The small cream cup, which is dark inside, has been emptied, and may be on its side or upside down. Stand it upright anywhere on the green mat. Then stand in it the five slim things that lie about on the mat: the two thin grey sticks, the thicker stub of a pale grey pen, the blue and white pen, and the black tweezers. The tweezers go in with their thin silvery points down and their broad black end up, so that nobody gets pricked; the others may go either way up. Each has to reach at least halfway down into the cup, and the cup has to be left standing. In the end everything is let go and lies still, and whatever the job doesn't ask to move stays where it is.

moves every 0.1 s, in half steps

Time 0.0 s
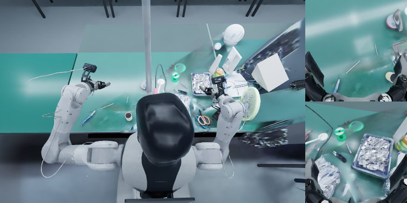C562 R584717397473529592596502528127e596761296 L415709396524561575596496473126e371713292

R491494519488500497500 L514526505492498503500
R482486537473500492500 L531552510482496505500
R486482533481498491500e579426537 L527544508484498505500e489448511
R489480523486498493500e575424519 L525542508488500503494e493462514
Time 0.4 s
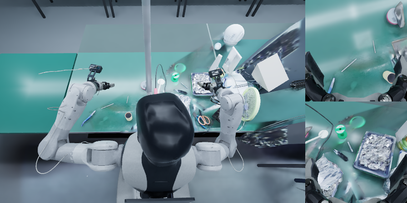C562 R581715402473542587596503528127e606751303 L420716398522568570597495475125e370708295

R491488519477500491500 L527554512486498505494
R487478521477500491500 L537566514484498505500
R491482517488500495500e539432522 L531542508490500501500
R487514523488500495500e531448508 L531540508490500501482e508502528
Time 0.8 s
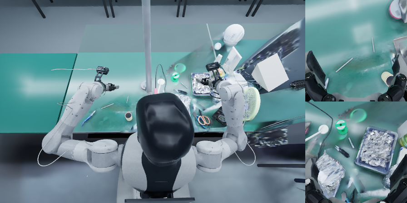C562 R578712406475554580596503528127e614738309 L426727400519575564597496477118e372710301

R482548533479500491500 L533552512488498503482e512502537
R475558540477500491500 L539562512484500505489
R480538529486500497500e505472520 L529544508488500503500
R478540527484498497488e505468520 L529540510490498501481
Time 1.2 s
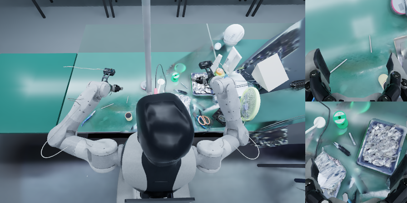C562 R574722412477565572596503528124e615732314 L432737402516580557598496479100e376712309

R486550533477500491488 L531550512486498503481e519500539
R478556533476500494492 L539558510484500503489e521496543
R474554536474500494488 L531556510482498505480
R476556536469500492489e489440549 L533560510478496505481
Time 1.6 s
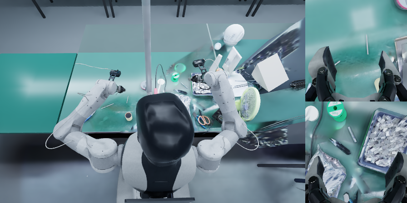C562 R570734419480579559596503528108e612726323 L438748404512587547598496481074e380713317

R486538525480500493494 L525542508486498503489
R488534525478500493489 L522538507484498503480e518482535
R482544527468498494490 L523544509478496505481e525476544
R484542529465498490484 L521546511478496507471
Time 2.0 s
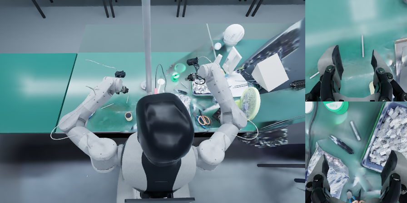C562 R565743424483590541596506528093e607715332 L443757406509593535599497484047e386711326

R492538527465500490489 L520544507478496507480
R493530522465498492483 L514538505476496508477
R497528520466496494488 L514534505476496506486e535474542
R501522520478488501484 L508530505478496505492e533466540
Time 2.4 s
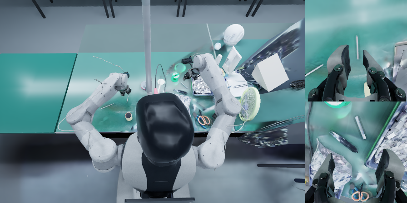C562 R561749427483597517594511532072e596700342 L446765406505598519599498487020e393710334

R505520520488482507489 L500526506479496509500
R501520514501482512484 L502524504486498505500
R497518514513484511489 L504520504
R497518508510490507483 L502520502e502480506
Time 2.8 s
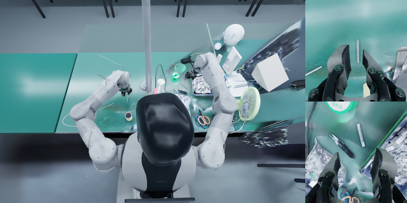C562 R561753431474595517588517544053e592699344 L447770407503599511599499489020e398707338

R494518504502498502488e500492500 L504520498e500474506
R494510504500500500494e494482502 L492508501
R502506506500500496489 L494508502
R500508506500500498490 L498510502
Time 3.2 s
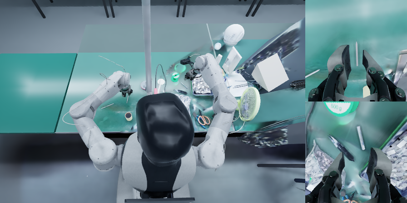C562 R560755432473595517588517545037e592698344 L447772407502599511599500489020e398704339

R496506504500500500494 L500510500e500478506
R496508502500500500493 L502512498e502474506
R494510504500500500493 L490508503
R494512504e488490505 L494510500
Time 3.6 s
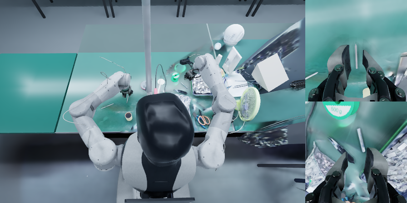C562 R559756432473595517588517545028e591698345 L447774407502599511599499488020e398702339

R496508504e492486503 L498508500
R506502502 L498506498e502488504
Le502486504
L494498502
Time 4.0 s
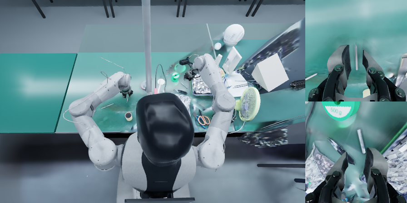C562 R559757432473595517588517545028e590697345 L447775407502599511599499488020e398701339

hold
hold
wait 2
L500506500
L500510500
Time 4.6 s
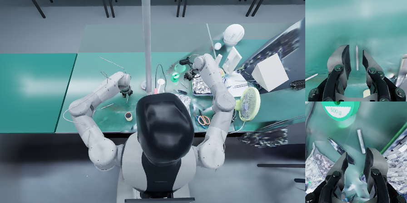C562 R559757433473595517588517545028e590697345 L447775407502599511599500489020e398700339

L500512500
L500512498
L502508498e506486506
L504506498e507482508
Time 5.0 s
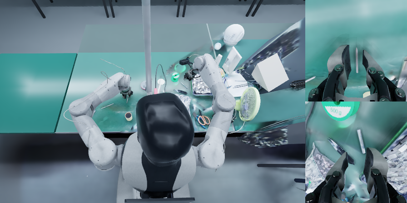C562 R559757433473595517588517545028e590697345 L447777407502599511599499489020e398700340

L498500502500500502481
L502500500498500502481
L504500500500500500492
L504500502
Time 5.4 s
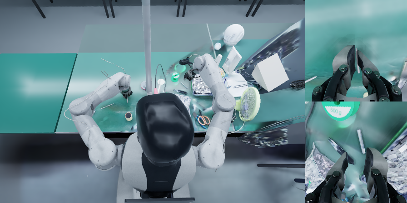C562 R559757433473595517588517545028e590697345 L447777407501599511599500489002e398698340

hold
hold
L500480500504502496499
L502458500510504493499
L502440500519506487499
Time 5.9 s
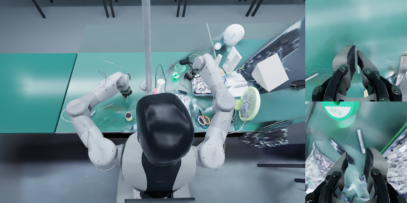C562 R559757433473595517588517545028e590697345 L447772407505599515599497487002e394697337

L504432496527510480499
L501434480529512478499
L504440468529510478499
L504468476515506489499
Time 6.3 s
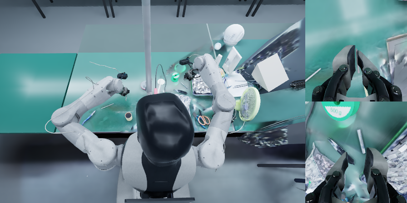C562 R559757433473595517588517545028e590697345 L447760404520592533597486479002e382695325

L503490488
L502500498
hold
hold
L503482478513504491499
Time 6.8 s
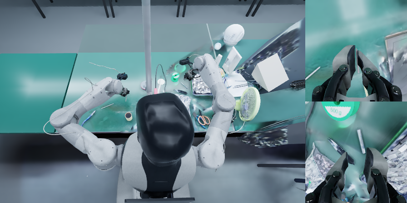C562 R559757433473595517588517545028e590697345 L448758402523591535596485477002e380695322

L505464456525508482499
L504466440527510478499
L506472439527512478499
L504480438525510480499
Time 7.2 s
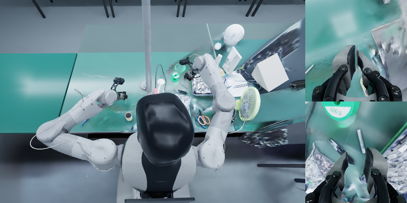C562 R559757433473595517588517545028e590697345 L449751392539577551591476466002e371694304

L504482440525510480499
Re496484500 L504486442525510480499
Re496482500 L502492444525510480499
R506502502 L503496448525510480499
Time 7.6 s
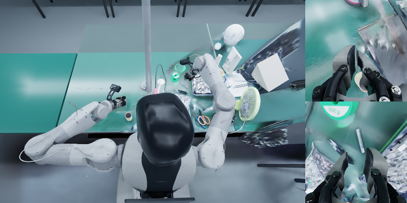C562 R560757433474595517588516545028e590695345 L451746382554558562584472453002e367689286

R496500500 L501498450523508480499
R496502498 L501498454523508480499
L501500456525508480499
R494516506502494496500 L499504458523508478500
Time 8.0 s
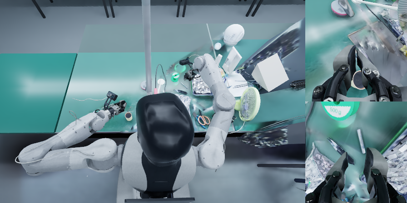C562 R559758433474595517588516546028e589695345 L452744373566535567575471441000e367685277

R491530513501488490500 L499506460523510478500
R489538511499486488500 L496514470521508481500
R493538508499486490500 L494524476519506483500
R497532508501488490500 L499532484509504489500
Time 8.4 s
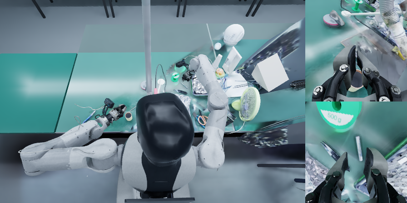C562 R557764435479597515583509555028e582698348 L452745368573514567568472432000e367686277

R497528508501488488500 L499536488
R494528504501488490500 L499530490
R496526502502490494500 L499528492
R500522502500492494500e482500505 L499524492
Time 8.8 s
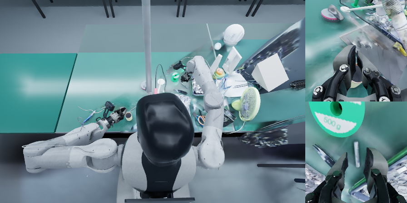C562 R556769436483598515579504561028e578699350 L452751366574514566567471432000e367688280

R500518502500496494500e480498505 L502518494
R504514504502496494500 L500516496
R504510502502496496500 L500514496
R500510502500496496500 L500514494
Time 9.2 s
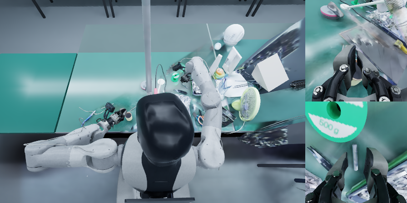C562 R556772436486598515577501564028e575700350 L452754365573514566567471432000e367689281

R498512500500496496500 L502514494
R498512500 L500514496
R500508500 L500508498
R502504500 L500504498
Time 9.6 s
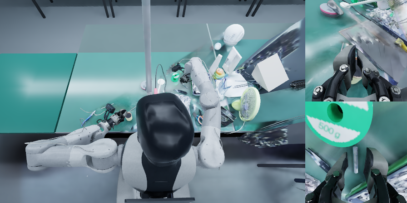C562 R556773436488598514576500565028e574701351 L451755365573514566567471432000e367690282

hold
hold
L511494517497502508500
L520488533491504517500
L527490548489506523514
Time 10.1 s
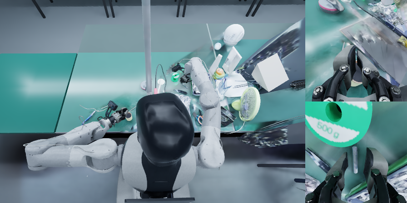C562 R556774436488598514576500565028e574701351 L454756369573525564569473432001e367690283

L529510552486508529506
L529516550484508529505
L525514546486508529500
L523514541486510531505
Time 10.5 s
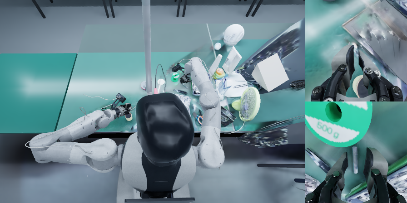C562 R556774436488598514576500565028e574701351 L459762377568550554570479432006e368694292

L520514537484508531500
L516512533484508531506
L516512527484508529500
L512512523484508529506
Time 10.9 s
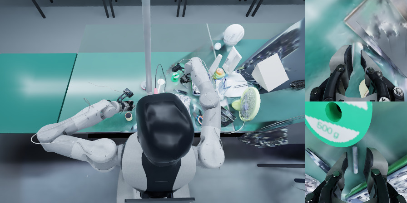C562 R556774436488598514576500565028e574701351 L461766382556572542570486430013e371697305

L511512519484508531505
L507512518484508531500
L509510513484508529500e534514564
L505510510484508529500e538514562
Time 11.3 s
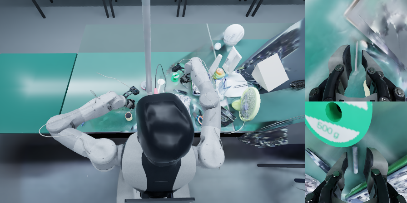C562 R556774436488598514576500565028e574701351 L462770384539588528568493427017e377699317

L507510508484508529500
L503504508491504519500
L502504506489504519500
L496512502484506527500
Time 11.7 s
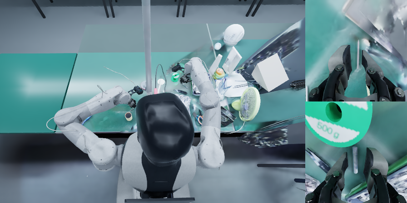C562 R556774436488598514576500565028e574701351 L462772384524596517566497425017e384699327

L504510504486508525500
L502510504487506521500
L500510502489504519500
L500504502495502510500
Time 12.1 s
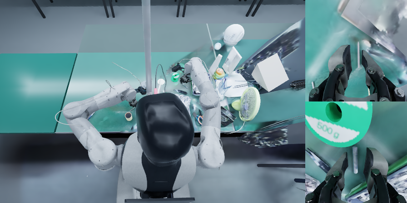C562 R556774436488598514576500565028e574701351 L462774384510599508563500423017e392699335

hold
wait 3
L504506500
L508514497500498500500
L506516498
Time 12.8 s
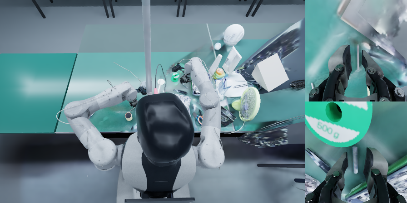C562 R556774436488598514576500565028e574701351 L463775384509599508564500423017e393699336

L504514498
L502510500e504482504
L502506500e502478506
L496500502500500502483
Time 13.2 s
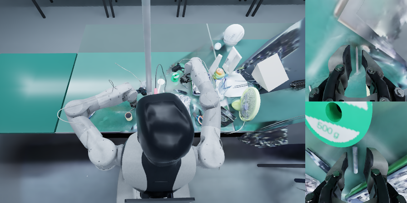C562 R556774436488598514576500565028e574701351 L463777384509599507564500423012e394697337

L500500500500500500483
L502500500500500500494
hold
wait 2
L500482500499498490499
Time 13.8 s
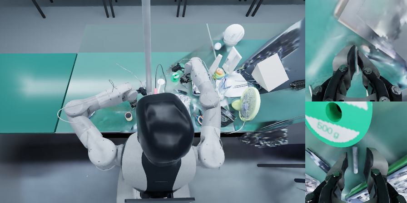C562 R556774436488598514576500565028e574701351 L463777384510599507564499423002e393697336

L502464500501496482499
L498452504502492474499
L500448502502492468499
L496446500504488466499
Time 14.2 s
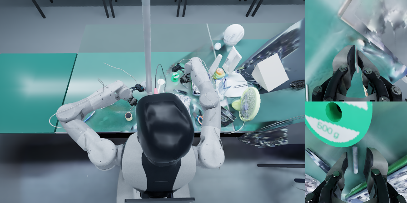C562 R556774436488598514576500565028e574701351 L464767384530595509567486427002e386695329

L496446498506488466499
L493446492508490465499
L491446489512488467499
L493470490507492482499
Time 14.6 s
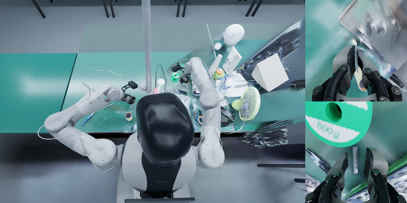C562 R556774436488598514576500565028e574701351 L463757383550585518568475431001e377694317

L496494494
hold
hold
hold
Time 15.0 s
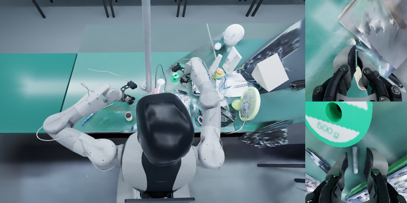C562 R556774436488598514576500565028e574701351 L463756383551584518567474431000e376695316

hold
L498518502490490495500
L496538504479480489500
L494546502476486496514
L496544500474496502507
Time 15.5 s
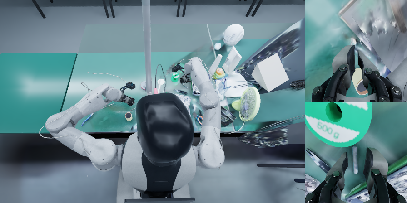C562 R556774436488598514576500565028e574701351 L462762383553584511572462442005e378697318

L500536498487510513507
L500532494499522522500
L505524490506528526507
L507520492508528526506
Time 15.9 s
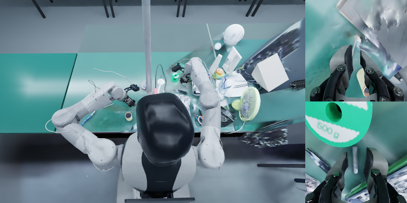C562 R556774436488598514576500565028e574701351 L462769382540592503568473432012e382697325

L508516493510528525506
L504516496510526523500
L504508496505516514500
L502508496505516516500
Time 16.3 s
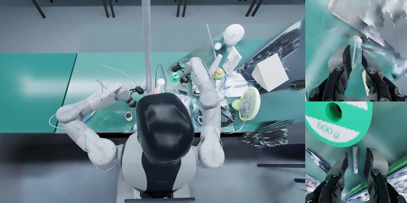C562 R556774436488598514576500565028e574701351 L462772381527596503559486421017e386697330

L498510500509522521500
L504506498505518514500
L502508498503512512500
L498510500505512514500
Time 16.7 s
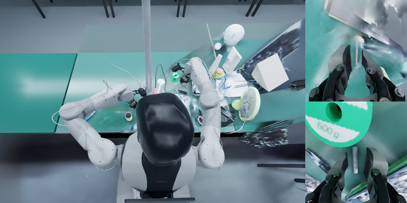C562 R556774436488598514576500565028e574701351 L462774381517598505551496414017e389696333

L502512500507514514500
L502506500505508508500
L502502496
hold
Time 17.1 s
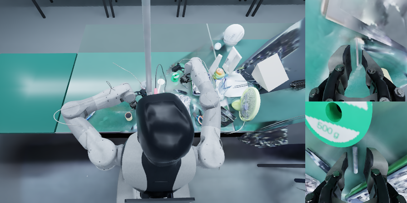C562 R556774436488598514576500565028e574701351 L462775381513599507547500412017e391696334

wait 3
L500504500
L500510500
L502514500
L504516498
L502514498
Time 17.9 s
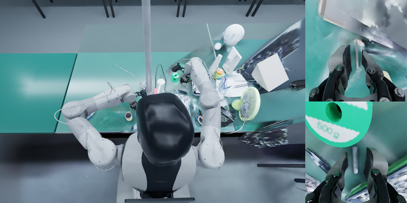C562 R556774436488598514576500565028e574701351 L462777381512599507547500412017e391696335

L502508498498502500483e504492506
L502504500498502500483e504490504
L500502502500500500494
hold
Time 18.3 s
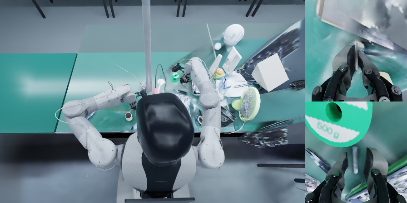C562 R556774436488598514576500565028e574701351 L462778381512599506546500411002e392695335

hold
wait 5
L500484500494496494499
L500466498489492489499
L496454506487484483499
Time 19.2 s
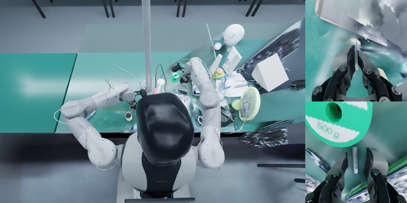C562 R556774436488598514576500565028e574701351 L463774379519598500550491414002e390695334

L498450506482480477499
L494450506484476475499
L492450505486474475499
L488454499494472474499
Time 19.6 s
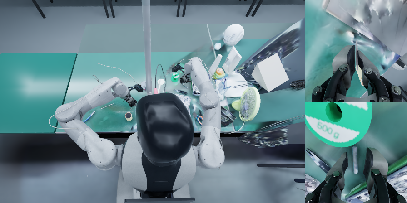C562 R556774436488598514576500565028e574701351 L463764379537593494560471426002e385694329

L484456497502472474499
L488474495501486486499
L494492498
hold
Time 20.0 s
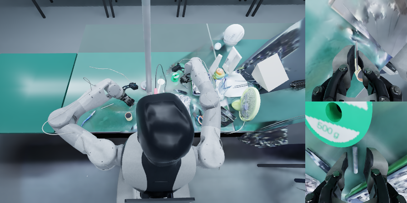C562 R556774436488598514576500565028e574701351 L461760379545589498564466431002e379693321

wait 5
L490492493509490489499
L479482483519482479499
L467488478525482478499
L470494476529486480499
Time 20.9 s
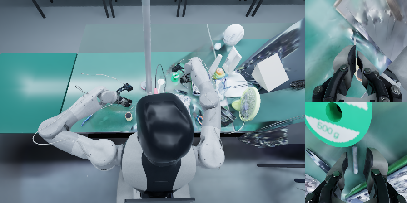C562 R556774436488598514576500565028e574701351 L457757377557581517567467433000e372693307

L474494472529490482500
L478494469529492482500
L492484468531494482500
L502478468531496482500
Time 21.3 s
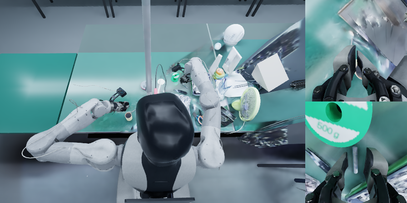C562 R556774436488598514576500565028e574701351 L455753373566565538566475429000e368690289

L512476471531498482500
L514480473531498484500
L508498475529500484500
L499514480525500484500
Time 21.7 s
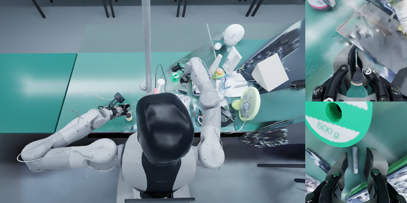C562 R556774436488598514576500565028e574701351 L458749369573545552563485424000e367688280

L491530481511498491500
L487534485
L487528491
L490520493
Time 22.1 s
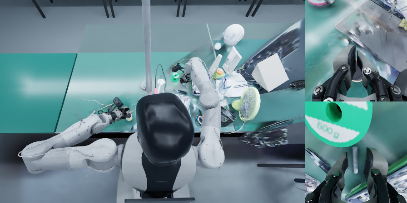C562 R556774436488598514576500565028e574701351 L456754366574542554563486424000e367688279

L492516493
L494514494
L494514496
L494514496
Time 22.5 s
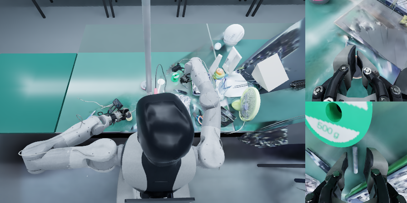C562 R556774436488598514576500565028e574701351 L455757365573542554564486424000e367688279

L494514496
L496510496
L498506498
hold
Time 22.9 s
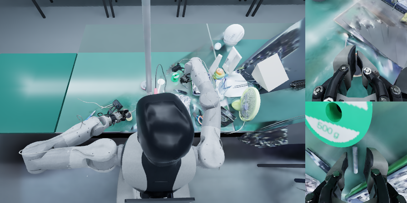C562 R556774436488598514576500565028e574701351 L454758364573542554564486424000e367688280

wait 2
L495498520492498507500
L491496541483496513500
L491498555481494517514
L494510557477492522506
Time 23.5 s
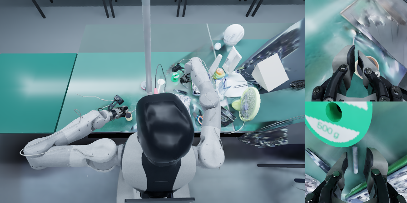C562 R556774436488598514576500565028e574701351 L452761371566557549569481430005e367690285

L499514550475494522500
L503512546475496520500
L512514531475496522505
L519514521475498522506
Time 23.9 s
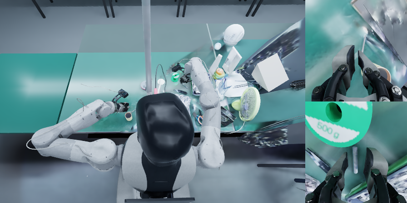C562 R556774436488598514576500565028e574701351 L453766378553576537575479437005e369693299

L526510504475502522506
L524508496475502522500
L522506493477506522505
L518508495477508523500
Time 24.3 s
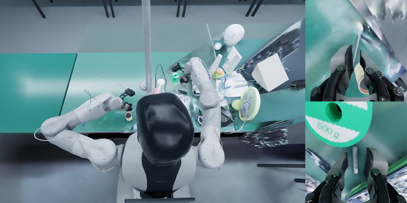C562 R556774436488598514576500565028e574701351 L457769376539590520576480439011e375695313

L514508499480512525500
L512510499484516527500e540512566
L506512502488518527500e542510557
L508510501490518525500
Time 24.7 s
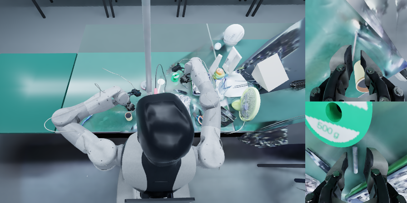C562 R556774436488598514576500565028e574701351 L459772375522598504572487432012e383696326

L502504502495512516500
L502504502497514516500
L496510502498520524500
L502510502499518522500
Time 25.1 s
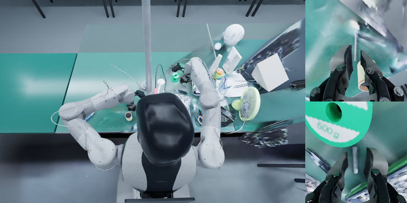C562 R556774436488598514576500565028e574701351 L459774375507600500565495424012e389695333

L500510502499512516500e532470530
L498508502499510512500e525464522
L494502504503506508500
hold
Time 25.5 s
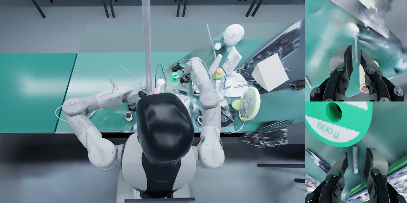C562 R556774436488598514576500565028e574701351 L459775375500600500561500420012e394691337

hold
hold
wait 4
L500506500
L500510500
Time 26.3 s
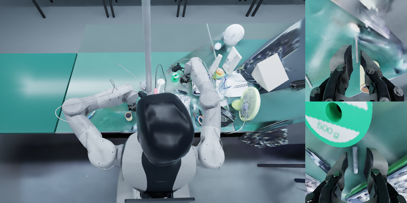C562 R556774436488598514576500565028e574701351 L459775375500600501561500420012e394691337

L500514500
L500516500e510486507
L500516498e511482509
L496508500
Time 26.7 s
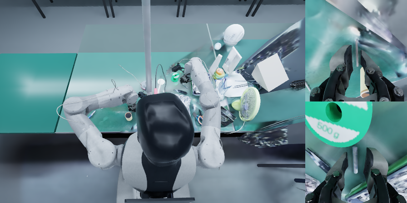C562 R556774436488598514576500565028e574701351 L459778375501600501561500420012e394689337

L498504500498500502488
L500504498498500502488
L500502498
hold
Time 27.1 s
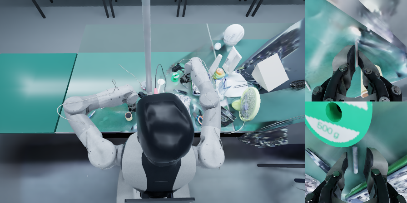C562 R556774436488598514576500565028e574701351 L458778375500600500561500421003e394689337

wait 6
L500482500504502494498
L500462500507502488498
L500446506517502477498
L505442508522504469498
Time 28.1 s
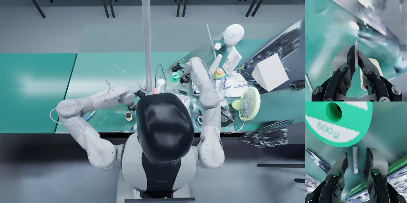C562 R556774436488598514576500565028e574701351 L459771375512599507559499419003e388687331

L500440504522504467498
L498438502522504467498
L498438500524504466498
L498440496524504466498
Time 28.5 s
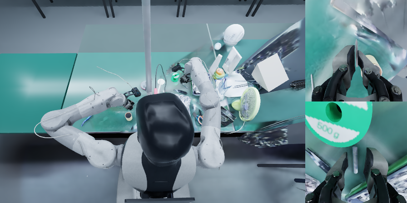C562 R556774436488598514576500565028e574701351 L459759375537591521555497417003e376687314

L497444484522504467498
L494448476522504467498
L496464470522504469498
L494480468522504469498
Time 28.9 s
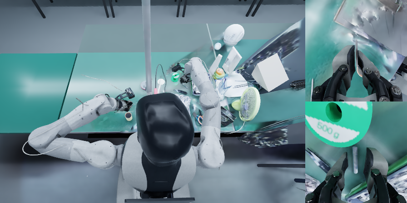C562 R556774436488598514576500565028e574701351 L459750371558574534551499414002e369688295

L494492466520504467498
L492496466518502467498
L490508473514502473498
L489516479513502477498
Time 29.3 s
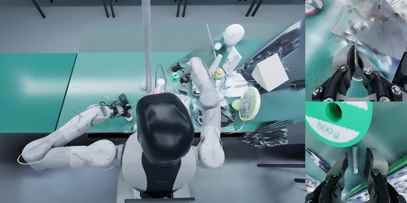C562 R556774436488598514576500565028e574701351 L459749365574553540547500412002e367689281

L485528485507500488498
L481536489
L484528495
L486522497
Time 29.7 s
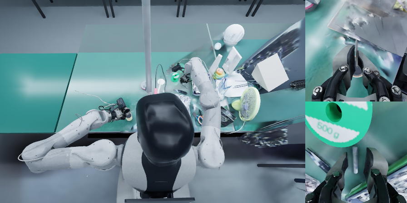C562 R556774436488598514576500565028e574701351 L456755363576550541547500412002e367689279

L490518499
L492514499
L492510499
L494510500
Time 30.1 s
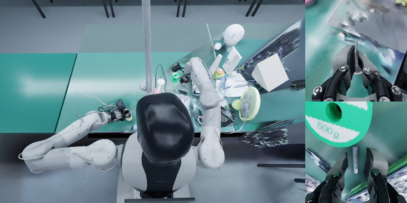C562 R556774436488598514576500565028e574701351 L455758362576550541548500412002e367689279

L494510500
L494510498
L496506500
L496502502
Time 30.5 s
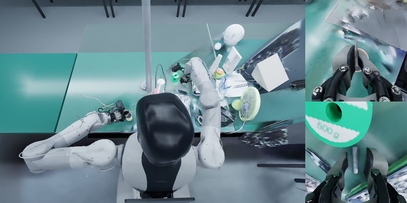C562 R556774436488598514576500565028e574701351 L454760362576550541548500412002e367689280

hold
hold
hold
L500498502500500500516
L500498502500500500516
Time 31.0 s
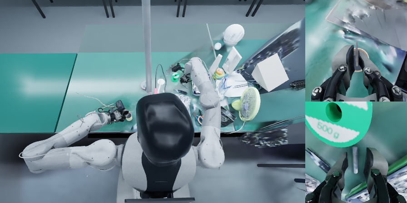C562 R556774436488598514576500565028e574701351 L454760362576550541548500412010e367689280

L500500502500500500511
hold
hold
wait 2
R502508496500496500500 L482476497
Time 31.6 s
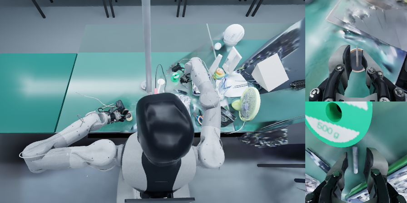C562 R556774436488598514576500565028e574701351 L454759362576551540547499412016e367689279

R501514492 L464452494498500504500
R506512494 L468458502
R506508498 L465478522501500508500
R504508498 L448494533493502514500
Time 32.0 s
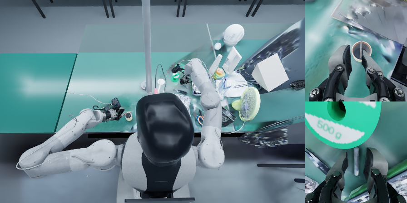C562 R556776436487598514575500566028e576701350 L446754363574556538547499412016e367688274

R504512498 L437494546495500516500
R504510498 L460492533499500510500
R504506498 L462502535497500512500
R504504500 L453512541491502519500
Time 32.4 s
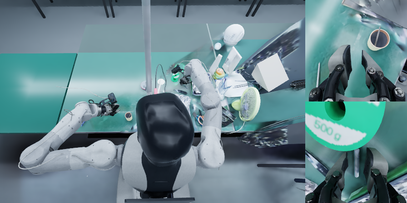C562 R556777435487598514575500566028e576701350 L436755370568565535546500411016e367689278

R504504500 L451510545493500516500
R504504500500500500472 L453512547493500518500
R504502500500500500472 L449520547490502525500
R504502500500500500486 L470510534495502516500
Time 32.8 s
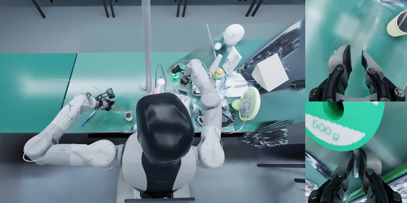C562 R556777435487598514575500566007e576701350 L427758378557576529545500411016e367689288

R502502500500500498494 L474510530493500514500
R502502500500500498494 L464518532487502523500
R502472498502490496494 L464518536490502525500
R502442498506480494494 L470516532490502525500
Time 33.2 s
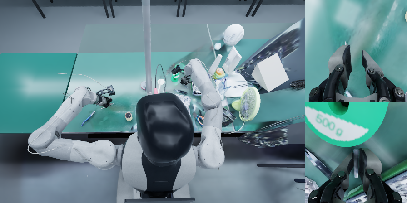C562 R556774435489598514571498570007e577699350 L420762384545587522544500410016e369689297

R498448502506486496494 L483510519493500514500
R496448494504490496494 L491508515497500510500
R495438484504486496494 L485514511493500516500
R495422486506484496494 L487514511491502517500
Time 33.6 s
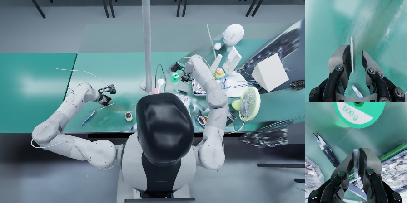C562 R556763433491598516564493576007e582692348 L417765387535592517544500410016e371689303

R495448492504490498494 L495508508495502510500
R491452485504490500493 L494508506495502510500e505510518
R490442473504486498494 L492512507493500514500e510510523
R490426471504484498493 L495514508493500514500
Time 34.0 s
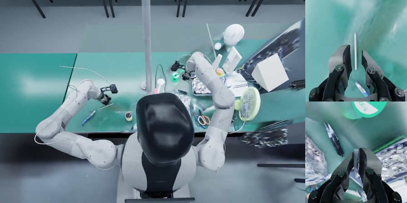C562 R555752429491598518557491581007e587685344 L415767388526596512543500410016e372690308

R491448481504488500494 L496508504495502510500
R491452479504490502494e517460479 L498508502496502506500
R488444469504486502494e520454473 L496510504498500506500
R490430467506484500493 L496514502497500508500
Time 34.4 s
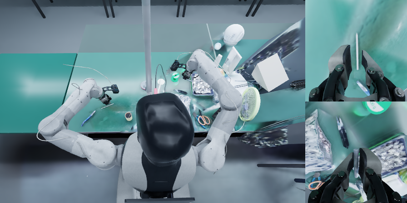C562 R553741423489598519550489586007e591677340 L414769389521597510542500409016e374690312

R492454476504490502494 L496510500496500506500
R490456473504490506494 L498508500
R488446463505488508494 L498510500
R483432461505488510494e526464462 L498512500
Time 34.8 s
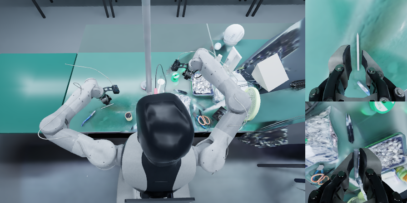C562 R551732417483596520543489589007e597673334 L414771389519598509542500409016e374691313

R486452473504492506493e512468473 L498510500
R492454474504494506493 L498508500
R490448463505494512494 L500510500
R487436461507494516493 L500510498
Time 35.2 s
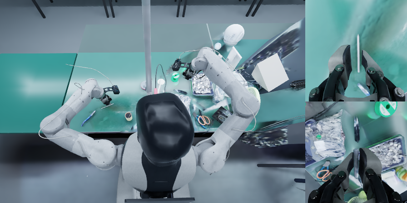C562 R549722410476594522540489591007e601668328 L414772389519598509542500409016e375691313

R488454473505496510493 L498508498
R482456471505498510494e512478471 L498508498
R475448461505498514494e516476463 L498508500
R477442461507498514493 L498508500
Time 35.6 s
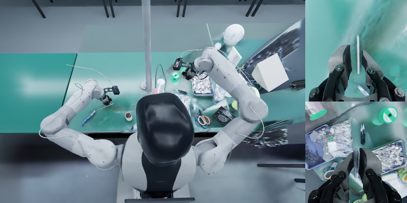C562 R545713403467591525540490591007e605665322 L414773389519598509542500409016e375691313

R484460473505498510494 L500506500
R478468477503498508494 L500506498
R477472477503500508494 L500504498
R477474479505500508494 L500504498
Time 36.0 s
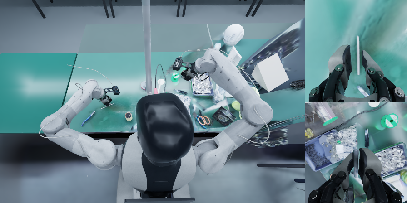C562 R541707399462589526540490591007e608664318 L414774389519598509542500409016e375692314

R481478483503500508494 L498504500
R483480485502500506494e499484484 L498504500
R487484489e497482484
R491488491502500502494
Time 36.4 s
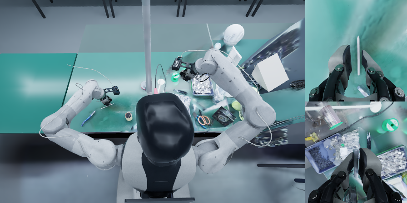C562 R539704396459587528541490591007e608662315 L414774389519598508542500409016e375692314

R490490493 L500502500
R492490493
R492490493500500504494
R489488491
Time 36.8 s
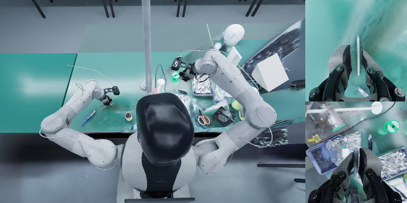C562 R537702395458586528541491591007e608662315 L414775389519598508542500409016e375692314

R494490494
R496494496
R498496498
R498496498
R498496498
R498496498
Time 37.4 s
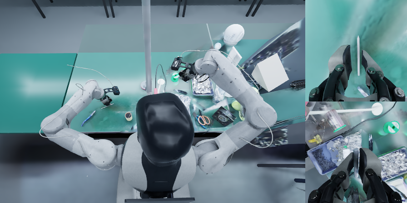C562 R537702395457586528541491591007e608662314 L414775389519598508542500409016e375692314

hold
hold
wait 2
R475488486503500508494
R452476473505502514494
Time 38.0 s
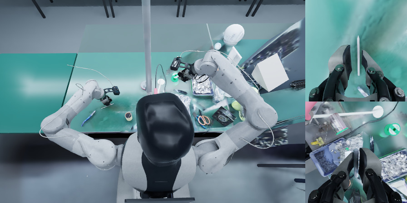C562 R533700393454584529542492590007e609662313 L414775389519598508542500409016e375692314

R442468466507500514494
R460478476505500510494
R457486479505500510494
R444488478505504514494
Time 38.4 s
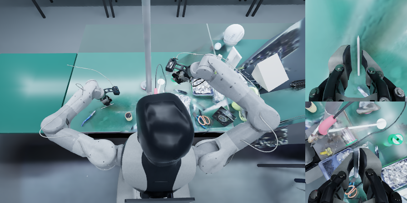C562 R523696388448579533545493589007e609661312 L414775389519598508542500409016e375692314

R432486472505502514494e502508506
R455492481505500510494e503510510
R453496483503500510494
R441496482503504512494
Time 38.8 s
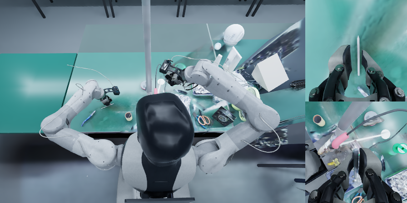C562 R512693384442573537548494588007e609661313 L414775389519598508542500409016e375692314

R428496475505502514494
R453500481505500508494
R453500483505500508494e493506516
R439496482505504514494e489506523
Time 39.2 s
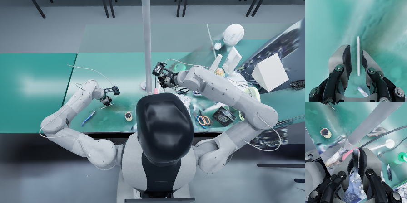C562 R501692381437566541550495586007e607661314 L414775389519598508542500409016e375692314

R426498475505502514494
R451500481503500508494
R451500481503500508494
R439498482505504512494
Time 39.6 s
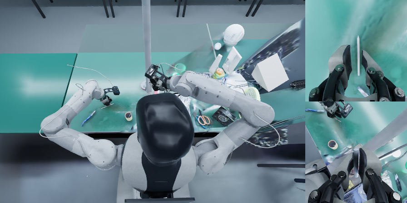C562 R489691377433559545553497585007e604660318 L414775389519598508542500409016e375692314

R428500473505502512494
R451502481503500508494e482506525
R451506483505500508494e478510531
R437510482505504514494
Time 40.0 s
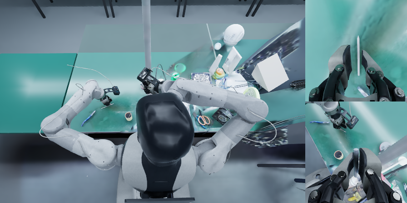C562 R478690374429552549556498583007e599659323 L414775389519598508542500409016e375692314

R428514475505502514494
R453512481503500508494
R455522485502500506494
R443530488503502508494
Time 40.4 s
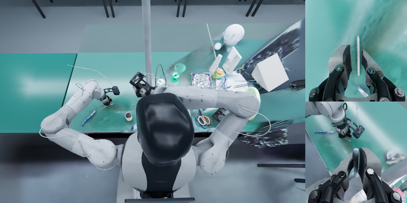C562 R467693371427545552558499582007e592659328 L414775389519598508542500409016e375692314

R433542480502500506494
R455528487e460520537
R463536488e464524534
R458548495
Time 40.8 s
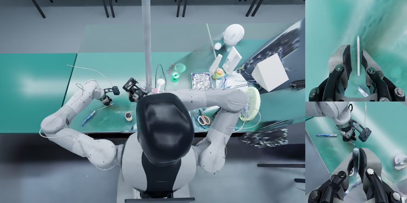C562 R457700369426542552558500582007e583662336 L414775389519598508542500409016e375692314

R451560493
R470544498
R478548499
R474558504
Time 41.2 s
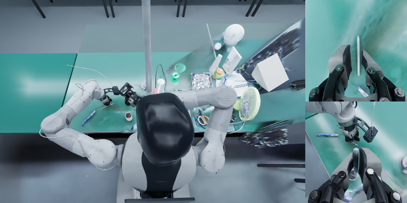C562 R450709368426542552558500582007e575666341 L414775389519598508542500409016e375692314

R472576502
R482552501
R484552503
R480560505
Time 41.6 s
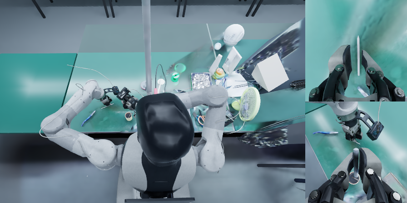C562 R446720369426542552557500582007e569672345 L414775389519598508542500409016e375692314

R480572503
R480570503
R480572505e463532514
R488552503e472516508
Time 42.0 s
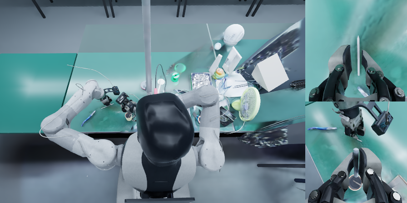C562 R442734370426542552557500582007e563679348 L414775389519598508542500409016e375692314

R494554500
R492564499
R492578497
R502560494
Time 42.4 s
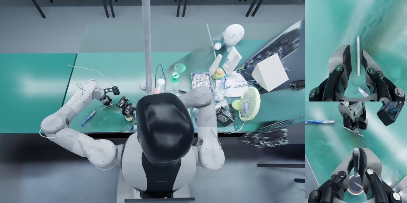C562 R441745369426542552557500582007e559685350 L414775389519598508542500409016e375692314

R511542491
R515536487
R515536489
R513532489e496506500
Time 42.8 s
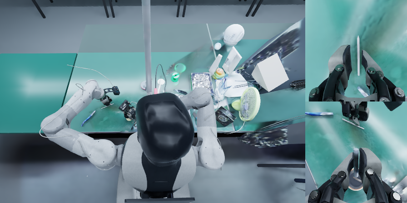C562 R444752367426543552558500582007e559688351 L414775389519598508542500409016e375692314

R511524491e494498500
R508520493
R506516494
R506514494
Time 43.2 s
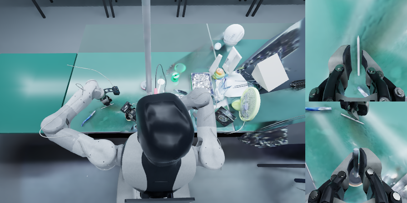C562 R445755366426543552558500582007e559689351 L414775389519598508542500409016e375692314

R506514494
R506514496e490492499
R506512496e488490499
R502508496
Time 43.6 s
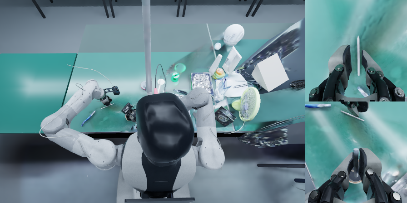C562 R447758366426543552558500582007e558688351 L414775389519598508542500409016e375692314

R502506498
hold
hold
hold
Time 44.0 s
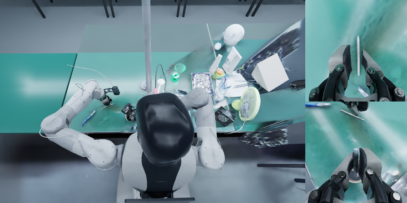C562 R447758366426543552558500582007e558688351 L414775389519598508542500409016e375692314

hold
R498500498500500500516
R498500498500500500516
R500500498500500500512
hold
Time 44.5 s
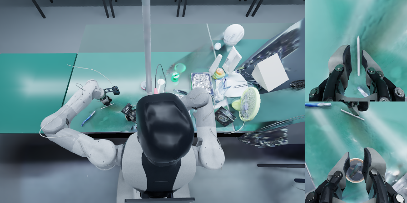C562 R447758365426543552558500582021e558688351 L414775389519598508542500409016e375692314

hold
hold
hold
R506472498498500500500 L502506498
R514442495496498500500 L502512496
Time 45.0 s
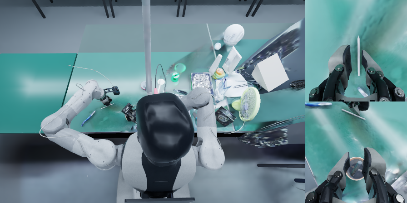C562 R448755364426544551557501582021e560686350 L414775389519598509543500409016e375692314

R512442499 L502512496
R516444503498494498500 L502510496
R524440502492490497500 L502508498
R529422512494492498500 L502508498
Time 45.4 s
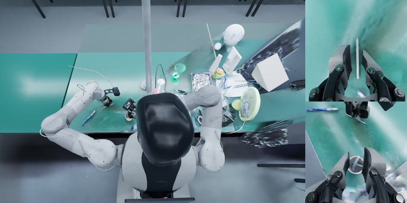C562 R451744364424548545553504585021e568676346 L414777389519598509543500409016e375692314

R519446511 L502504500
R519448511498494498500 L500502500
R526444506492490497500 L500502500
R531424518494492498500
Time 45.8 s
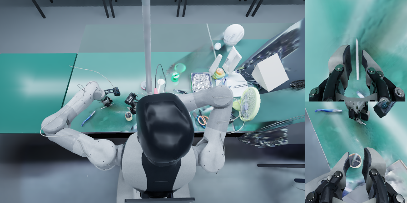C562 R456733365423552537547508588021e577668341 L414777389519598509542500409016e375692314

R523446515 L500504498
R523448515498496500500e543494481 L500504498500502500484
R531444508494492496500e551496477 L500502498500502500484
R533432518496494498500 L500502498500500500493
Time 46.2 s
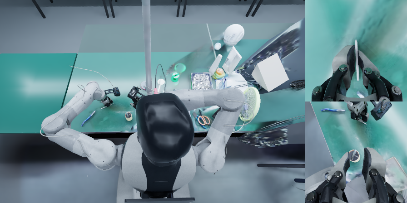C562 R462723366422555531543511590021e586665336 L414778389519598509542500409003e375693314

R525448514498496500500
R525462508498496500500
R528468504496496498500
R526468506496498500500
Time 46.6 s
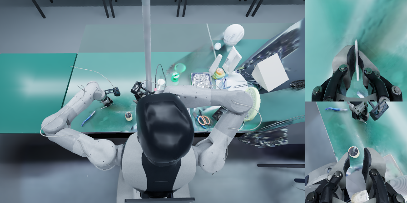C562 R467716367422556526540513591021e591664332 L414778389519598509542500409003e375693314

R522474505498498500500
R518480503
R514482505500498500500
R512486503
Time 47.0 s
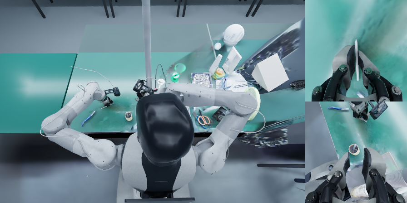C562 R470713367421557524538514591021e595663330 L414778389519598509542500409003e375693314

R510488505500500500500
R510488501498498498500
R510486501e510508499
R510486505e512510499
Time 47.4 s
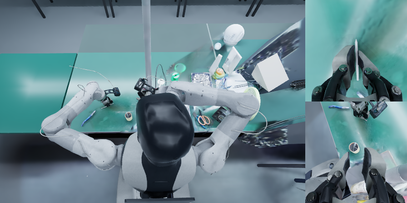C562 R472711367422558522537515592021e596664329 L414778389519598509542500409003e375693314

R506492504
R502496504
hold
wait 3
R530490494498494498500 L500484500502498494498
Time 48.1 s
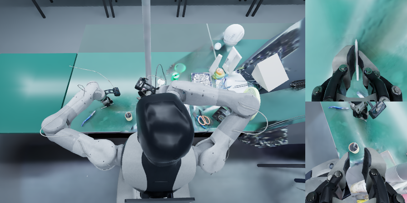C562 R473710366422558521536515592021e598665328 L415778388520598509542500409003e375692313

R557484486494490496500 L500468500505498488498
R569476488494492496500 L498456506509496485498
R544486491496496498500 L501464508507496492498
R543496489496496498506e533524484 L502456504507496488498
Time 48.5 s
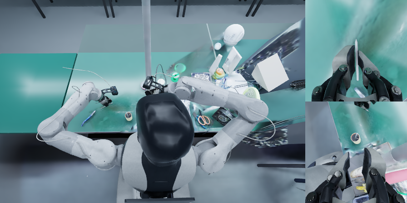C562 R485707364422561515532518593023e606667323 L415772387528595512544499410003e372691308

R559508476492492495506e543534477 L506442500511496481498
R567508476492490497500 L502432500515494479498
R543504483496494498500 L504452500509496485498
R544512493494496498500 L505456492509496485498
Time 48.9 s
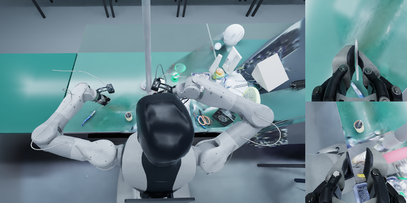C562 R496708360423564507526521594027e613673318 L416763386539590519547498412003e370690300

R559522490494492496500 L513446479511494479498
R568526496492492495500 L508438475513492477498
R544516497494494496500 L507458486511496485498
R541520509496496496500e514528495 L509464479509496487498
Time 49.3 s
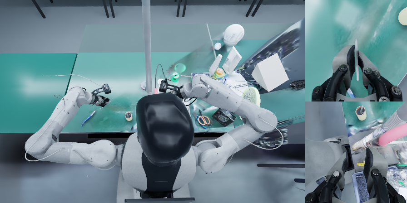C562 R507713359425567500521524595027e618678314 L418754381549583526550497413003e368689289

R553530517494492494500e514534499 L516458467511496481498
R560534524492492497500 L516452463513494479498
R539522520496496498500 L508466475509496487498
R536526524496498494500 L515468477509496485498
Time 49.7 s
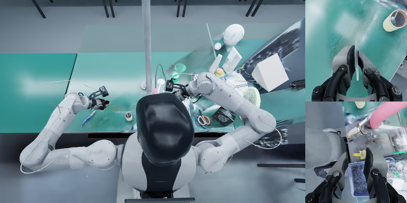C562 R517718362428569493517527595027e620683314 L421748374558574533552496415003e367688277

R542534531493494492500 L524462470511494479498
R547540541493492492500 L526462462511494479498
R530528528496496494500 L518474475509496487498
R526528532495498492506 L525478482509496485498
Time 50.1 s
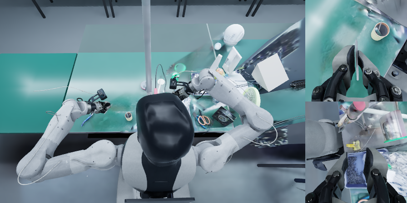C562 R524725369432572488514529595028e618684317 L426742367566564539555494417003e369687267

R533536540497494490506 L537476486511494479498e508488469
R539542550495496488500 L543476481511494479498e508486467
R526528532497498492500 L529486484505496488498
R524528533499500492500 L530492496507496488498
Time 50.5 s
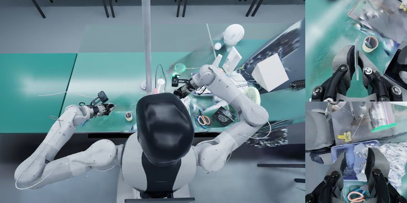C562 R531731377437576485513529595033e615684322 L433739365572552546557492418003e370686262

R531536542501498488500 L536492506511494481498
R537542550499500486500 L544494501511496477498
R524528535499502492500 L528496500507496486498
R526528534501504492500 L528498502505496486498
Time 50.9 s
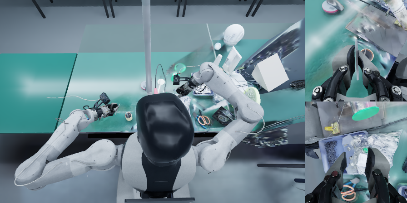C562 R537738385443581486515527595033e612684326 L440738365576539552559490420003e370686262

R531536542503502488500 L533496508509496481498
R535542548503504488500 L538500506511496479498
R524528531501504492500 L526500502507496486498
R524528533501506492500 L526502500505496484498
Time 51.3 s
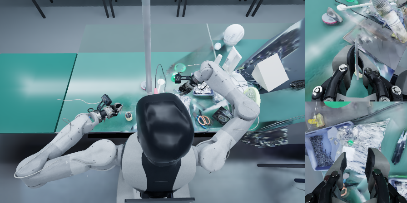C562 R543744393449585489520524595033e609685329 L446737366578526557561487422003e369687265

R531534542503506488500 L531500508511494477498
R531536540503506490500 L532506504509496479498
R529538540505508490500 L526516500511496477498
R533542544505512486500 L520520499512494473498
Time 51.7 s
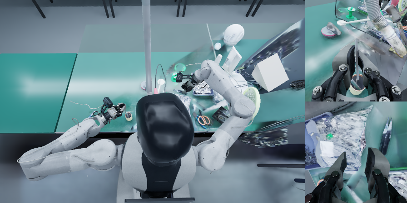C562 R550752402457590495527518595033e607687332 L452738367579506562562483423003e368688273

R520528527501508490500 L512522497505496484498
R516526523503508492500 L504524496
R520532531505510488500 L500524498
R524546533501506492500 L498532496
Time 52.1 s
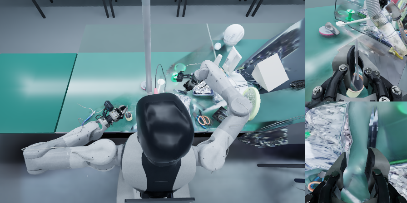C562 R555758408463593500534513593033e604689335 L453743366578502562562481423003e367690279

R520548531 L498532494
R522546525 L498528496
R515536519 L498522498
R509522511 L500512500
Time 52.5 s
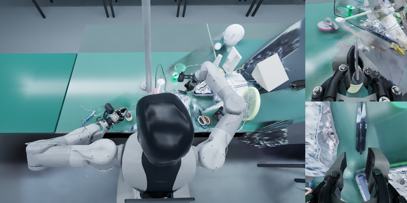C562 R559766413464593500534513593033e601693338 L453749364578502562562481424003e367691283

R502520506 L500508500
R500522504e502524502 L500506502
R500522502e502524502 L498508502
R498516500 L500504502
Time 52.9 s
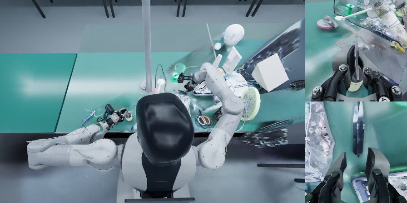C562 R559770413464593500534513593033e601696339 L453750364578502562562481424003e367691284

R500512502 L500504502
R500512502 L500502502
R500512502 L498502502
R498512500 L498502504
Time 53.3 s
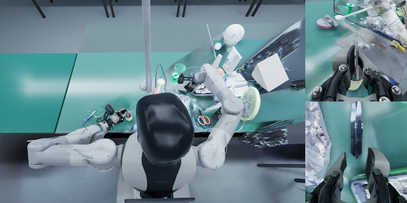C562 R560772414464593500535513593033e601698339 L453751363578502562562481424003e367692284

R498510500 L500502504
R498506500
hold
L500498504
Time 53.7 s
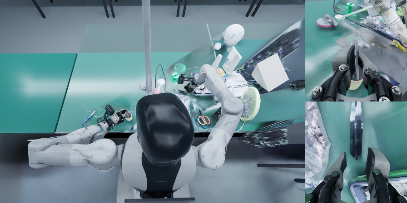C562 R560773414464593500535513593033e600698339 L453752364578502562562481424003e367692285

L500498504
hold
hold
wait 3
L500500500500500500516
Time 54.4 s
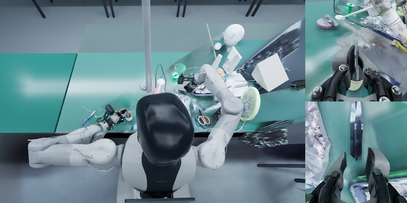C562 R559773414464593500534513593033e600698339 L453752364578502562562481423004e367692285

L500500500500500500516
L500500500500500500512
hold
hold
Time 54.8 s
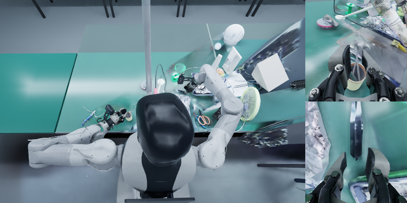C562 R559773414464593500534513593033e600698339 L453752364578502562562481423017e367692284

hold
hold
L481476491498500502500
L463450484496500504500
L439460494493496510500
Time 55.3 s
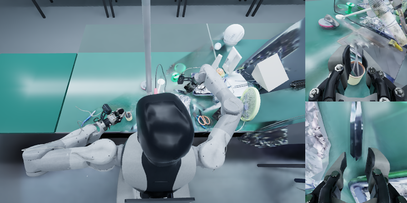C562 R559773414464593500534513593033e600698339 L448747362578506562562481424017e367689275

L430482503489496517500
L424492507487496519500
L448492505495496510500
L448500507495496510500
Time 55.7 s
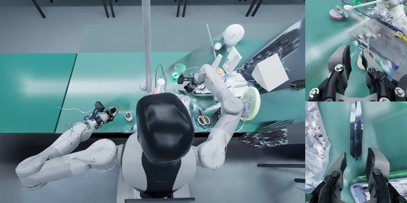C562 R559773414464593500534513593033e600698339 L436746362576519562565481426017e370686263

L438512506487498517500
L423512511487496519500
L448506507493498512500
L448510507491498513506e502486500
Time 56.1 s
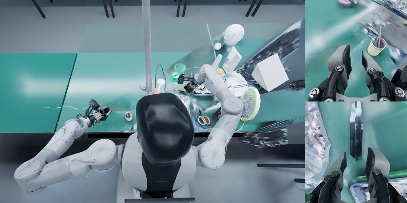C562 R559773414464593500534513593033e600698339 L424748364573532561567483428019e371684260

L438516508487498515506e500484504
L427520511485496519500
L452512507491498513500
L454512507491498513500
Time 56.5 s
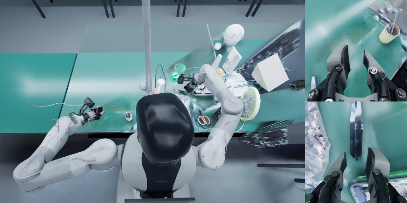C562 R559773414464593500534513593033e600698339 L412751365568545558570484431023e371683261

L440520506483498519500
L440516508485498519500
L443516510485498521505
L436524508480496525505
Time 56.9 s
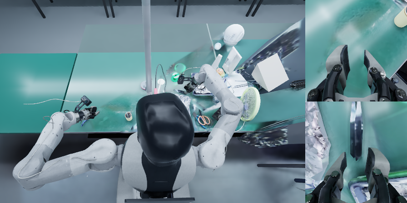C562 R559773414464593500534513593033e600698339 L400756366558562553574487434026e370682263

L460512507487498515500
L468512506487498517500
L456522503480498525500
L456520507480498527506
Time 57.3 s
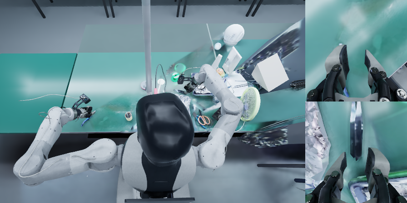C562 R559773414464593500534513593033e600698339 L391760367546577545577491437028e369683267

L460520509480496527506
L468522506478498527505
L474520504478498527500
L480524503479498523500
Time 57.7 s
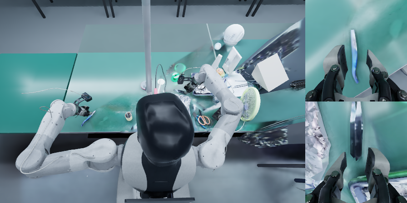C562 R559773414464593500534513593033e600698339 L383764368527591532580497440034e368684273

L486526503483498519500
L488524501487498515500
L494514500493500508500
L498514500
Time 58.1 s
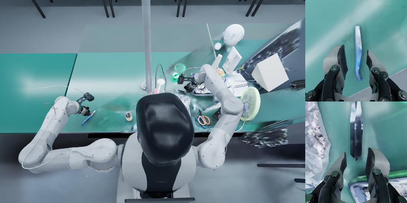C562 R559773414464593500534513593033e600698339 L381768369519595525580500440034e367686278

L498516498
L500518496
L500516496
L500516496
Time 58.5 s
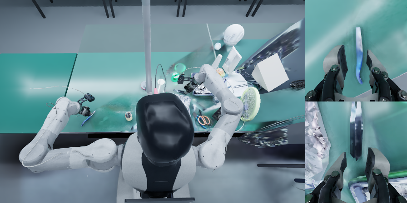C562 R559773414464593500534513593033e600698339 L381771369519595525580500440034e367686279

L500516496
L500516496
L500510496
L500504496
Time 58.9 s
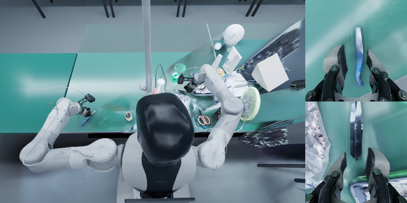C562 R559773414464593500534513593033e600698339 L381773369519595525580500440034e367687279

L500502496
L500502496
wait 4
L502514496
L504528494
L504526494
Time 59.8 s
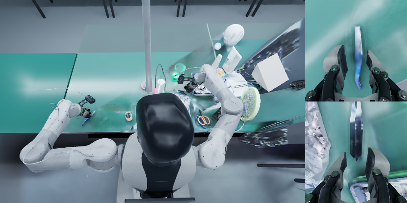C562 R559773414464593500534513593033e600698339 L381776368518595525581500441034e367687279

L504518498
L502508502500500500466
L500504502500500500466
L500502502500500500480
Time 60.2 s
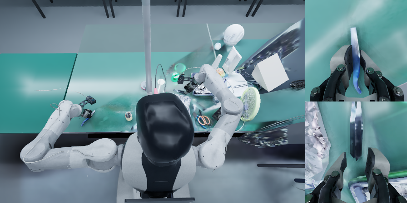C562 R559773414464593500534513593033e600698339 L382777368519595525581500441011e367687280

L500500502500500500490
L502502502500500500490
L502502502500500500490
L502474502508500493490
L502448500513500485490
L512420503519498479490
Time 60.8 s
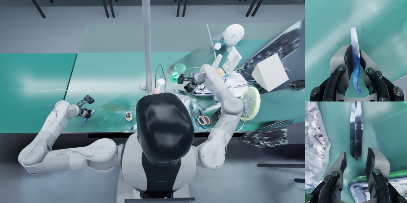C562 R559773414464593500534513593033e600698339 L383771367526592530580497441011e368685276

L529408508524498474490
L520442507517500483490
L502480502506500496490
L500496502
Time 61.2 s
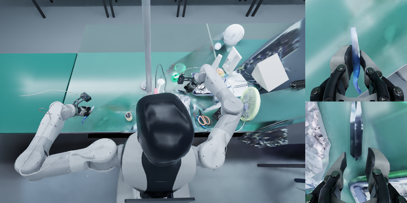C562 R559773414464593500534513593033e600698339 L386762368534586538580494441011e369683269

L500496502
L500496502
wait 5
L522476501511500487490
L542452501523500477490
L554458499521500479490
L562470498515502481490
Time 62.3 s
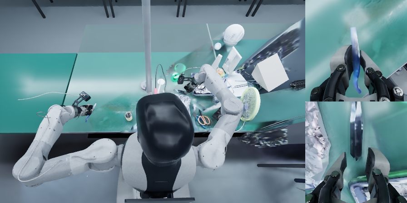C562 R559773414464593500534513593033e600698339 L395754369546574549579491439011e370681264

L570472497515502481490
L542482499509500489490
L544486497509500489490
L558478500515500485490
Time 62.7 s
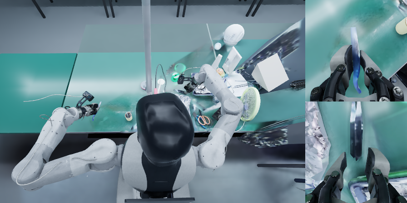C562 R559773414464593500534513593033e600698339 L406749370553564556578489439011e371681261

L570476497515502483490
L544486497509502489490
L544486499509500489490
L558480500513500485490
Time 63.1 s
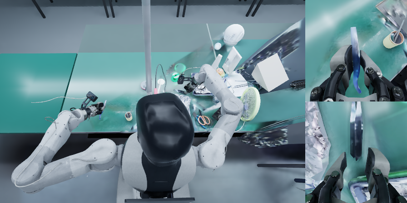C562 R559773414464593500534513593033e600698339 L417744370559552561577487437011e371681259

L572478497515502483490
L546488497509500489490e500492504
L546486497509502487490e499492508
L558482498513502485490
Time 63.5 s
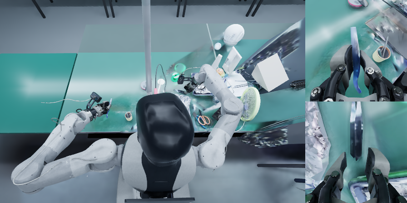C562 R559773414464593500534513593033e600698339 L427739370564540566575485436011e371680259

L572480497515502483490
L546490495507502490491
L548490497509502485491
L560480500519500479490
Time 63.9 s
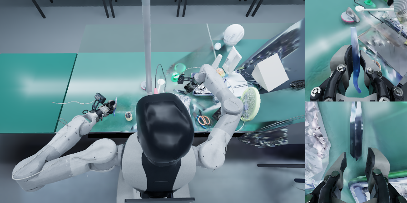C562 R559773414464593500534513593033e600698339 L438735371567525570574484434011e370682262

L558488494515504483491
L556490494515504481491
L562486498520502475491
L562500492520502473491
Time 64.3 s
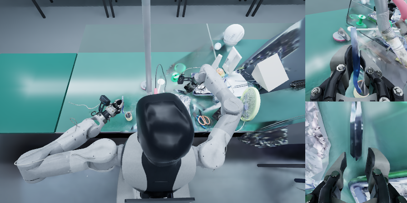C562 R559773414464593500534513593033e600698339 L450731371571502571570483431011e368686271

L550514491520502475491
L525544488509502487491
L509564487
L499554492
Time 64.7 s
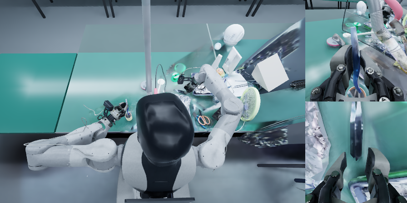C562 R559773414464593500534513593033e600698339 L454738369571491570568482429011e367691283

L501542492
L501536492
L501532492
L502526494
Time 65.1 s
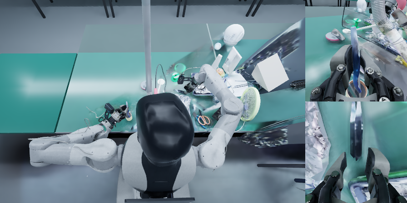C562 R559773414464593500534513593033e600698339 L454744368571491570568482429010e367693287

L502522496
L502520496
L502518496
L502516496
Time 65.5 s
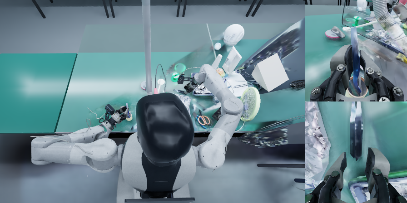C562 R559773414464593500534513593033e600698339 L454747368571491570568482429010e367694289

L502516496
L502514496
L502510496
L502506496
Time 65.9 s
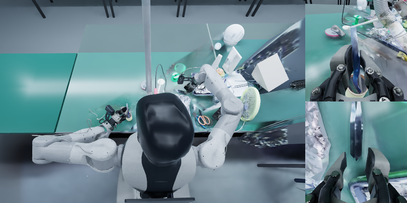C562 R559773414464593500534513593033e600698339 L454748367571491570568482429010e368695290

L504504498
L504504498
L502504498
hold
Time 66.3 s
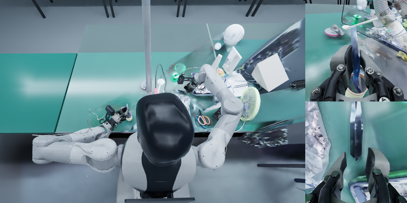C562 R559773414464593500534513593033e600698339 L454749367571492570568482429010e368695290

hold
hold
hold
L500500500500500500516
L500500500500500500516
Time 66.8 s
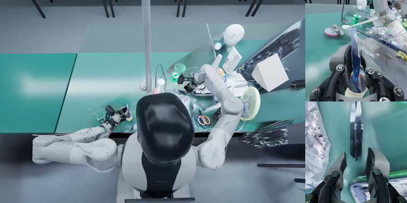C562 R559773414464593500534513593033e600698339 L454749367571492570568482429018e368695290

L500500500500500500512
hold
hold
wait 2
R498508500500502500500 L489474491
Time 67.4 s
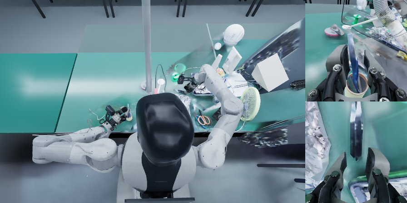C562 R559774414464593500535513593033e600698339 L454748366571492570568482429024e368694288

R496518500 L477448481498502502500
R498516498 L477450487
R498510498 L469452492497502512500
R498508500 L459452491491508521500
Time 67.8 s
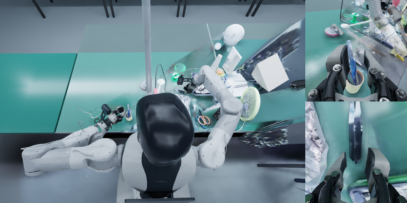C562 R559776414464593500535513593033e600699339 L449740363574500567566482427024e368687274

R498508500 L450444495495506520500
R500504500500502500467 L450456501496506524500
R500502498500502500467 L448468505492510531500
R500502498500500500481 L452470509490512535500
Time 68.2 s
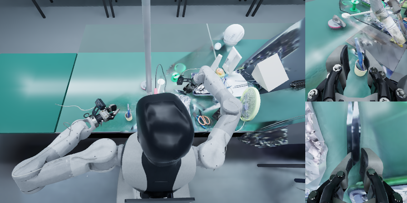C562 R559777414464593501536513592011e600699339 L439734362577520561563488423024e371680260

R502502498500500500489 L455470511490510535500
R502472498504498500489 L462470506490512533500
R502444498506494500489 L466474506490512535500
R496424496516488501490e534486474 L472476508492510531500e502480506
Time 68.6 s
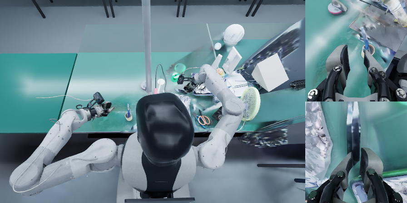C562 R559770413464593503533510594011e603697337 L432730362574544551558495419024e373678257

R491428491522484501490e542494465 L480480505494510524500e501482512
R487438487520484503490 L484488503493508522500
R492464493510490501490 L492492503497504512500
R492470493508494501490 L492488503
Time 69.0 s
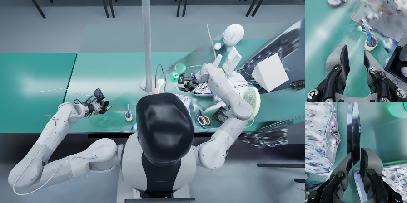C562 R557761411463593510524499597011e609696332 L429728363570554546555499416024e373675258

R493472488510494499490 L486488501500502502500
R491470489512492501490 L484488503500502504500
R491474491510494501490 L486488503
R495478492506496500490 L490490501500500502500
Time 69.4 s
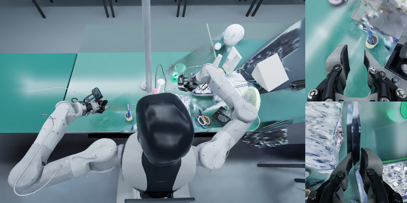C562 R556756409463592514520493598011e612695329 L427726363570556545554500416024e373675259

R496482494506496500490 L492492501
R498486496506496500490 L492494501498500502500
R496486496 L492494501
R496486496504498502490 L492494501
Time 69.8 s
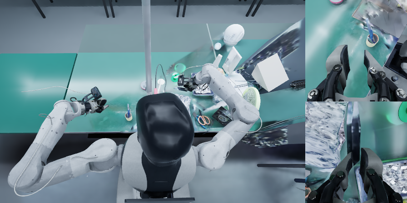C562 R555754408463592516517490598011e613694328 L425725363570557544554499416024e373675259

R498486496504496500490 L494494500
R500490496 L496496500
R500492498 L496496500
R500496500
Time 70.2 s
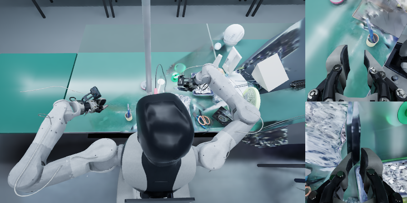C562 R555752407463591516515489598011e614694326 L425724363570557544554499416024e373675259

hold
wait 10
R489476485514488501490
R480452467526478502490
R467434454528472504490
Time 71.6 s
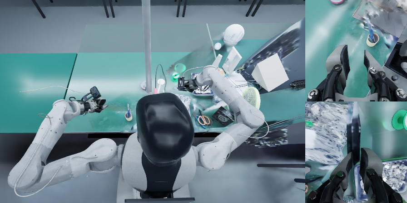C562 R553746403460589523506477597011e618694321 L424724363570557544554500416024e373675258

R461430450530472502490
R459426451532474502490
R459426449532474502490
R461428450532476500490
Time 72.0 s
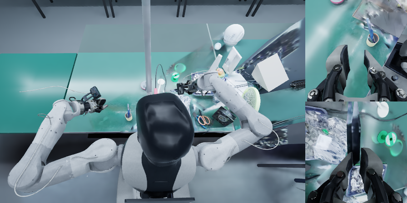C562 R545731393454582535489456589011e623695313 L424724363570557544554500416024e373675258

R461428450532476498490
R459428451534476496490
R459428451534478496490
R455430451534478496490
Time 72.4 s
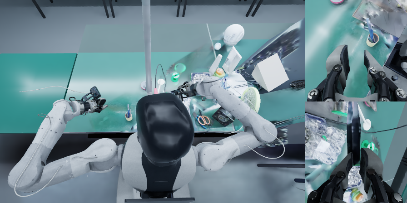C562 R537717383450573546474437573011e626694307 L424724363570557544554500416024e373675258

R453430453534478494490
R443434458534480492490
R437438462536480492490
R434452468531482490490
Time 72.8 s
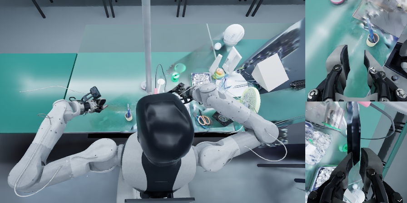C562 R525704376447564556462423552011e625691308 L424724363570557544554500416024e373675258

R434462476527484488490
R447472483523486490490
R443478488521488491490
R433480490523486488490
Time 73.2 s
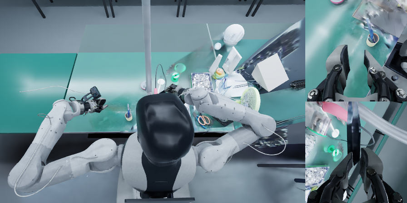C562 R514698373446557561452419534011e620685315 L424724363570557544554500416024e373675258

R437484492521486489490
R440490496519488487490
R432492500521488485490
R438496502519490487490
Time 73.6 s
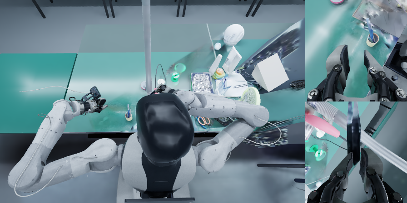C562 R501695373446553565443420517011e611679324 L424724363570557544554500416024e373675258

R438500504517490487490
R432504506519488485490e442458534
R438506506517488485490e448458525
R440510506517490483490
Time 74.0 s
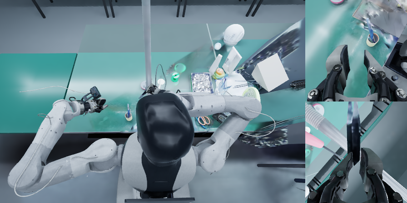C562 R488695374446549568434425501011e601672331 L424724363570557544554500416024e373675258

R432512506519488481490
R440514502515490483490
R442522500513490481490e439458510
R436526500517488479490e430452505
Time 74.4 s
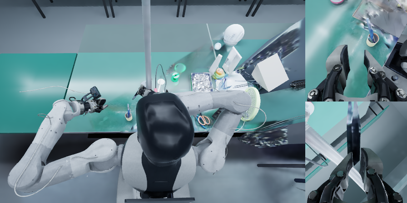C562 R475698374446547570425435487011e588666335 L424724363570557544554500416024e373675258

R446522499515490481490
R448530495515490481490
R441538494517488477490
R449538493513488479490e433458486
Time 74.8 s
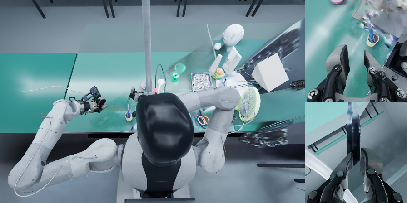C562 R464703373447547570419448473011e574660337 L424724363570557544554500416024e373675258

R455542489511488479490e436454478
R459544491516488475490
R461546488511490479490
R465550486511488479490e437474480
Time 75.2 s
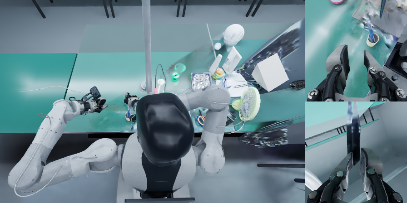C562 R455712370448548570415463462011e562655334 L424724363570557544554500416024e373675258

R463556484512484475490e428470471
R475542490511490479490
R475542492511488477490
R469554486514482471490e436486472
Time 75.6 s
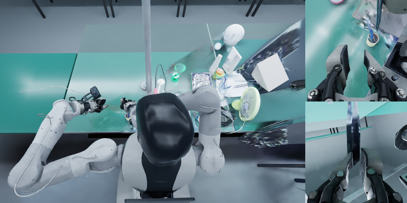C562 R449722367448551568415481451011e550651330 L424724363570557544554500416024e373675258

R473560486512480469490e434482466
R479554489514478467490
R492550497512480469490
R500550496510480471490
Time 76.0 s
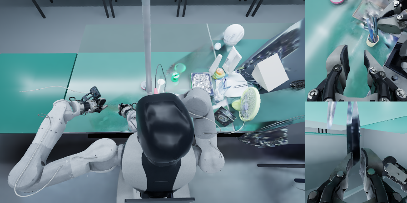C562 R445733364449557565423504436011e540649325 L424724363570557544554500416024e373675258

R506552500505488484490
R510554499502498494490
R510548495
R508544493
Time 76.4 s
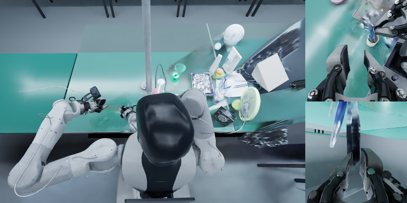C562 R446741364450558564425508434011e536652326 L424724363570557544554500416024e373675258

R506536496
R506534496
R506528496e497522520
R506524498e499520520
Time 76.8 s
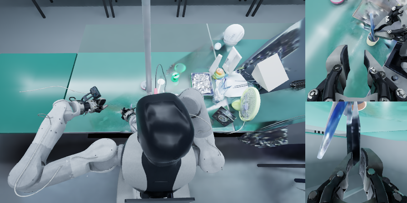C562 R447746363450558564425509434011e535655329 L424724363570557544554500416024e373675258

R504520498
R504518500
R504518498
R504520498
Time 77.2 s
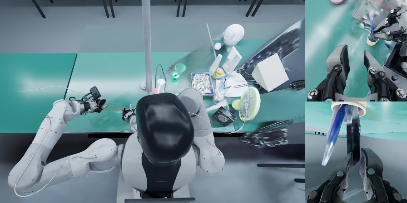C562 R447749363450558564425508434011e534657330 L424724363570557544554500416024e373675258

R504516498
R504512498
R502508498e503508508
R502506498
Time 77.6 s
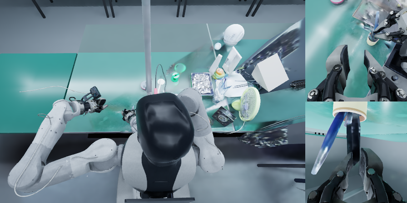C562 R448751363451558564425509435011e534658331 L424724363570557544554500416024e373675258

hold
hold
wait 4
R500500500500500500516
R500500500500500500516
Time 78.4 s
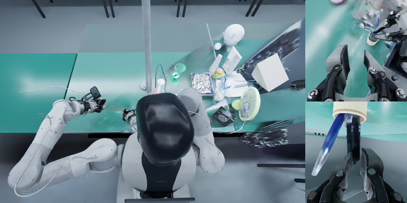C562 R448751363451559564425509434018e534658331 L424724363570557544554500416024e373675258

R500500500500500500512
hold
hold
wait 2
R504474496
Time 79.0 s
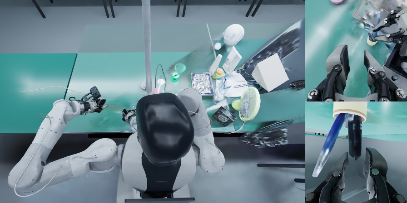C562 R448750362451559564425509434025e535657331 L424724363570557544554500416024e373675258

R507450492
R514424493492500493500
R518412493483502485500
R516398503481504483522
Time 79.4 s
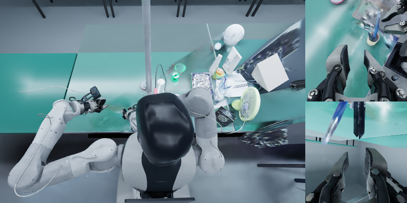C562 R452737360457570557425509434030e543648324 L424724363570557544554500416024e373675258

R516402505481504483522e534442432
R515416509481504483535e516456441
R513430511481504481524
R505458512489504491513
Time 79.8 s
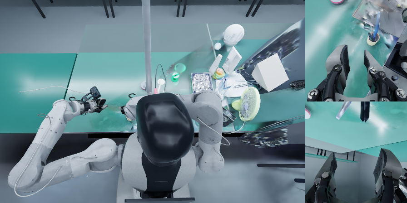C562 R455723360468583547425508434068e546640315 L424724363570557544554500416024e373675258

R499480512
R500502502
hold
hold
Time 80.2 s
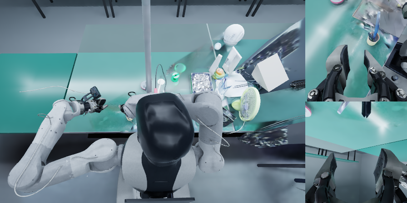C562 R455722361468583547425508435069e546640314 L424724363570557544554500416024e373675258

hold
hold
hold
hold
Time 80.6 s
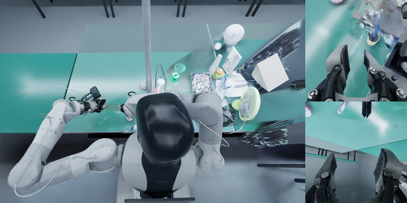C562 R455722361469583547425508435069e546640314 L424724363570557544554500416024e373675258

hold
hold
hold
hold
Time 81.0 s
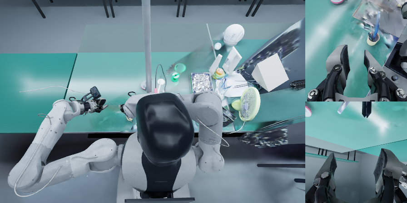C562 R455722361469583547425508435069e546640314 L424724363570557544554500416024e373675258

hold
hold
hold
hold
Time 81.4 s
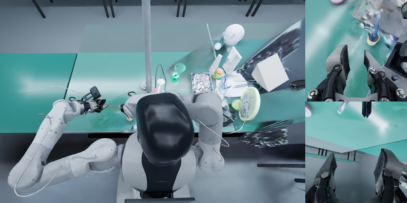C562 R455722361469583547425508435069e546640314 L424724363570557544554500416024e373675258

done
